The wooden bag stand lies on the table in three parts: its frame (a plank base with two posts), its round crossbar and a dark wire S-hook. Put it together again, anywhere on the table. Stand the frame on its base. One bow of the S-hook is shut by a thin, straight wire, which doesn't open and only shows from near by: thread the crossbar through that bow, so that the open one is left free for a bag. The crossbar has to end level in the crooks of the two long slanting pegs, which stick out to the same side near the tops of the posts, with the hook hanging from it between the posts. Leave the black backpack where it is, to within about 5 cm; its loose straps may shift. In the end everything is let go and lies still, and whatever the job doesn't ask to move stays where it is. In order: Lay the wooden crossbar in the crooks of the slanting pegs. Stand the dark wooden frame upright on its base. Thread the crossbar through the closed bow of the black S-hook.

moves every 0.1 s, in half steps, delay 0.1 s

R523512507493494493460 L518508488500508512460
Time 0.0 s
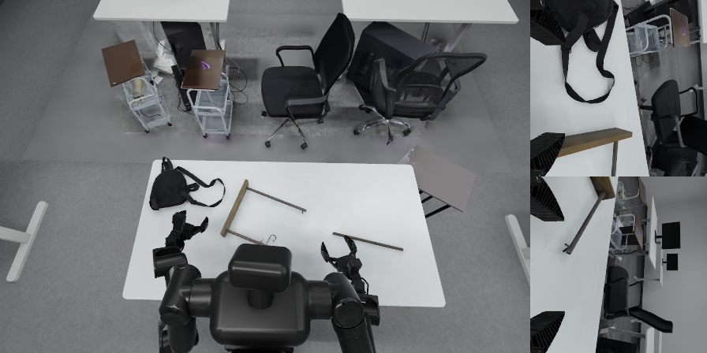C565 R580811319472527592596500529106e582743196 L416813346522560577596501472105e428765217

R546524515486486484460 L535514479501518522460
R582534530478476472460 L564526461501530536460e443454449
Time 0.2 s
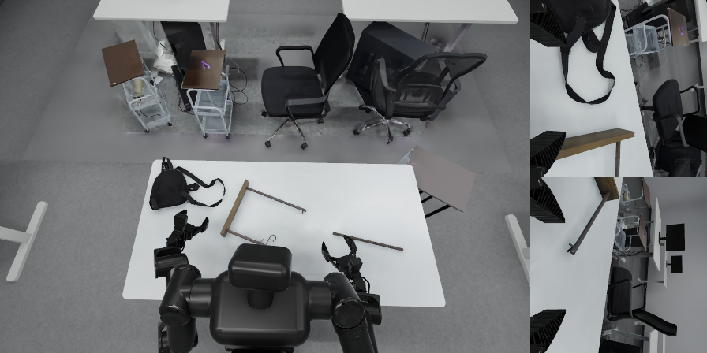C565 R584813320470533589594497533088e586742198 L419814344521562576594509467089e426763215

R600544537472470468460 L578532451503536547460e427442449
R613544543471470465470 L594538439501542549460
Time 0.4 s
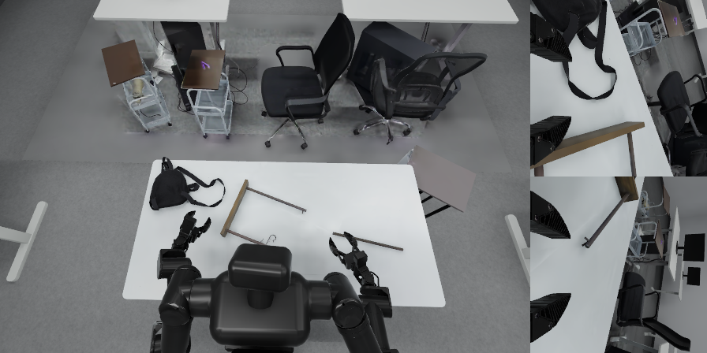C565 R593818323465546582589491544061e596741204 L425816341518564575586526457062e420758211

R611546543471470465480 L594538439499542548467
R606546536469468463490 L593534443501540549479
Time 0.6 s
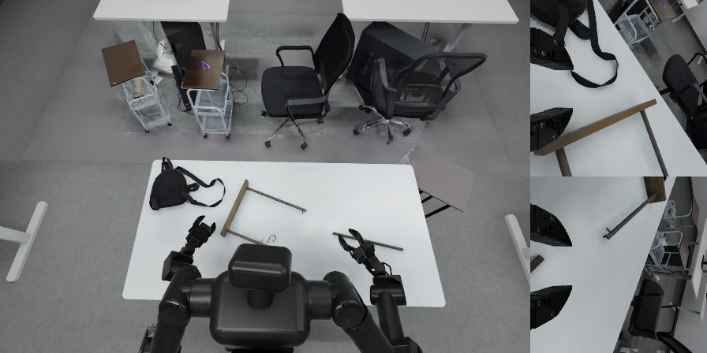C565 R604824327462558572583487554044e606739213 L433820335516567573573541446038e415754208

R605546530467466461500 L593534443501540547491
R587542511465466461500 L593536443501540547500
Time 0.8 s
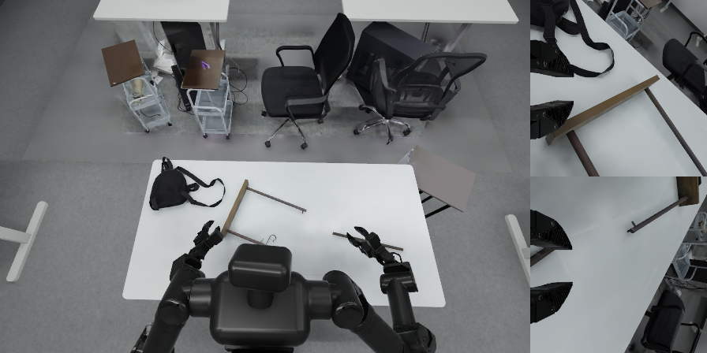C565 R614829329463571560573483566042e614737223 L441823330514569571556554437030e411752208

R575538497465466461500 L591536445501540549500
R561534485465466462500 L593534447501540547500
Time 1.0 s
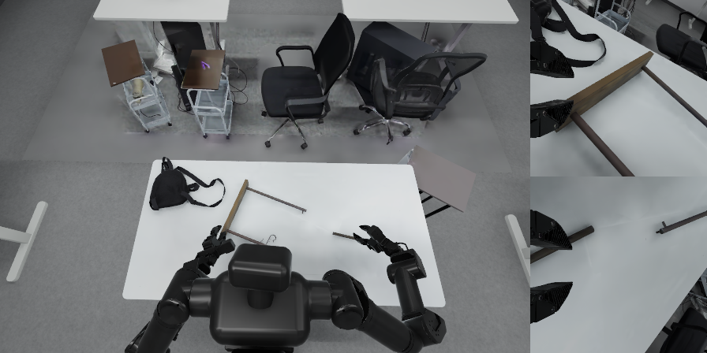C565 R622832329468583546562482576042e620733231 L449826325510570570536563432029e409752210

R559534480465466462500 L595534447501540547500
R558532480465464462500 L593536447501540549500
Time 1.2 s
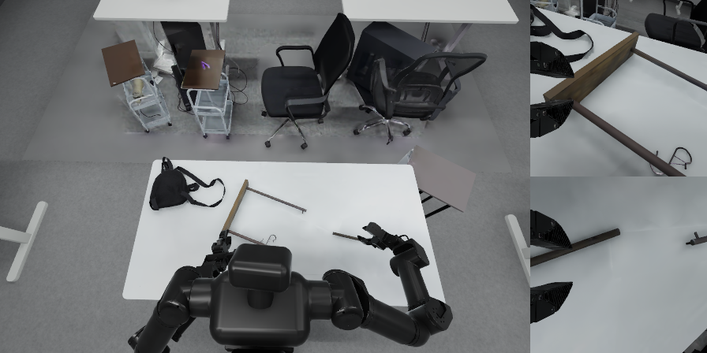C565 R628836327475592531550485585042e623729239 L457829320507571570514569429029e410754212

R557532482465464462500 L593538447501538549500
R550526487468470467500 L575544469500532538500
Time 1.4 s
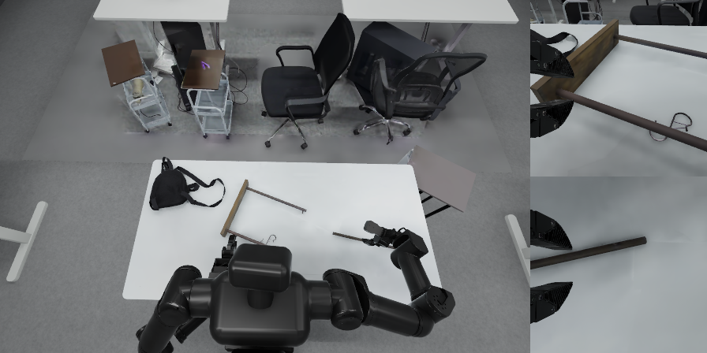C565 R634840324485598516536490593042e625728246 L465832315503572570491570429029e414757214

R542522490474476472500 L560552491500526530500
R531516496483482479500 L528544516502512516500
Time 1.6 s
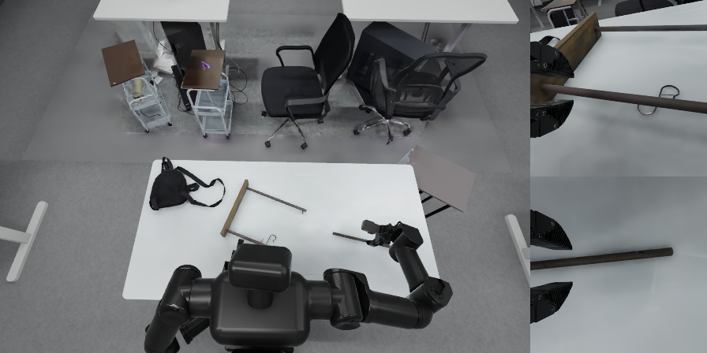C565 R639842323494600505527497596042e625729250 L471837314502572569477568430029e418760216

R518512499490488486500 L515534524
R508506499495494495500 L501516520
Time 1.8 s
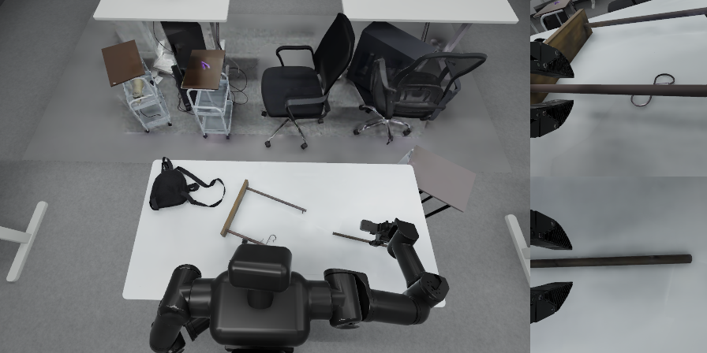C565 R641843323500600501522499597042e624730253 L473841315502572569475567430029e420762218

L498504512
hold
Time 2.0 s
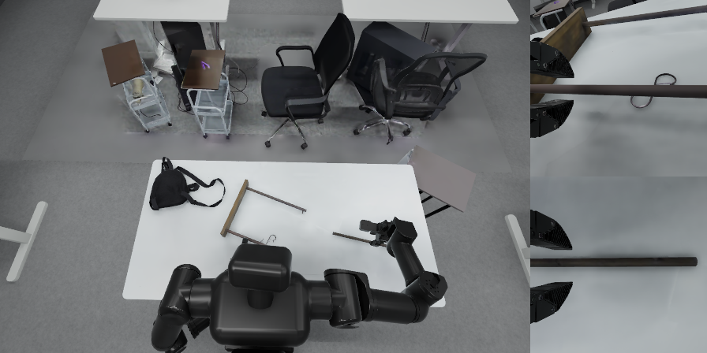C565 R642843323500600500522500598042e624730253 L473842316502572569475567431029e421763219

hold
hold
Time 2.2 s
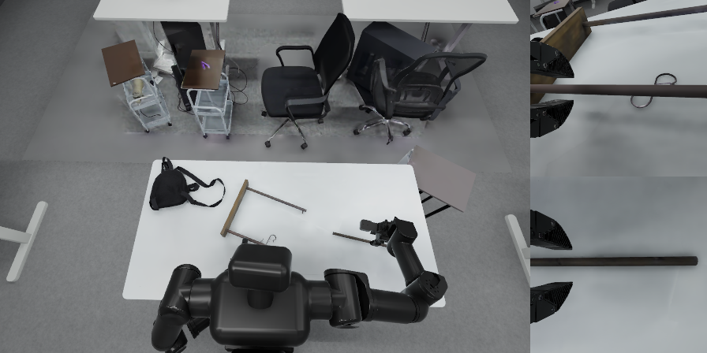C565 R642843322500600500522500598042e624731254 L473842317501572570475568431029e421763219

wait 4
R501524494 L500516514500502500500
R501548490 L498532530
R499560490 L494538540
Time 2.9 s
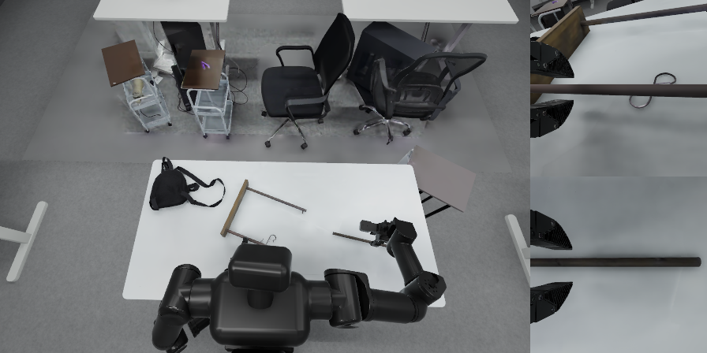C565 R642848321500600500521500598042e622734254 L473845319502572569474568431029e422765221

R501556494 L498538542502502502500
R502542500 L499530532
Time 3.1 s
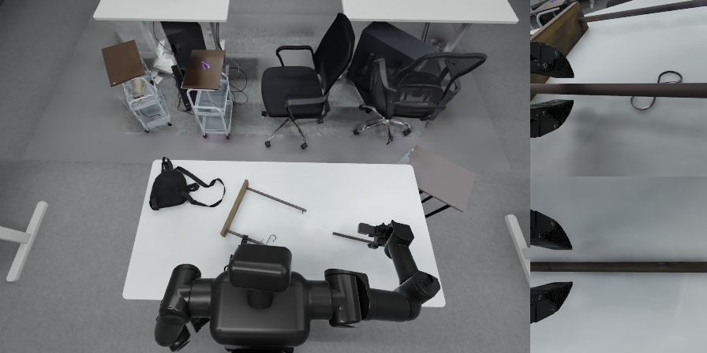C565 R642854321500600500521500598042e620738255 L473849323503572570474568431029e423766224

R500532502 L498522524
R501520504 L500514514
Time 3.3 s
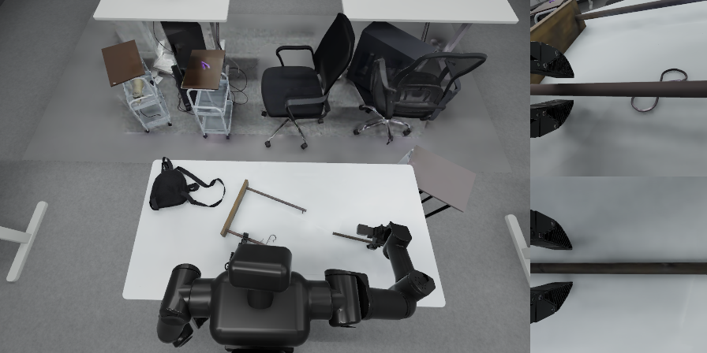C565 R642857320500600500521500598042e618740257 L473851325502572570473568432029e424767226

R500514502 L501510510
R502506502 L499506506e494502513
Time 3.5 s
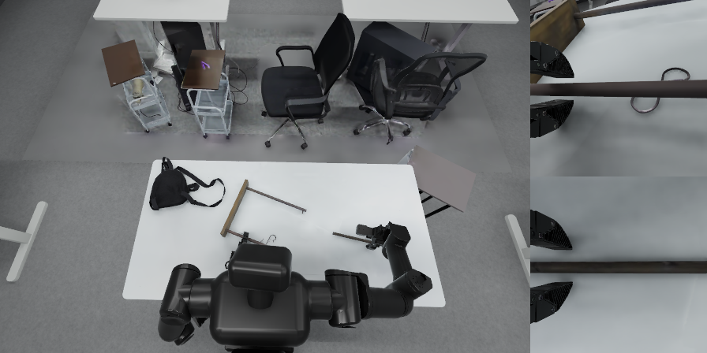C565 R642858320500600500522500598042e618741258 L473852326502572570473568432029e424768227

Le493502509
hold
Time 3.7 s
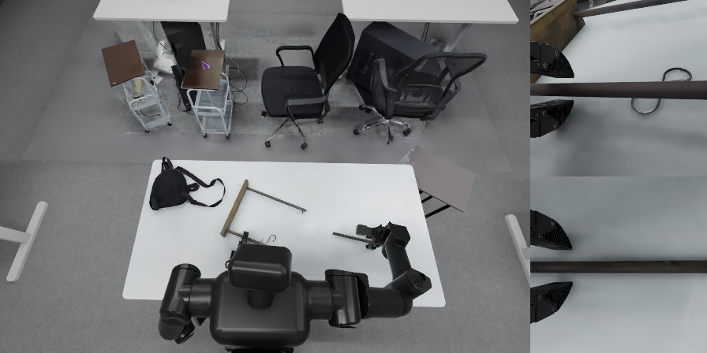C565 R642859321500600500522500598042e617742258 L473853327502571570474568431029e424768228

hold
hold
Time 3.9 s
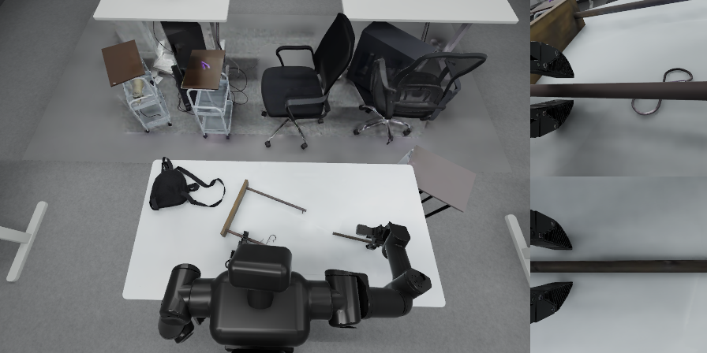C565 R642859321500600500522500598042e617742258 L473853327502572570473568431029e424768228

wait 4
R498500500500498500460 L500500498500500500471
R498500500500498500460 L500500498500500500470
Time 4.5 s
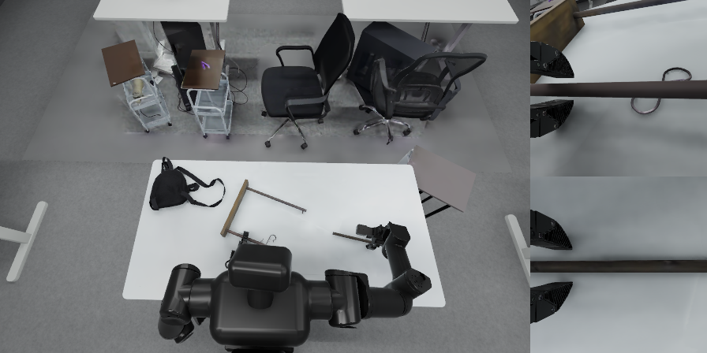C565 R642858321500600500521500598034e617741258 L473853327502572570473568432021e424768228

R500500500500500500468 L500500498500500500479
R499496496500500500487 L500498500500500500485
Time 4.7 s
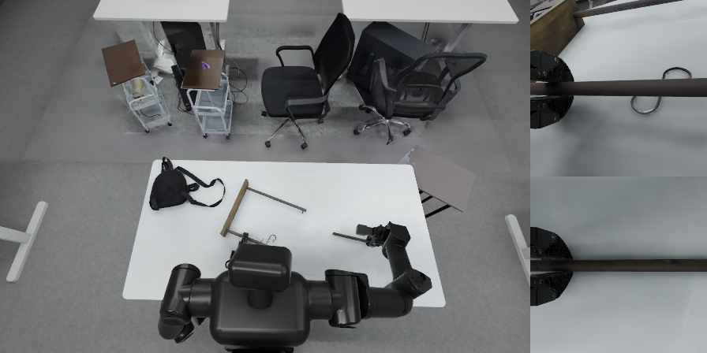C565 R642858321500600500521500598015e617741258 L473853327502572570473568431015e424768228

R501496496498500500486 L500498500500500500485
R501498496498500500486 L500500500500500500485
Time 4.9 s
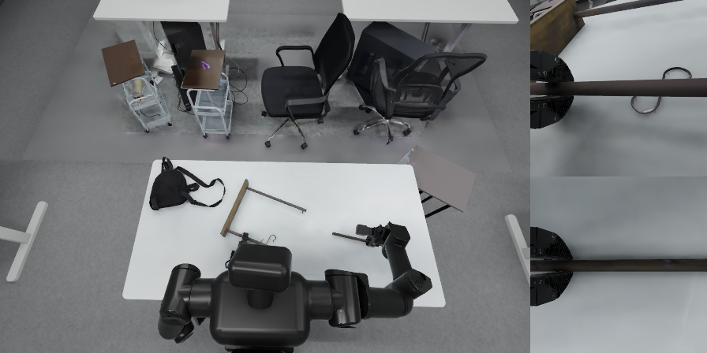C565 R642858320500600500521500598015e618741258 L473853327502572570473568432015e424768228

L500490502497500492490
L498482502492500483490
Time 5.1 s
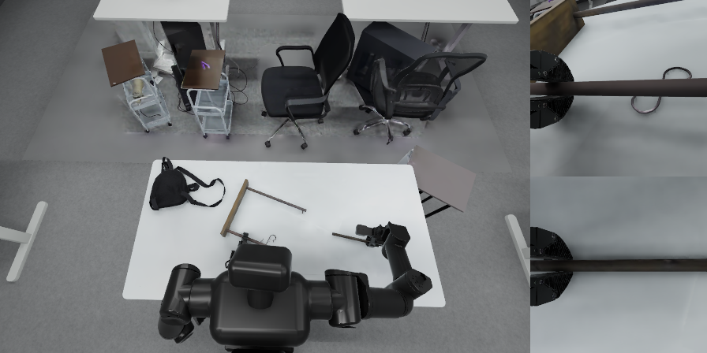C565 R642858321500600500521500598015e618741258 L473852327504572569475568431015e422768228

L495468507490502472490
L494458511487502466490
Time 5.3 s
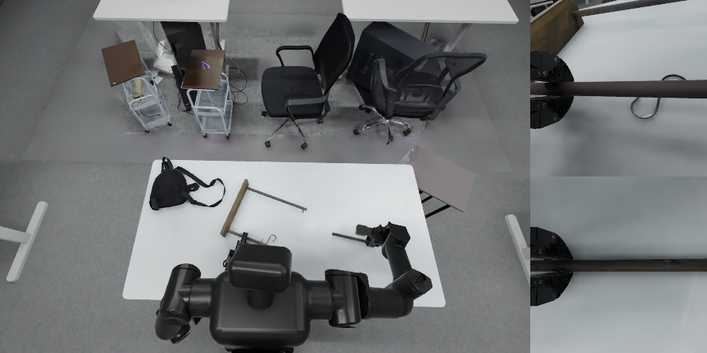C565 R642858321500600500521500598015e618741258 L473850327511574566481567428015e418766228

L497450518484502459490
L500446524482504455490
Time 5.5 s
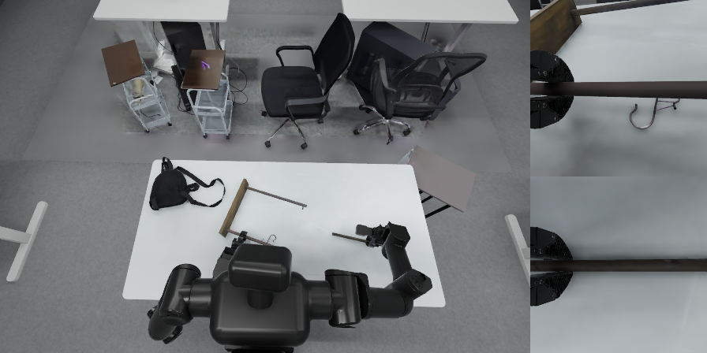C565 R642858320500600500521500598015e618741258 L474846328523576561490564424015e411763229

L500446530484504455490
L495448536484504455487
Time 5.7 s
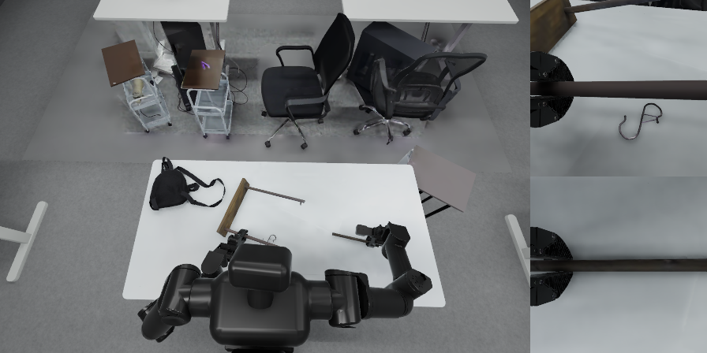C565 R642858320500600500521500598015e618741258 L475841329537575555499559420013e405761230

L494454538482504455487
L487458545482504457488
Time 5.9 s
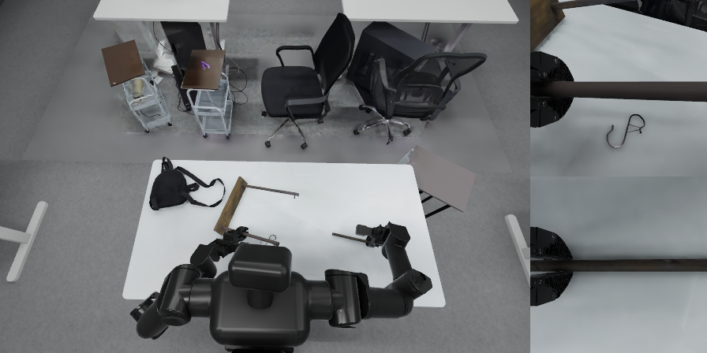C565 R642858320500600500521500598015e618741258 L476836331551571548507553415013e401759233

L481466546482504457490
L475470545482502457490
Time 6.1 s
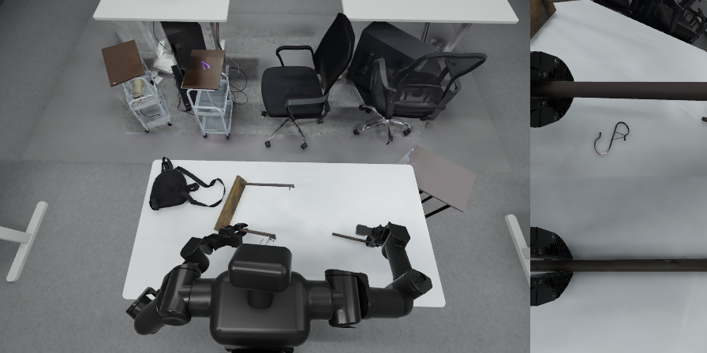C565 R642858320500600500521500598015e618741258 L476832335564565542514545412013e399759237

L463480543480500457490
L456490538478500458490
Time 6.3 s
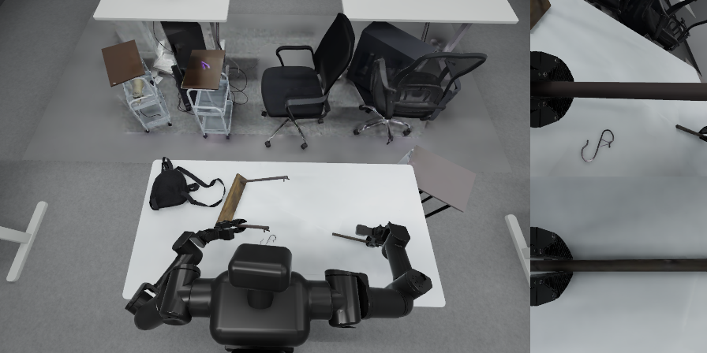C565 R642858320500600500521500598015e618741258 L474828339574555537519536409013e398759242

L444502534476498458490
L437512531476498460490
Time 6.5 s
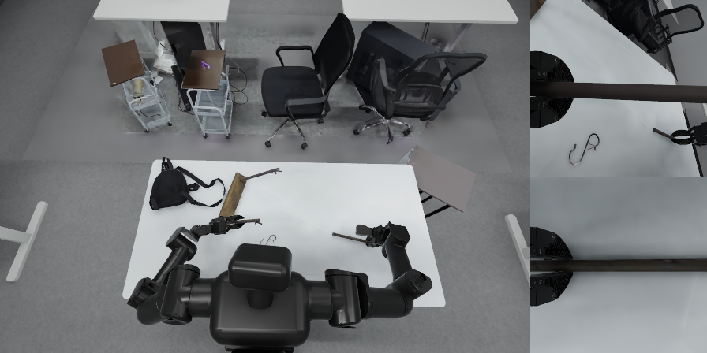C565 R642858320500600500521500598015e618741258 L471826342578552536521533408013e398760246

L500500500500500500490
L500500500500500500490
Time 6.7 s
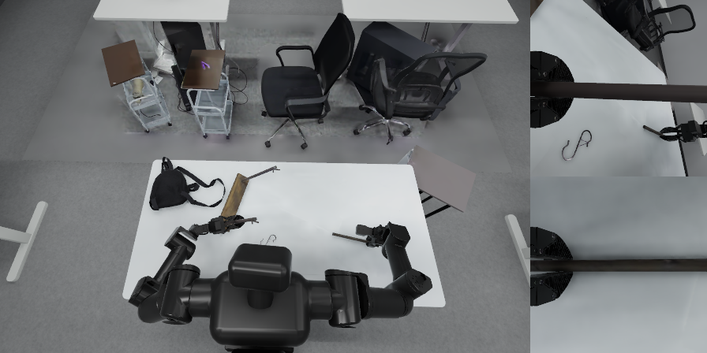C565 R642858320500600500521500598015e618741258 L470826344580548535523530407013e398760246

L516492472494508489490
L503498494497502492490
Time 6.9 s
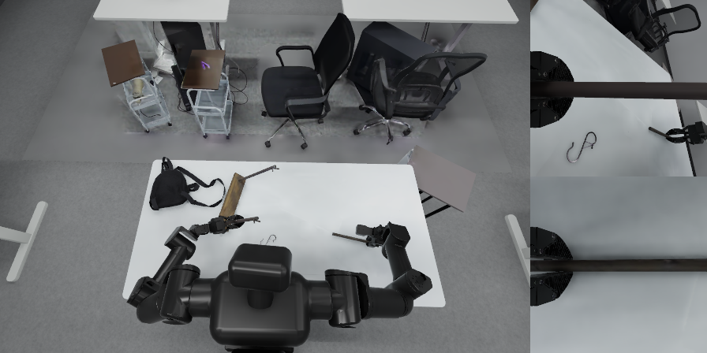C565 R642858320500600500521500598015e618741258 L472825339583546531521526406013e398760246

L499500504
hold
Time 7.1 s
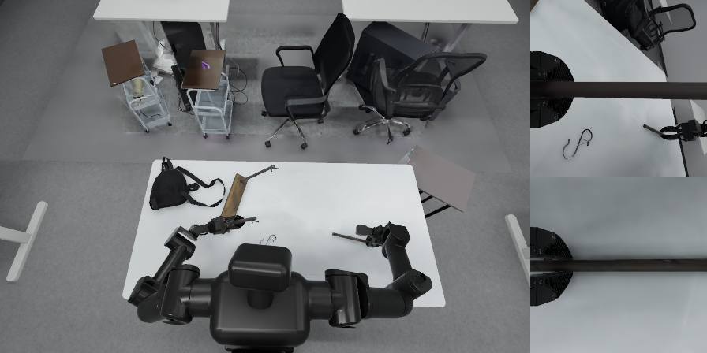C565 R642858320500600500521500598015e618741258 L472825340583546531521526406013e398760247

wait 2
L491494505497500493490
L485488506496500485490
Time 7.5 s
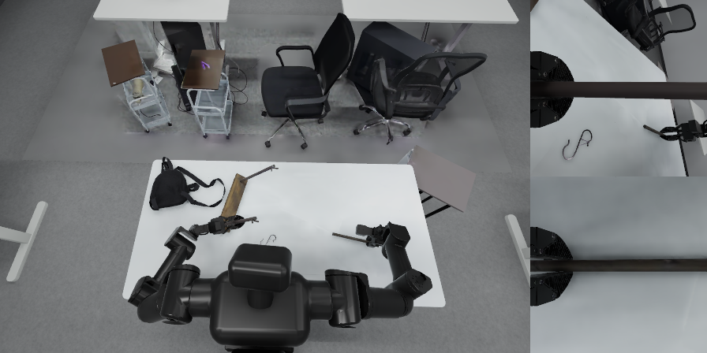C565 R642858320500600500521500598015e618741258 L472825340584544531521525406013e398760247

L475482508493498477490
L470476512492496471490
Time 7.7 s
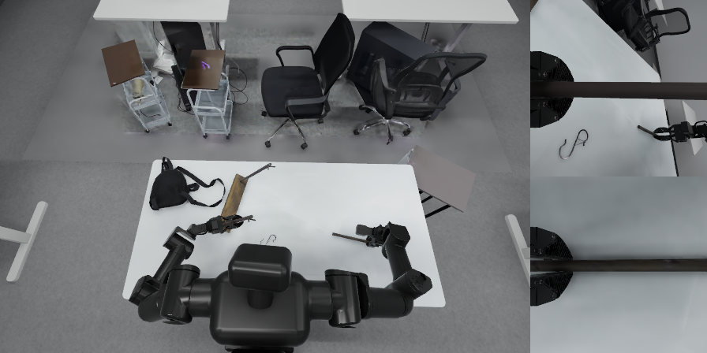C565 R642858320500600500521500598015e618741258 L470823340587538530524521405013e399761248

L469480516493494469490
L471482516494492469490
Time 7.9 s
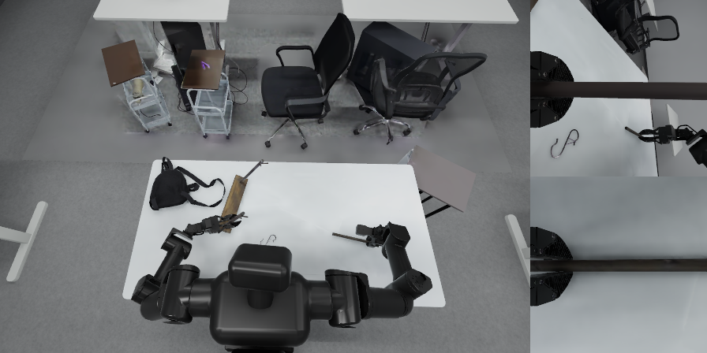C565 R642858320500600500521500598015e618741258 L467821341591529531527515405013e401762250

L469486516495492467490
L467490515495492467490
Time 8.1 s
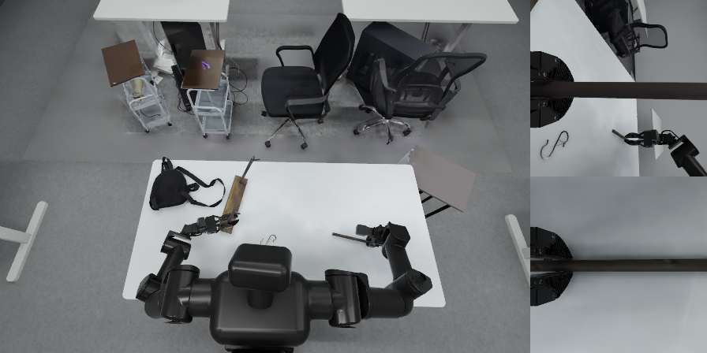C565 R642858320500600500521500598015e618741258 L464820341593519532531509405013e405764253

L469494516496492471490
L472498514497494477490
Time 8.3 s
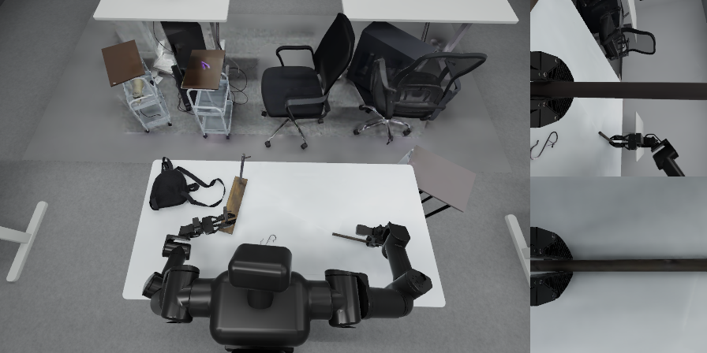C565 R642858320500600500521500598015e618741258 L462820342594509534534503406013e409766256

L476498513498498484490
L482498513500498488490
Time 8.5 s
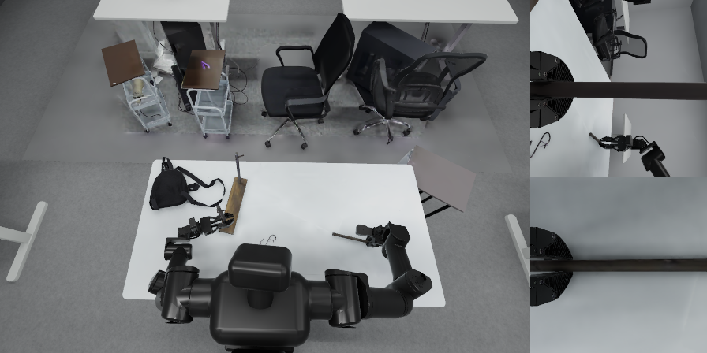C565 R642858320500600500521500598015e618741258 L459820342594504534534500406013e412768260

L490498511501498494490
L495498507
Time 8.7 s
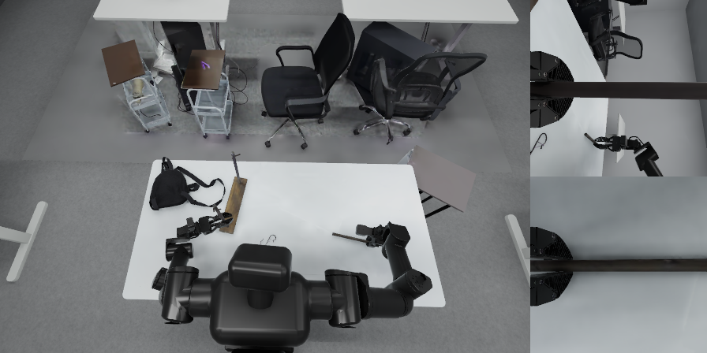C565 R642858320500600500521500598015e618741258 L458820343594501535535499406013e414768262

L495498503
L498498502
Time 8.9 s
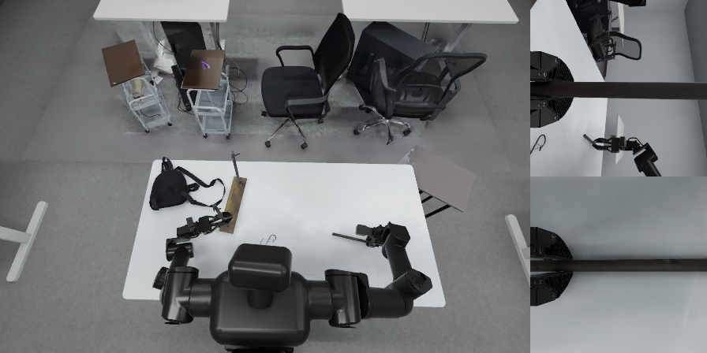C565 R642858320500600500521500598015e618741258 L458820344594501535535499406013e414768263

L498498502
L498498502
hold
L498498502500500500540
L496498499500500500540
L488500496497500504540
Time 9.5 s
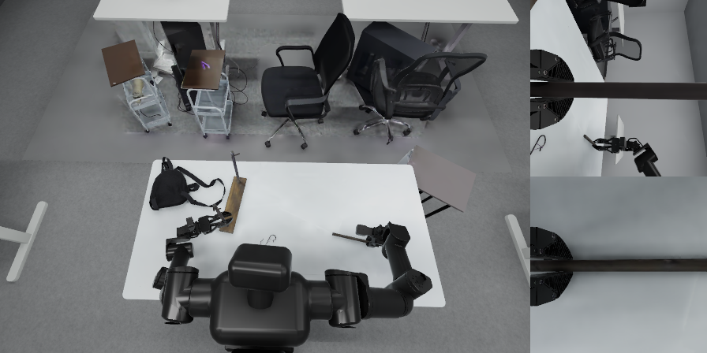C565 R642858320500600500521500598015e618741258 L458819344594501535535500406035e414768262

L481500491497500508522
L455502477494500515510
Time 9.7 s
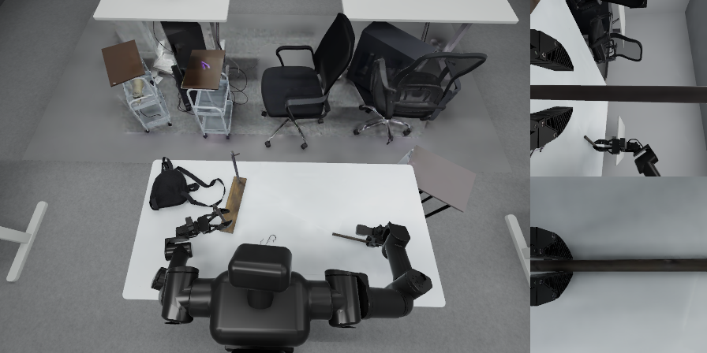C565 R642858320500600500521500598015e618741258 L456819344593504536536500407054e411767260

L434504468491500523500
L424514452483484532500
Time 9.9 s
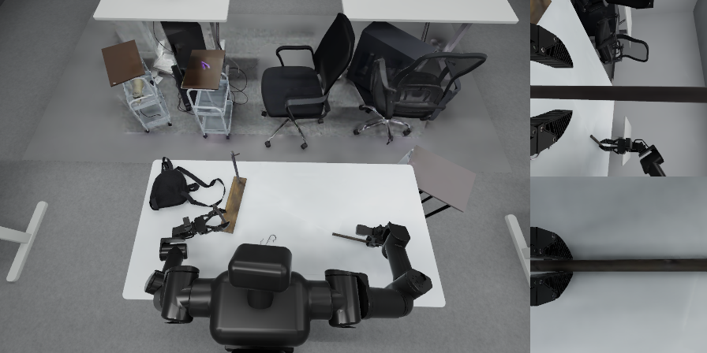C565 R642858320500600500521500598015e618741258 L449819342592512536536499407057e404763254

L430522439476468537500
L469534423471456530500
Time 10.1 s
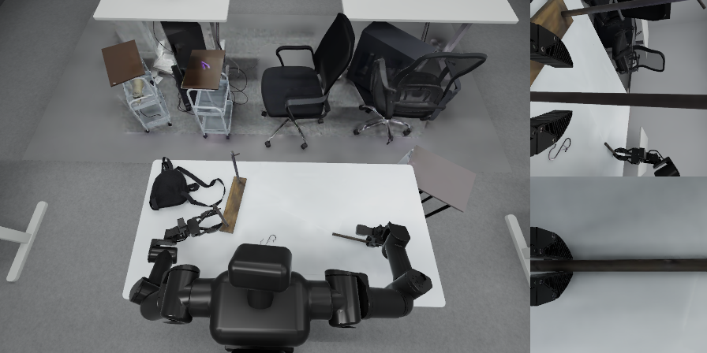C565 R642858320500600500521500598015e618741258 L440822339584527547549498413057e395756243

L503536428474446523500
L523538427475442519500
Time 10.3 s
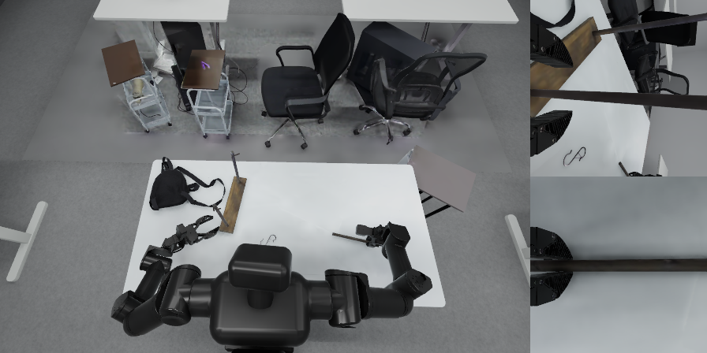C565 R642858320500600500521500598015e618741258 L439825333570539560566497425057e391749230

L518536432475440519500
L529532438475442519500
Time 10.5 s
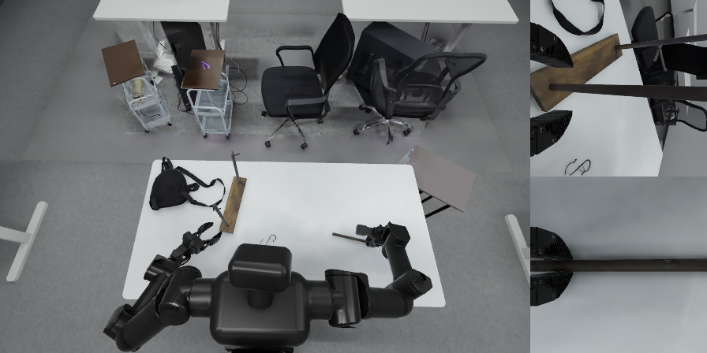C565 R642858320500600500521500598015e618741258 L439830328551549571582497443057e392745219

L537534441473442520500
L589528459467468519500
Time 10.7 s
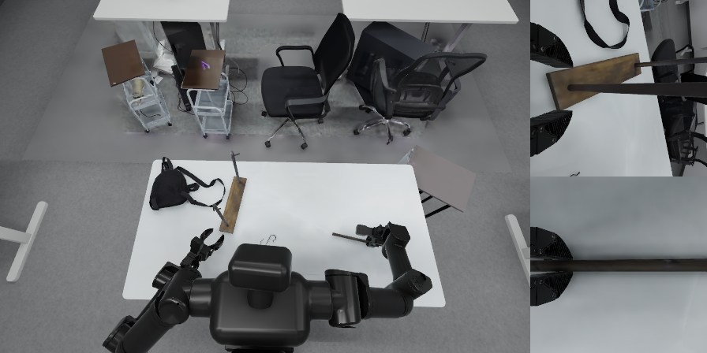C565 R642858320500600500521500598015e618741258 L441834322530560575593500462057e397744212

L635526475461492517500
L651508506463506515500
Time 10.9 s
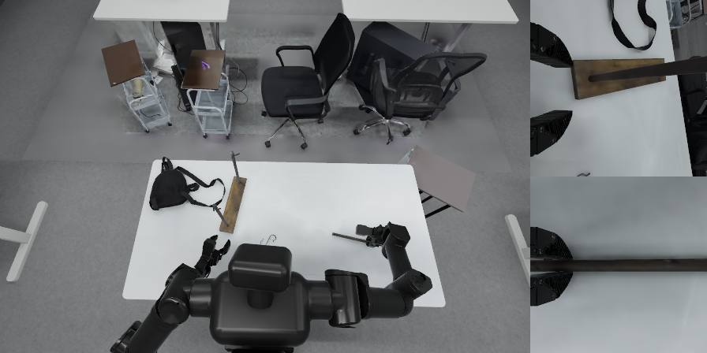C565 R642858320500600500521500598015e618741258 L452839318522573565594502467057e404750213

L654508513464510513500
L653506519466512511500
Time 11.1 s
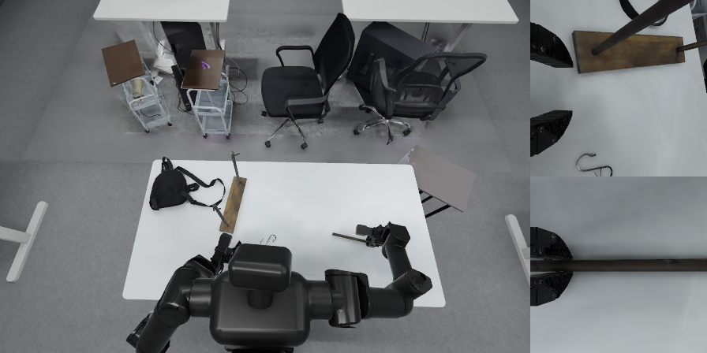C565 R642858320500600500521500598015e618741258 L466841317518583553593502464057e413760220

L655508517466514511500
L633510514468512511500
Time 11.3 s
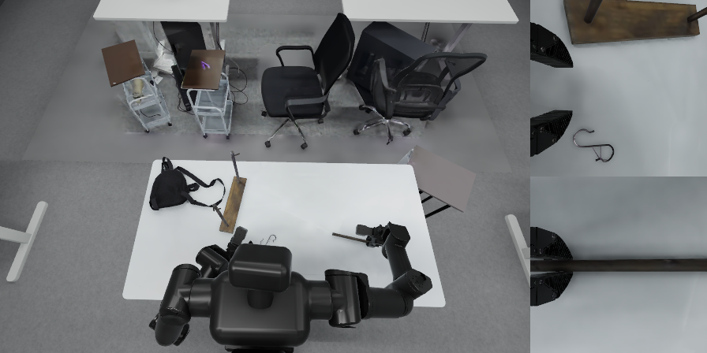C565 R642858320500600500521500598015e618741258 L480843318516590540591502460057e427769231

L615508513472510510500
L579506510481506507500
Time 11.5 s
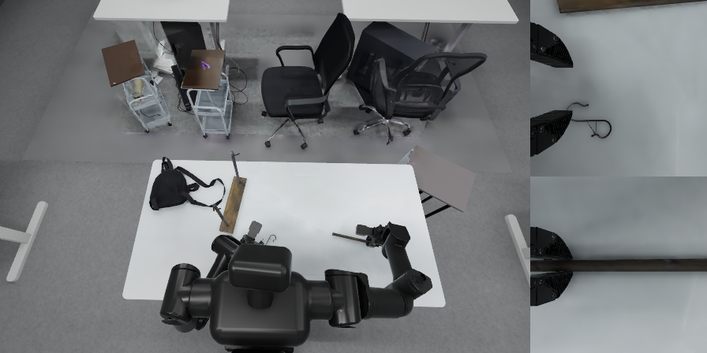C565 R642858320500600500521500598015e618741258 L492844319514594530590501457057e441773240

L558504507487504504500e534506568
L524506500492504503500e502502543
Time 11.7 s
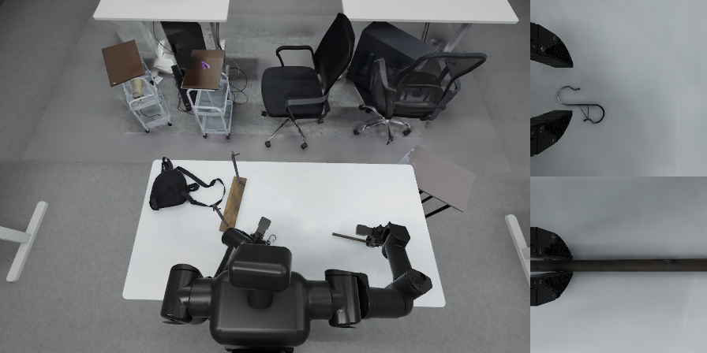C565 R642858320500600500521500598015e618741258 L499844318513596526590499455057e446774246

L501504506
L495502503
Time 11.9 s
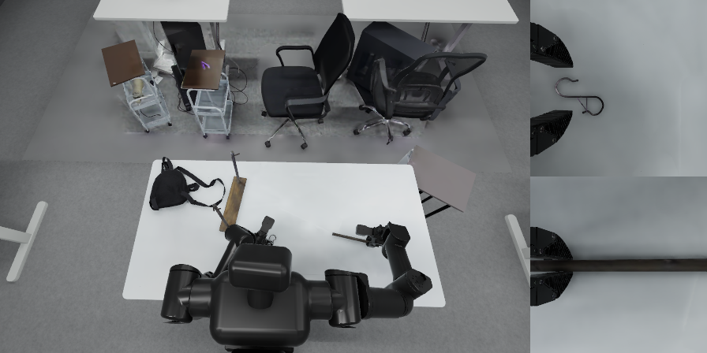C565 R642858320500600500521500598015e618741258 L499844319513596525589500455057e446774249

hold
hold
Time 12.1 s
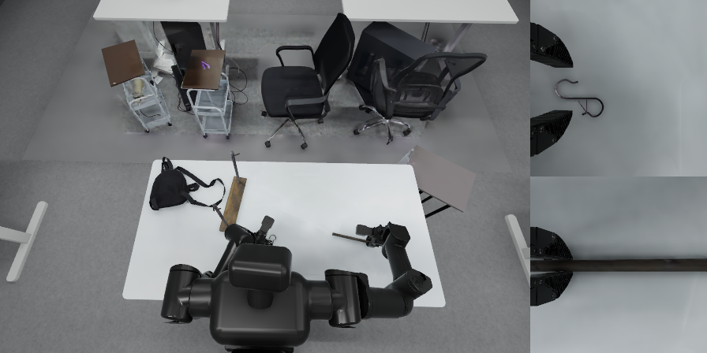C565 R642858320500600500521500598015e618741258 L499845319513596524589500455057e446774250

hold
L498520498491500505500
L499540496482500510500
L496550499476500515500
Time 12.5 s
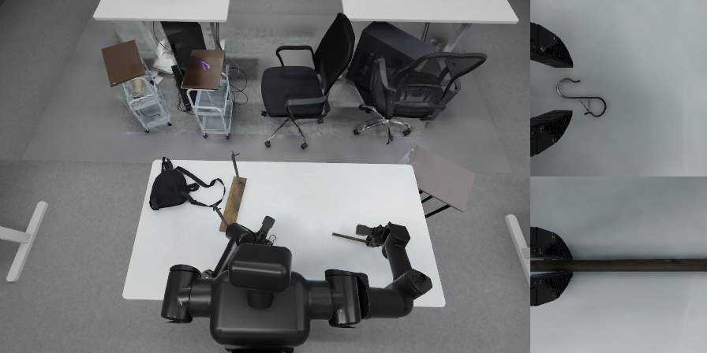C565 R642858320500600500521500598015e618741258 L499849318509598518589500454057e447774255

L498550502474500514500
L497542506478500513500
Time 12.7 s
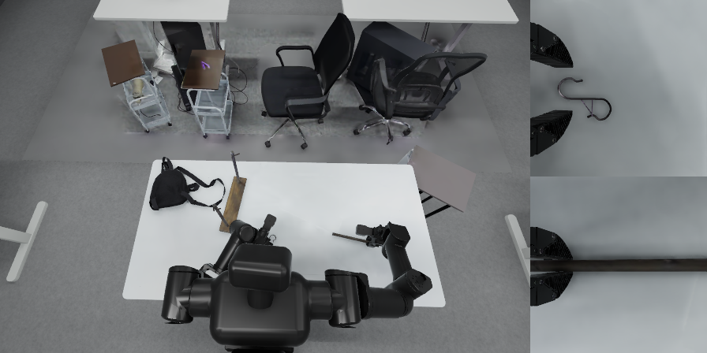C565 R642858320500600500521500598015e618741258 L498854318505600509589500455057e447773263

L497532506482500510500e501484575
L501520504489502506500
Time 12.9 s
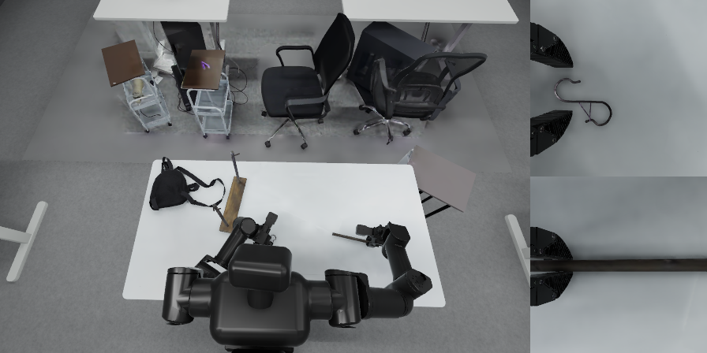C565 R642858320500600500521500598015e618741258 L499857318502600502589499455057e447772270

L495514503495502505500
L502506500
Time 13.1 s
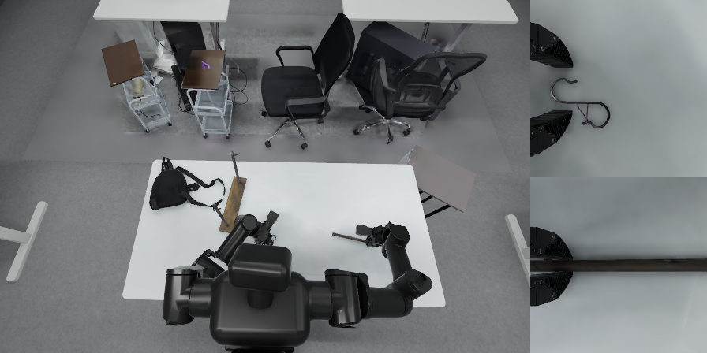C565 R642858320500600500521500598015e618741258 L498858318499600500589501454057e448771273

L504502499e489498508
L504500501e489498506
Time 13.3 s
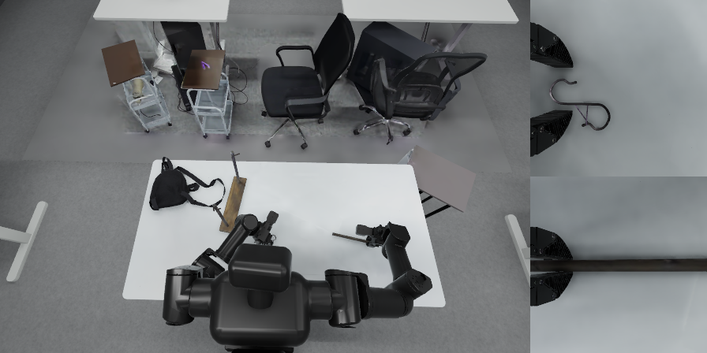C565 R642858320500600500521500598015e618741258 L499858318500600499589500454057e447771274

hold
hold
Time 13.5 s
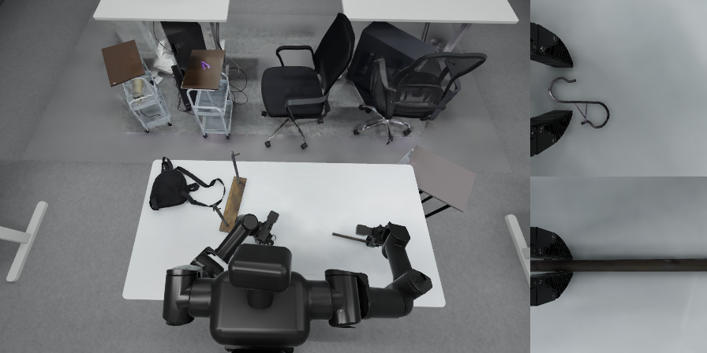C565 R642858320500600500521500598015e618741258 L498859318500600500589500454057e447771275

hold
hold
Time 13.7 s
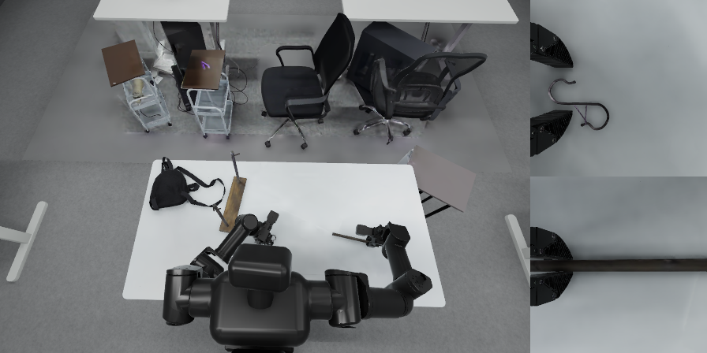C565 R642858320500600500521500598015e618741258 L498859318499600500589501454057e447771275

hold
R500484500 L502500498500500500460
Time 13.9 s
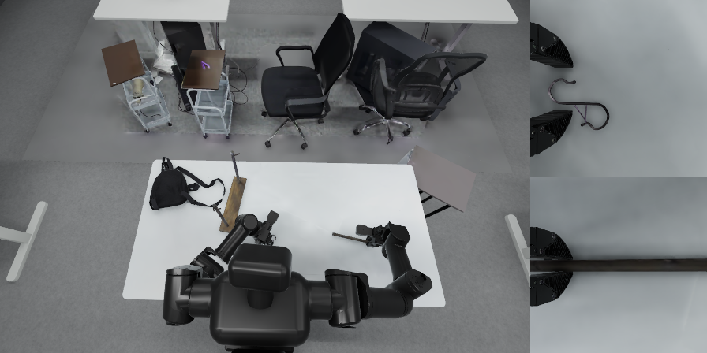C565 R642858320500600500521500598015e618741257 L498859318499600500589500454057e447771275

R500468500 L502500500500500500460
R487442506506496501490 L502500500500500500460
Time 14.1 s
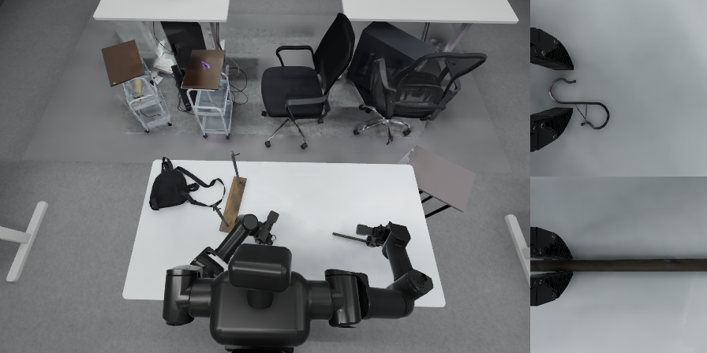C565 R642855321500600500521500598015e619738256 L499859318500600500589500454035e447771275

R470428512512490504490 L498502500500500500465e478496515
R433432529527478506490 L498500500500500500465e471494520
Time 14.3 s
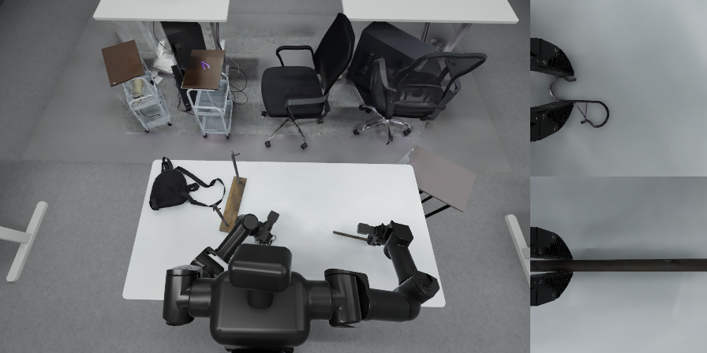C565 R640847323499600504519496598015e623733253 L500859318501600499589499455035e445770276

R403442540539470510490 L491502505502500502465
R382456535543466512490 L498490502508500497490
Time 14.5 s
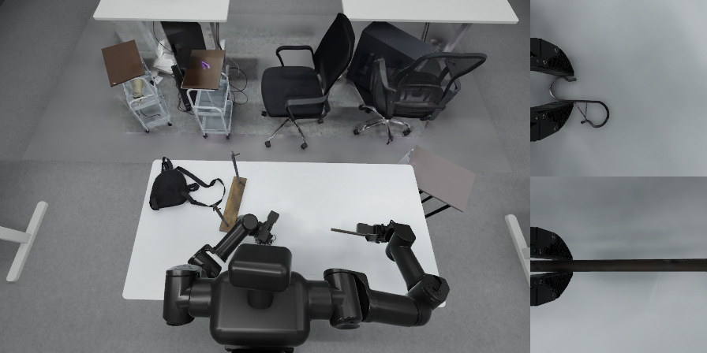C565 R631841329495598520510481598015e626726249 L499859319500600500589500454035e444770277

R383462537543464512490 L500476500515498492490
R381464537543464512490 L503456494527500484490e407506460
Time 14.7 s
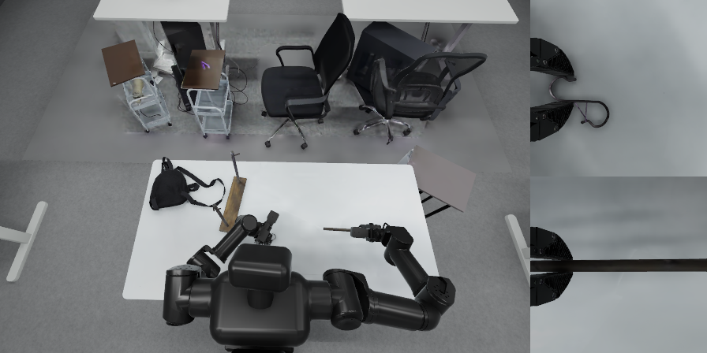C565 R619837334488593534499465594015e627721246 L498856320501600506589501454035e440771274

R383462541545466513490 L503440492536500477490e385500447
R381460541545468513490 L493422481541504466490
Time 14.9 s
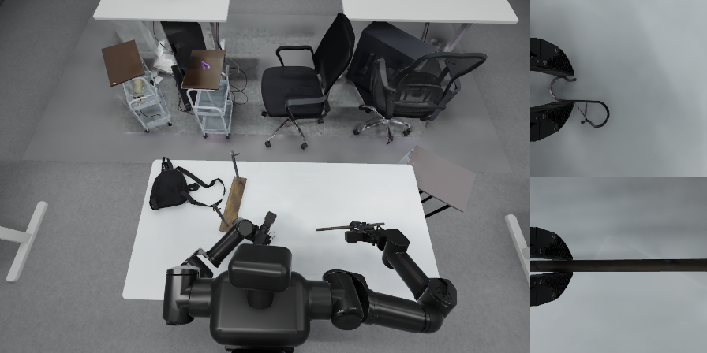C565 R608832339479586548488450586015e627721244 L497851322508598520590502455035e429771268

R381458541543470512490 L488410470543504454490
R380452533535474511490 L471410463540506447490
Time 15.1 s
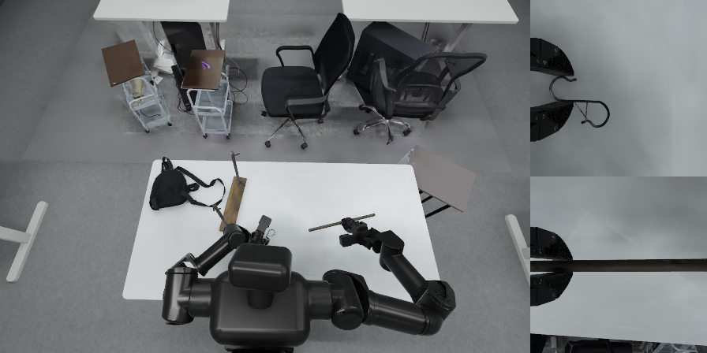C565 R597828343470576557482436575015e627723243 L495841323522590538589497455035e414768260

R378444531531478511490 L469414453533508442490
R377434522525482508490 L457420451529508444490
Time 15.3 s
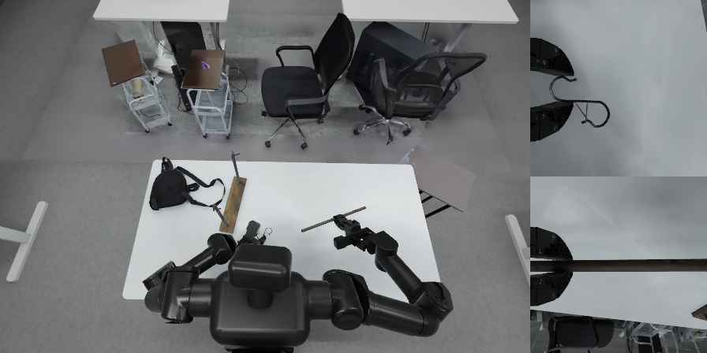C565 R585822347463569563478428566015e626725242 L492831322541576550586486450035e398759251

R380432517519486507490 L452422453529508444490
R379428512517486507490 L448424458529506444490
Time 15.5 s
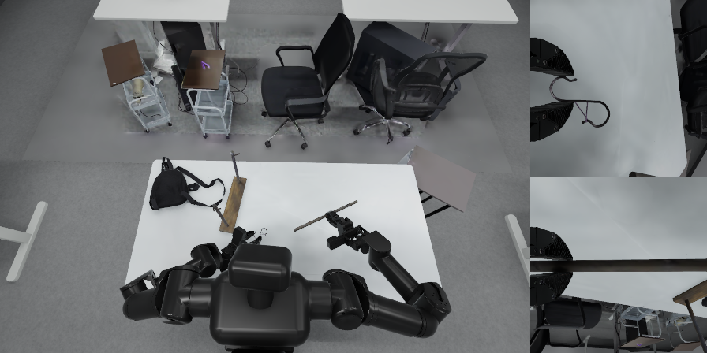C565 R573816349459564565476423559015e625726241 L489821320558558557579477444035e386748244

R381428513517488507490 L441430461527504443490e463436448
R379426510517488507490 L436434468527502443490e491472450
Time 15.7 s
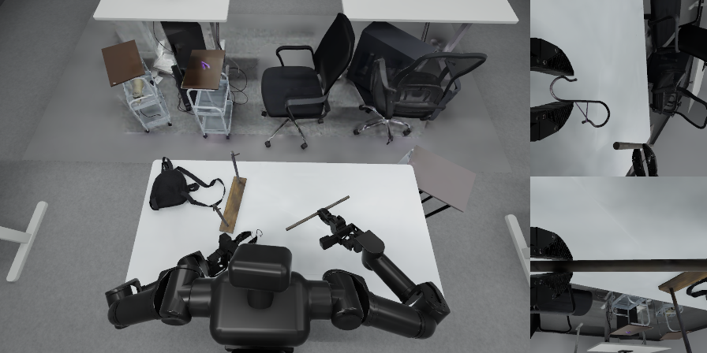C565 R562809350456559567474420553015e624728240 L485812317570537560571468437035e382742239

R379426510517488507490 L433434478527498443490
R379424512517488509490 L465448507519496454490
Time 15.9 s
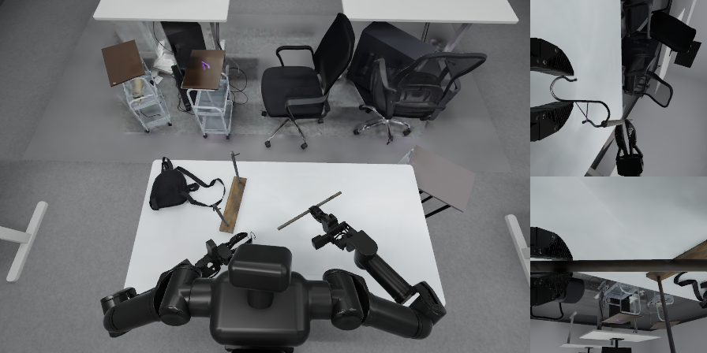C565 R551802351452554569473416548015e622732240 L480804314578515561562463431035e383742234

R379424514517486509490 L495462532513494466490
R395434513515488506490 L514472542507494479490
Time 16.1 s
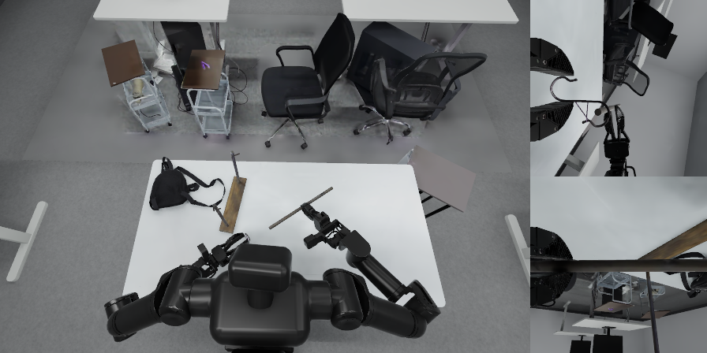C565 R539795352448550569473413542015e620737241 L480800316579503561557460428035e386745232

R412442509513492506490 L517492539499494492490
R436458507509494505490 L506498525497496495490
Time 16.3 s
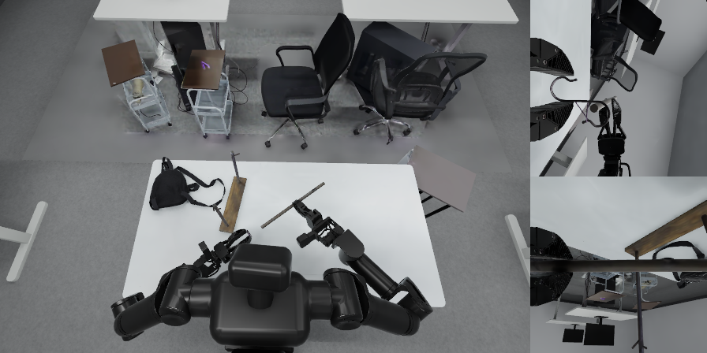C565 R531789354445546570473411537015e617741242 L482800319579501562557460428035e388748233

R453470503508494503490 L496496514497496495490
R475484502 L491496507497494495490
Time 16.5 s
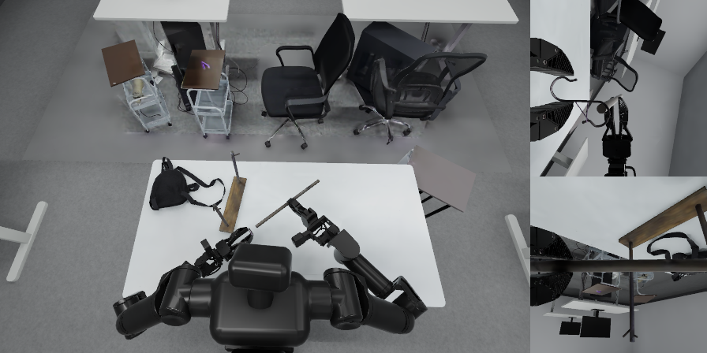C565 R527786354444543570473410534015e616744243 L483799320579500562557460428035e389749233

R486494498 L491498507497494495490
R494498499 L491498505495496495490
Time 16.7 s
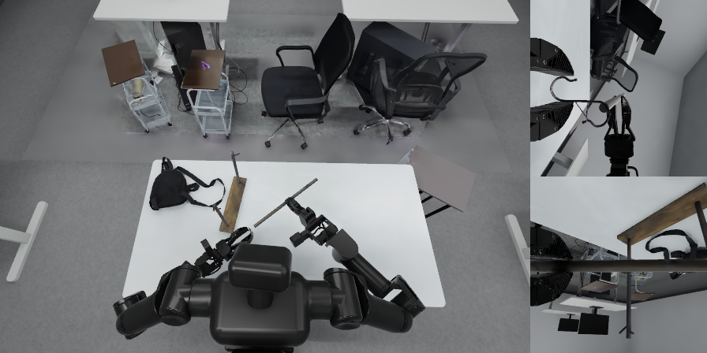C565 R526786354443543570473410533015e615744243 L483799320579500562557461428035e389749233

R496498497 L489498504495496495490
L493498505
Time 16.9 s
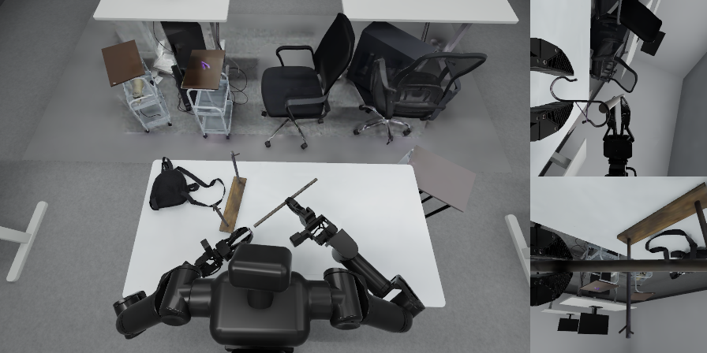C565 R525786354443543570473410533015e615744243 L483799320578501563557459429035e389749234

R496500497 L497498504
hold
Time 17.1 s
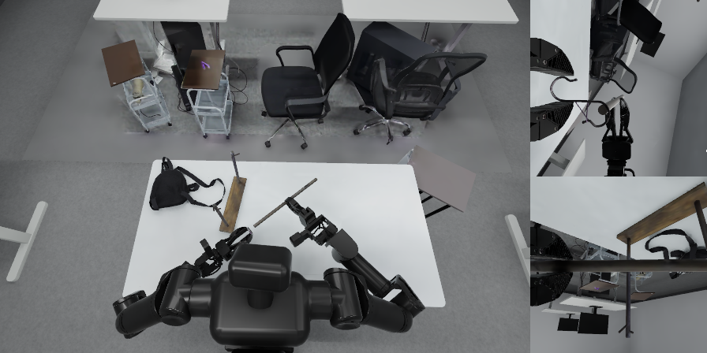C565 R525785354443543570473410533015e615744243 L482799321578500563557458430035e388749234

hold
hold
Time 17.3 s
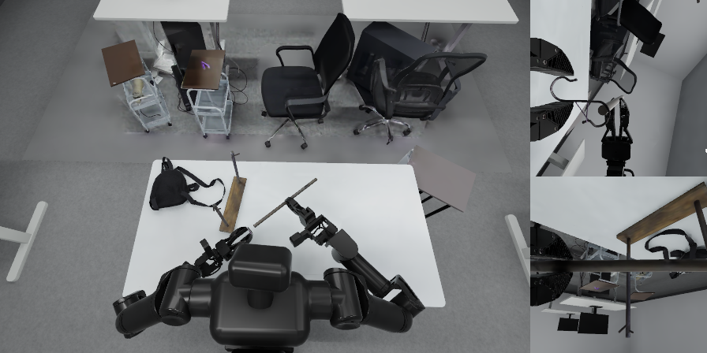C565 R525785354443543570473410533015e615744243 L482799321578500563557458430035e388749234

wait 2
L500500502
R498500498 L502500502
R493500495 L507500507
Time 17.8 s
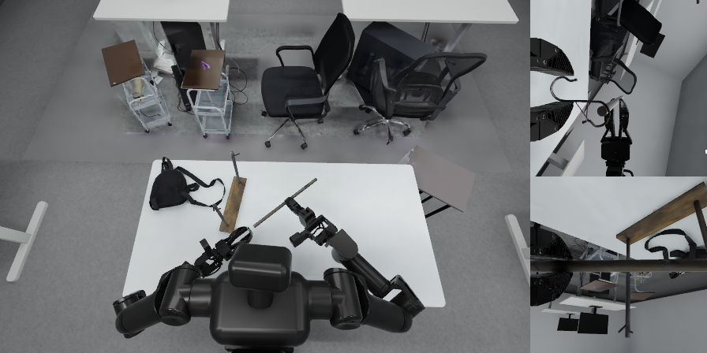C565 R525786354443543570473410533015e615745243 L482799321577500563557458430035e388749234

R487500490 L511500510
R486500488 L514498512
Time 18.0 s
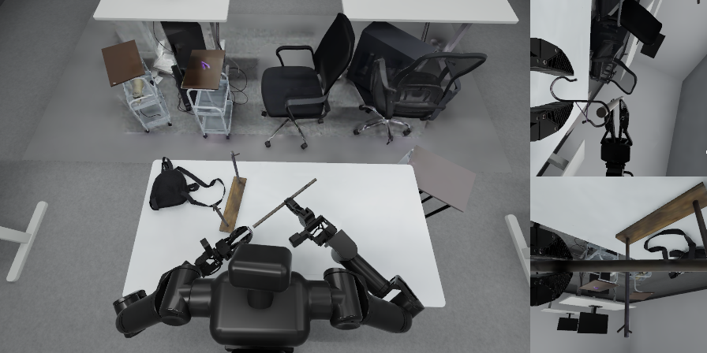C565 R524785353443542570473409533015e614745242 L483799322577500563558458430035e389749235

R486500488 L518498513
R480500483 L524498516
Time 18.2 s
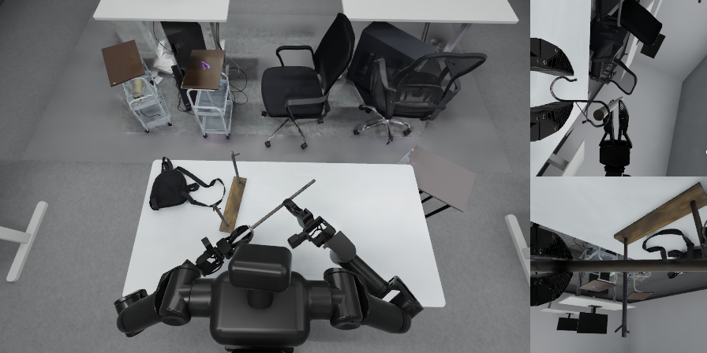C565 R522785352443542570473409533015e614746242 L484799323577501563558458430035e390750235

R475500478 L527496520
R466500471 L532496527
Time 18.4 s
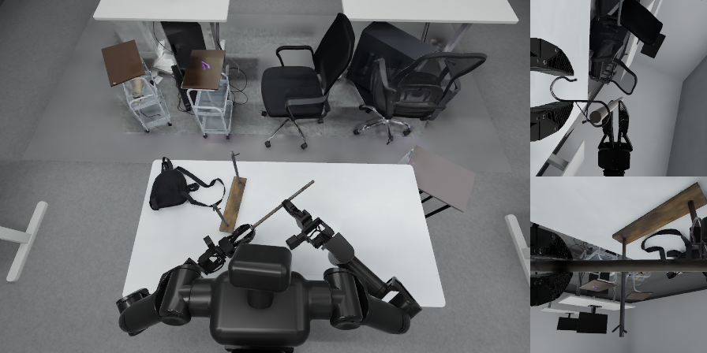C565 R520786350443542570473409533015e613747241 L487799325577501563558458430035e391752236

R462500468 L538496532
R464500470 L536496530
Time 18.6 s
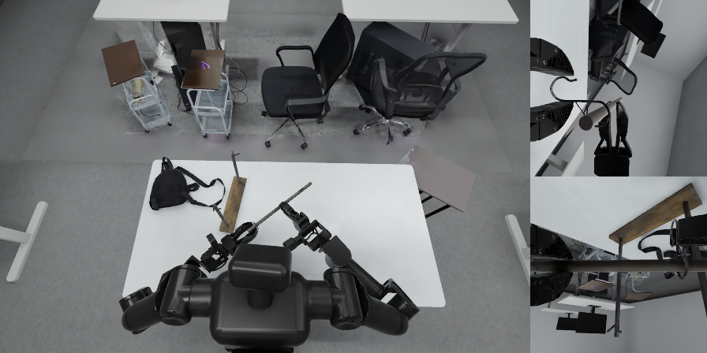C565 R516785347443542570473409532015e611748239 L491799328577500563557458430035e393754237

R469500475 L531498525
R478500483 L522500517
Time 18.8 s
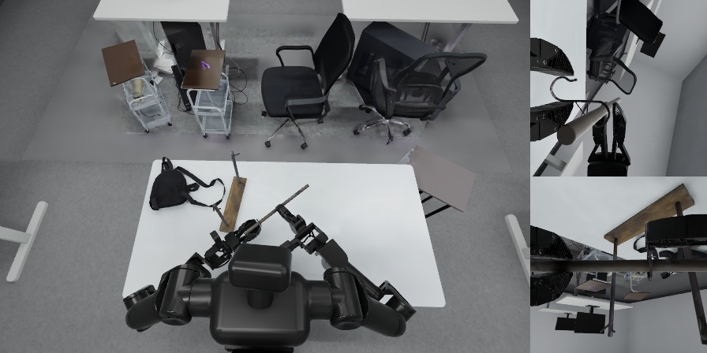C565 R513786345443542570473409533015e609750238 L494798331577500563557458430035e395756238

R484500487 L514500512
R493500493 L507502505
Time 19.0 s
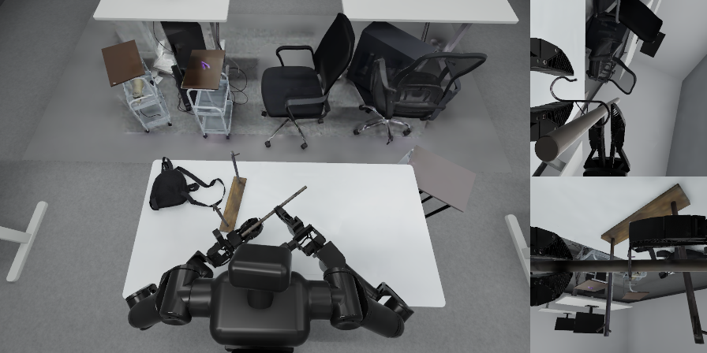C565 R512786343443542570473409533015e608751237 L495798332577500563557458430035e396757239

hold
hold
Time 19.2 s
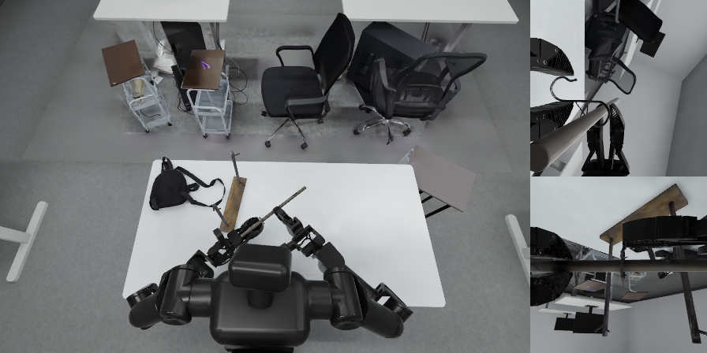C565 R511786343443542570473409533015e608751237 L495798332577500563557458430035e396757239

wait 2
L500504500500500500540
L500506500500500500540
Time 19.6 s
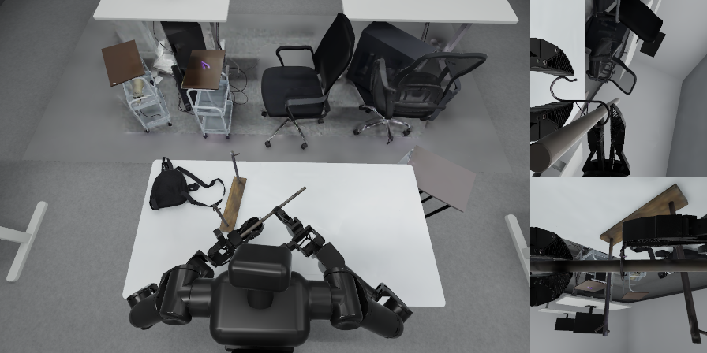C565 R511786343443542570473409533015e608751237 L495799332577500563558458430037e396757239

L500504500500500500540
L500502500500500498540
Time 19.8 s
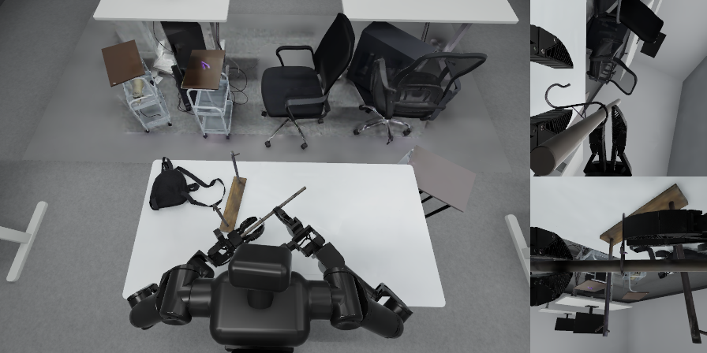C565 R511786343443542570473409533015e608751237 L495800332577501563558458430068e397758239

L488502488500500498536
L475502478500500500527
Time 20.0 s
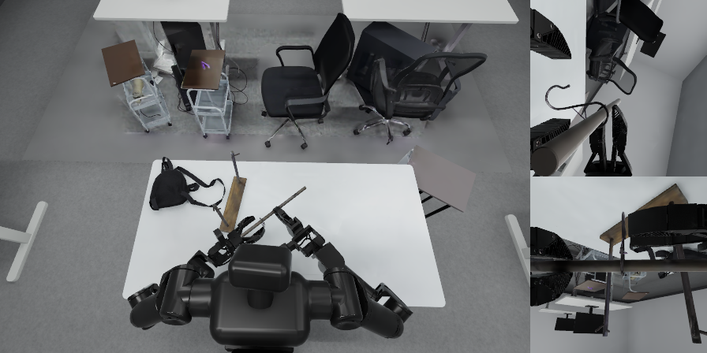C565 R511786343443543570473409533015e608751237 L495799332577499563557458430089e396757239

L452508458500500502515
L437504448500500500505
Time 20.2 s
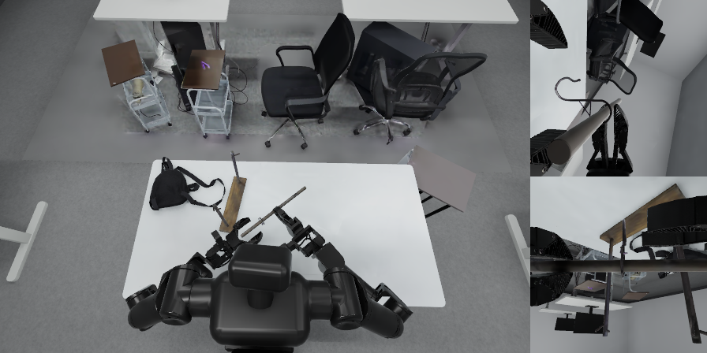C565 R511786343443543570473409533015e608751237 L491799328577499563557458430104e394755237

R491492509500496500490 L419506435498496500500
R480482515500490502490 L405506429498492500500
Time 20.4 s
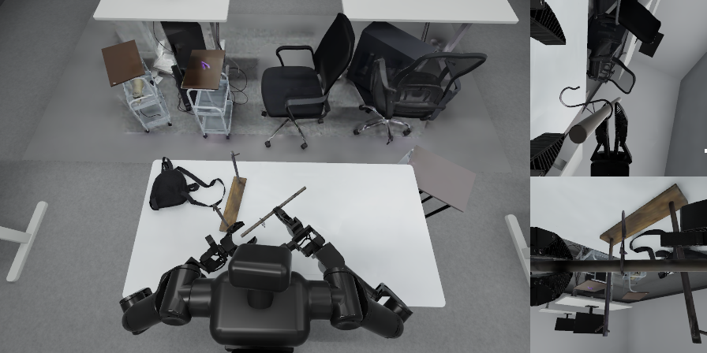C565 R511785343442543569472410533015e608751238 L483799322577499564558458430105e390750234

R465462531502480502490 L398504426498488502500
R458454540502474500490 L395500428498484502500e475444448
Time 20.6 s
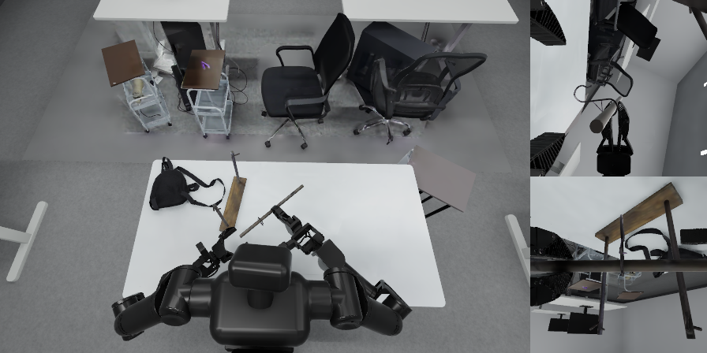C565 R507783344437543564471410532015e608752242 L473799315574499567561458432105e387745230

R447436557504468499490 L406496438498482502500e485452451
R436428561504464501490 L417496447498484502500
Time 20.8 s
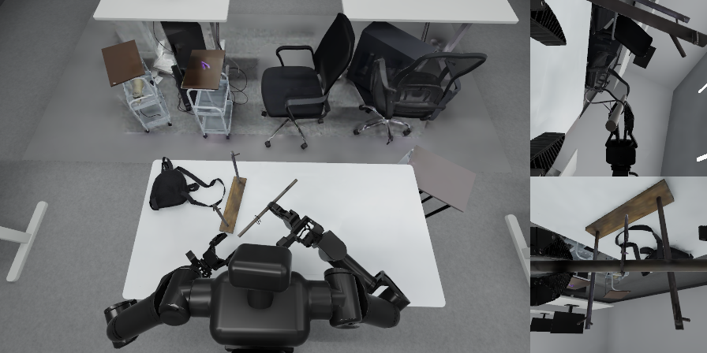C565 R502778348430544556467410529015e607754252 L464798309570499572565458437105e385740226

R431420569506462501490 L439496463498488502500
R432424567504462501490 L459500474498492502500
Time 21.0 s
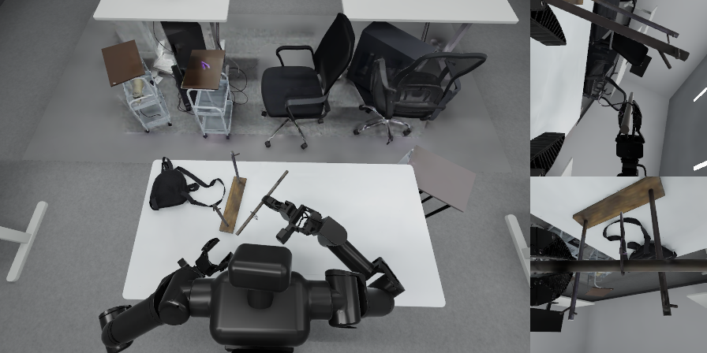C565 R494771354423543546464410524015e604755265 L457798305566500575568458440105e384737224

R428424566504464501490 L480500487
R426428566504464501490 L491500495
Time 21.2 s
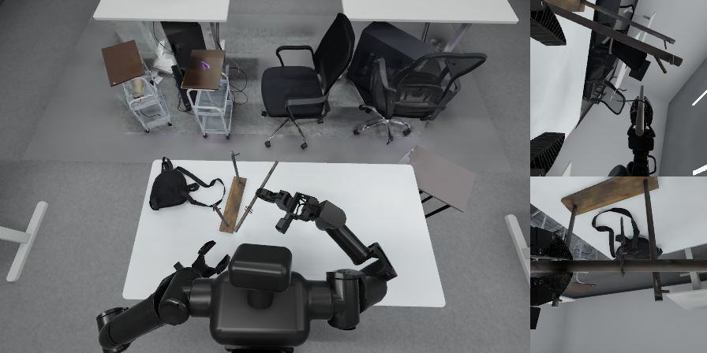C565 R487765359417543536461410519015e598754278 L455798304565500576569458441105e383736223

R414442560504470501490 L496500499
R409454557504476501490
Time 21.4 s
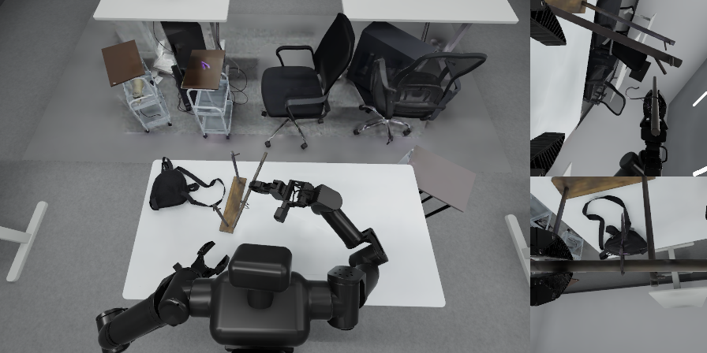C565 R479759365413542527460409513015e591752291 L455798304565500576569458441105e383736223

R410476537500484500490
R421490531500492500490
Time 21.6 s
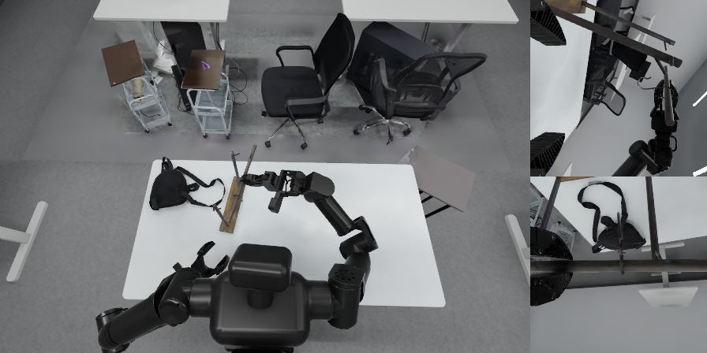C565 R470756369412542521459409510015e583749299 L455798304565500576569458441105e383736223

R433502518
R443504514
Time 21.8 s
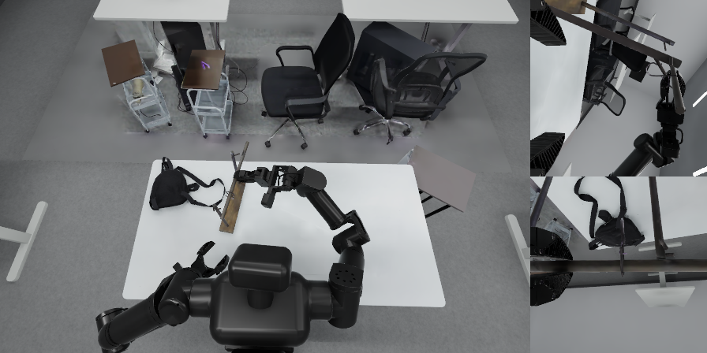C565 R463756371412542520459409510015e578749303 L454798304565500576569458441105e383736223

R460502510
R473500506
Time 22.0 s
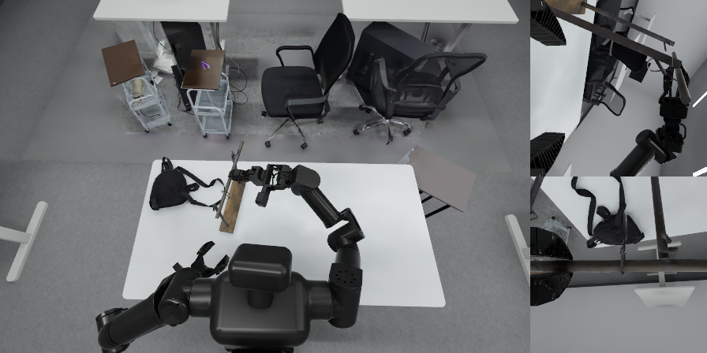C565 R459757372411542520459409510015e574748305 L454798304565500576569458441105e383736223

R487498504
R494498501e503492507
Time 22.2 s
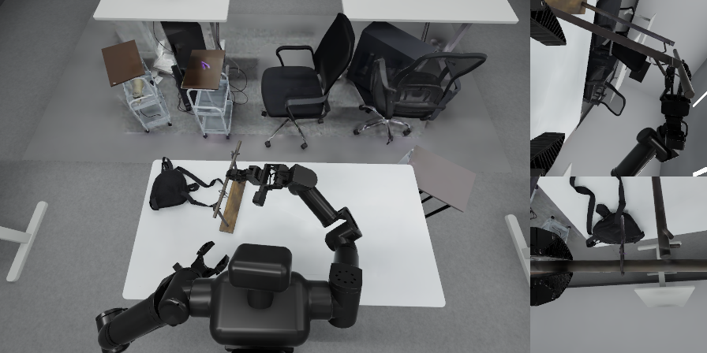C565 R457757372411542520459409510015e573748305 L454798304565500576569458441105e383736223

Re507492505
hold
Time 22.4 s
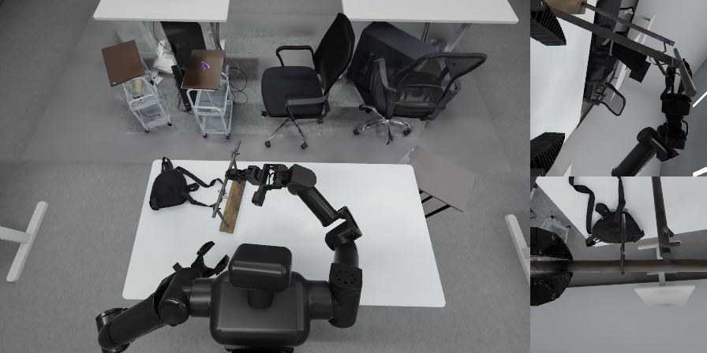C565 R457757372412542520459409510015e573748306 L454798304565500576569458441105e383736223

hold
hold
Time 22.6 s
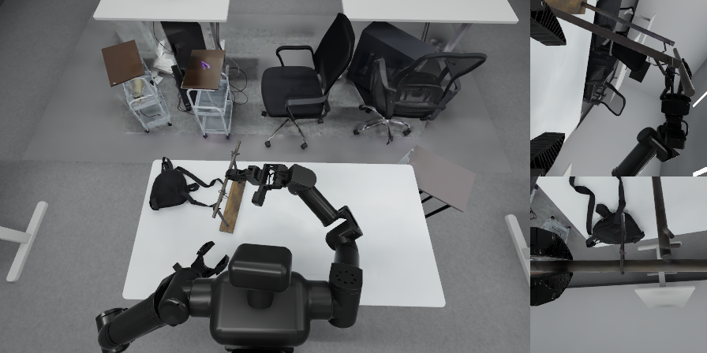C565 R457757372412542520459409510015e573747306 L454798304565500576569458441105e383736223

hold
hold
hold
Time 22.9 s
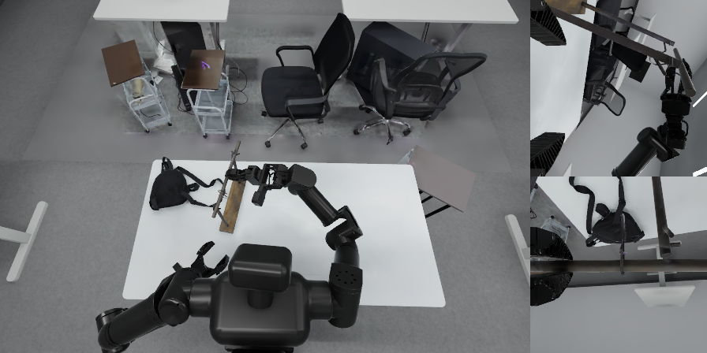C565 R457757372411542520459409510015e573747306 L454798304565500576569458441105e383736223

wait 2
R500510502
R498522502
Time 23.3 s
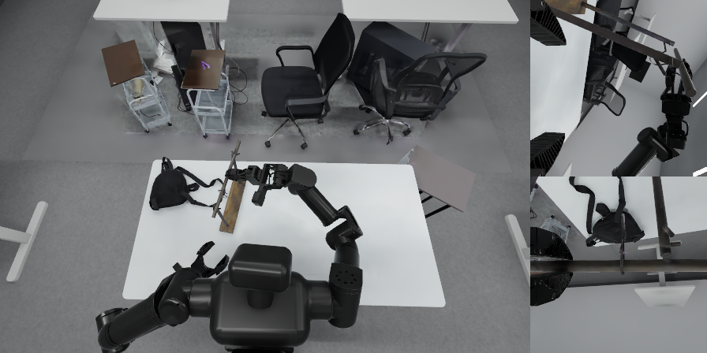C565 R457757372411541520460409510015e573747306 L454798304565500576569458441105e383736223

R498532500
R498532498
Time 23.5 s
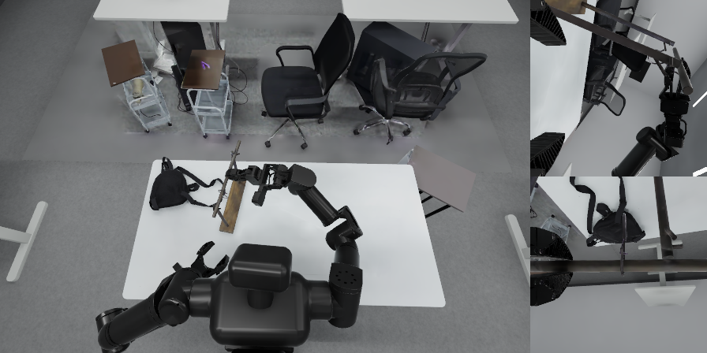C565 R457759373411542520459409509015e573748306 L454798304565500576569458441105e383736223

R496528497
R496526499
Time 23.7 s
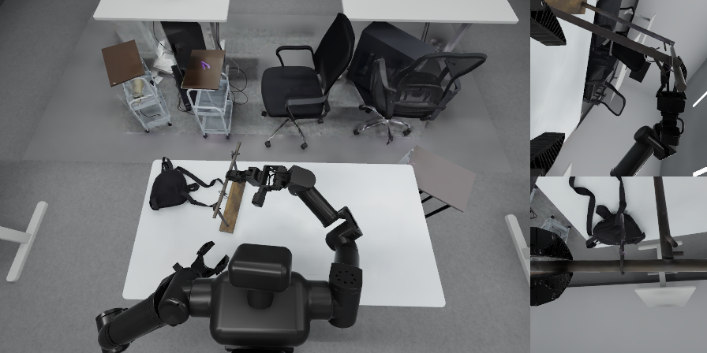C565 R457762373411542520459409510015e573748305 L454798304565500576569458441105e383736223

R494522497e506494503
R494520497e505492505
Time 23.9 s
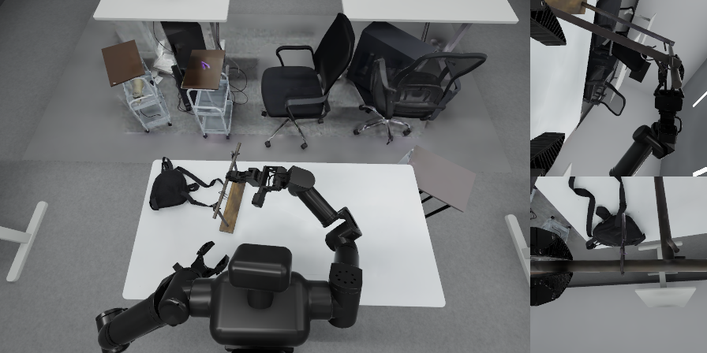C565 R456764373411541520460409510015e573748305 L454798304565500576569458441105e383736223

R500512500
R500504502
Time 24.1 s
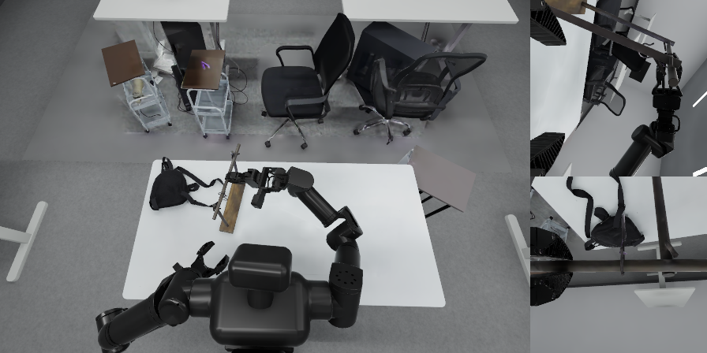C565 R456765372411542520459409510015e574747306 L454798304565500576569458441105e383736223

hold
hold
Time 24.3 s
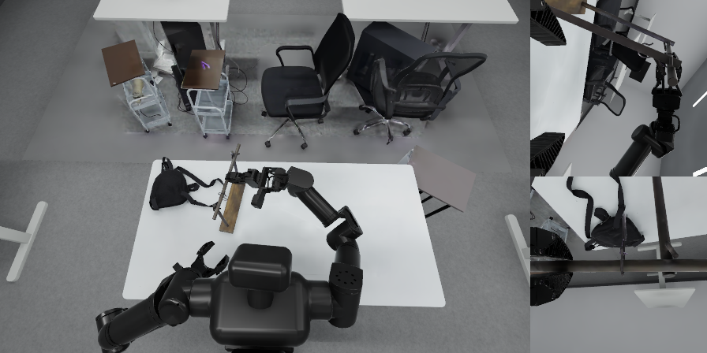C565 R456765373411542520459409510015e574747306 L454798304565500576569458441105e383736223

hold
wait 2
R500504500500500500540
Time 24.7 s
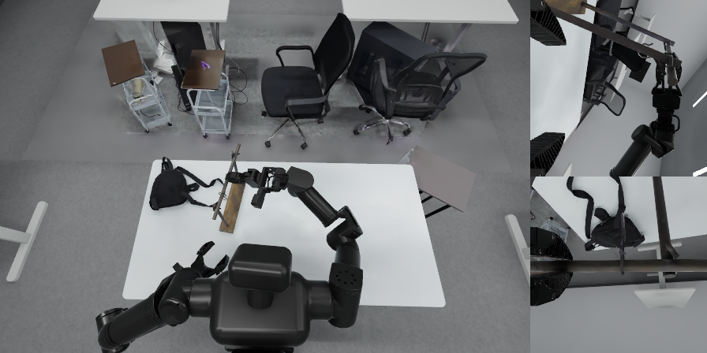C565 R456765373411542520459409510015e574747306 L454798304565500576569458441105e383736223

R500508500500500500540
R500506498500500500540
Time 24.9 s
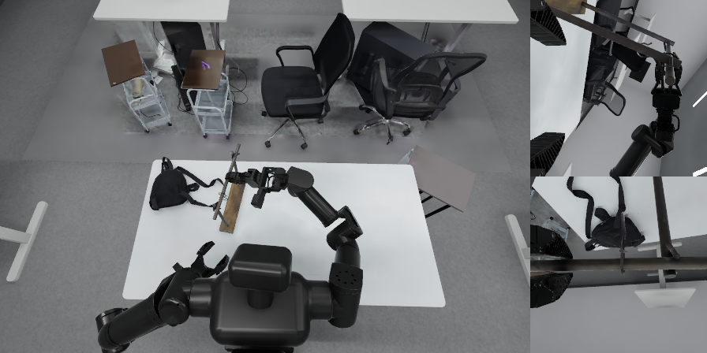C565 R456766373411542520459409510037e574747306 L454798304565500576569458441105e383736223

R500502498500500500540
R511496496500500500540
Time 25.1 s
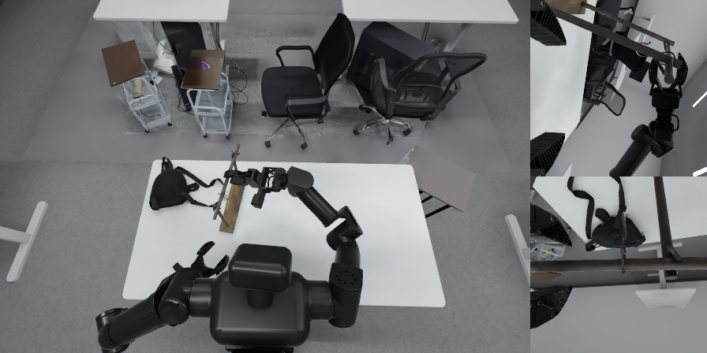C565 R456766373411542520459409510060e574747306 L454798304565500576569458441105e383736223

R521490493500500500540
R544482490500500500532
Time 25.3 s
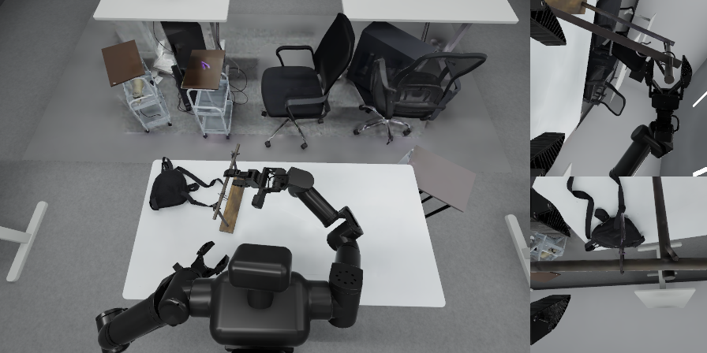C565 R458765372411542520459409510087e576747305 L454798304565500576569458441105e383736223

R558474488500500500519
R575466487500500500509
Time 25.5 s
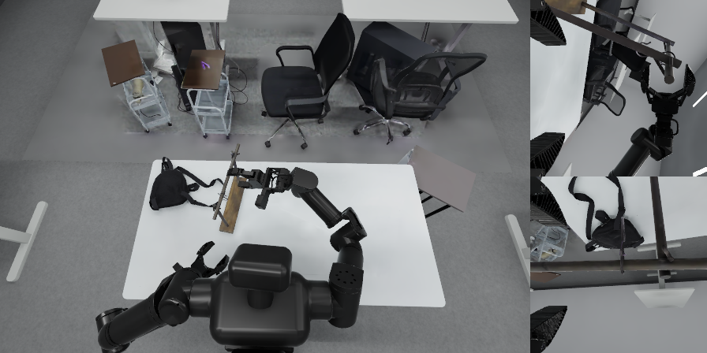C565 R463763371411542520459409510104e580747304 L454798304565500576569458441105e383736223

R584460482
R579464483
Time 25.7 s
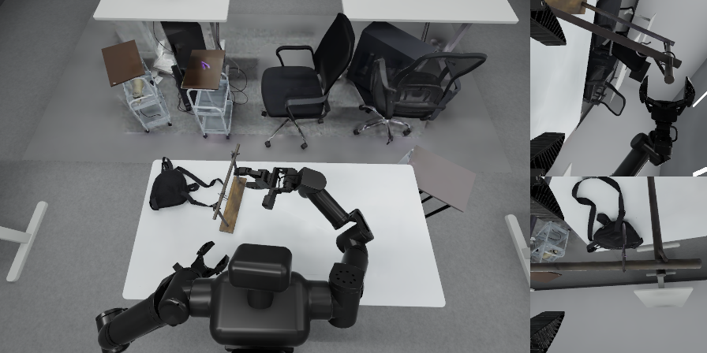C565 R471759369411542519459409510107e586746301 L454798304565500576569458441105e383736223

R569468486
R548478489
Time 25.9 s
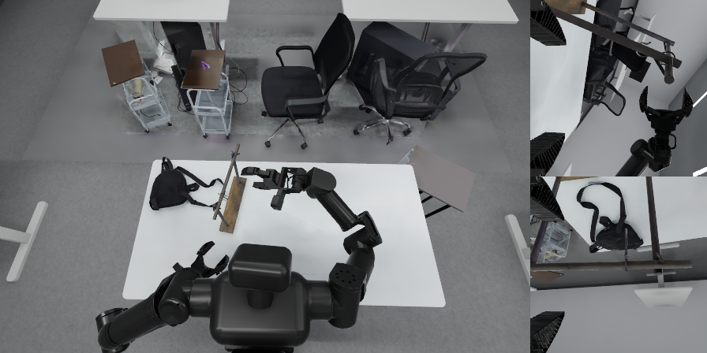C565 R478756368411542519459409510107e591744299 L454798304565500576569458441105e383736223

R535484493
R517494494
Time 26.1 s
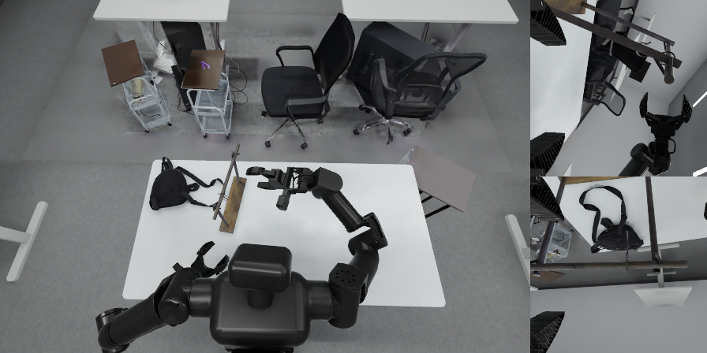C565 R482754367411542520459409510107e594744298 L454798304565500576569458441105e383736223

R507498497
hold
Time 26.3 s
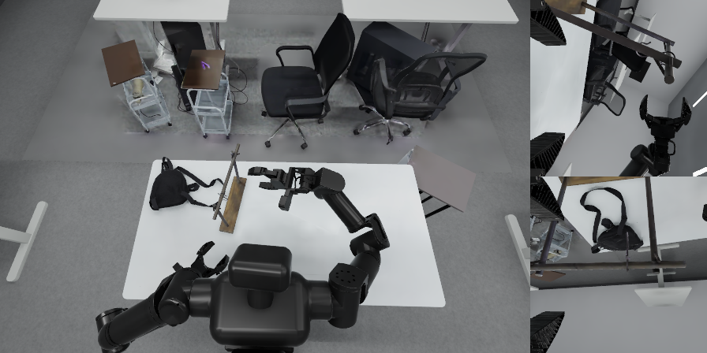C565 R482754367411542520459409510107e595743298 L454798304565500576569458441105e383736223

hold
hold
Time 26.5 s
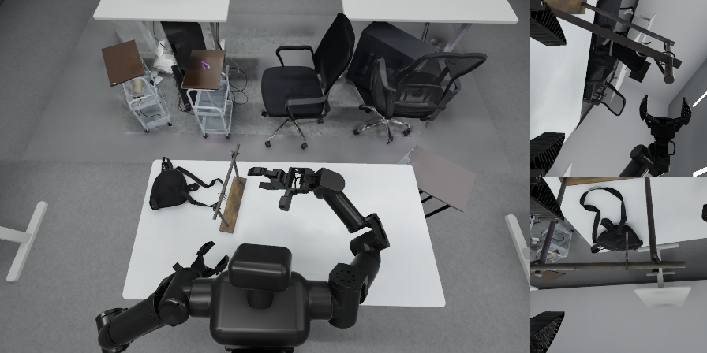C565 R482754367411542520459409510107e595743297 L454798304565500576569458441105e383736223

hold
hold
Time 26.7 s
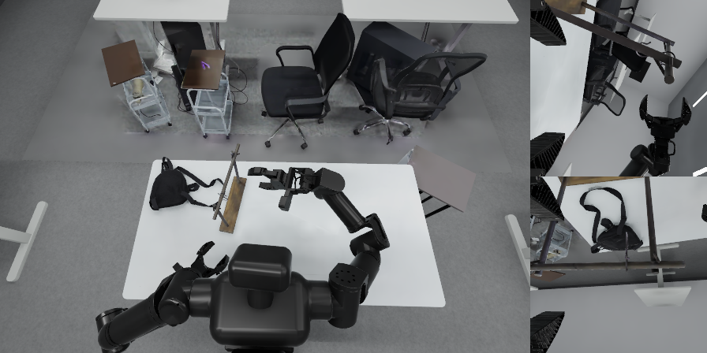C565 R482754367411542520459409510107e595743297 L454798304565500576569458441105e383736223

hold
hold
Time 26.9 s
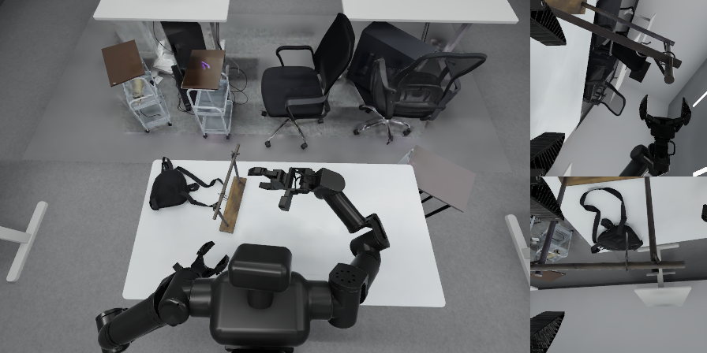C565 R483754367411542520459409510107e595743297 L454798304565500576569458441105e383736223

hold
hold
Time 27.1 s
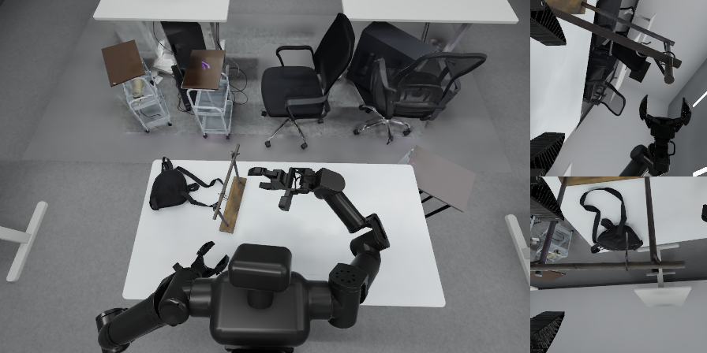C565 R483754367411542520459409510107e595743297 L454798304565500576569458441105e383736223

hold
hold
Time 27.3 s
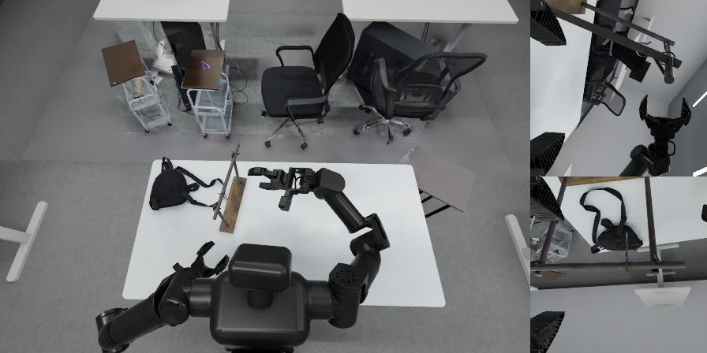C565 R483754367411542520459409510107e595743297 L454798304565500576569458441105e383736223

hold
hold
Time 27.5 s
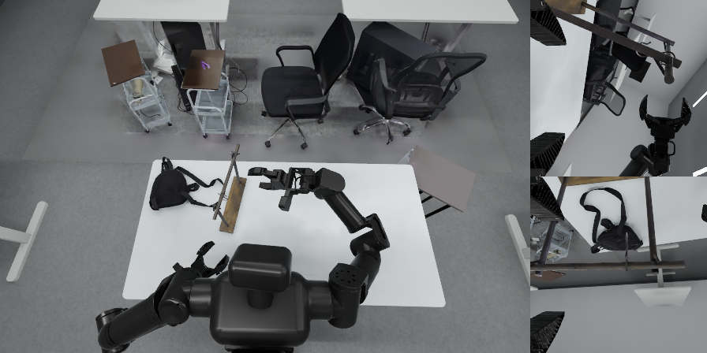C565 R483754367411542520459409510107e595743297 L454798304565500576569458441105e383736223

done
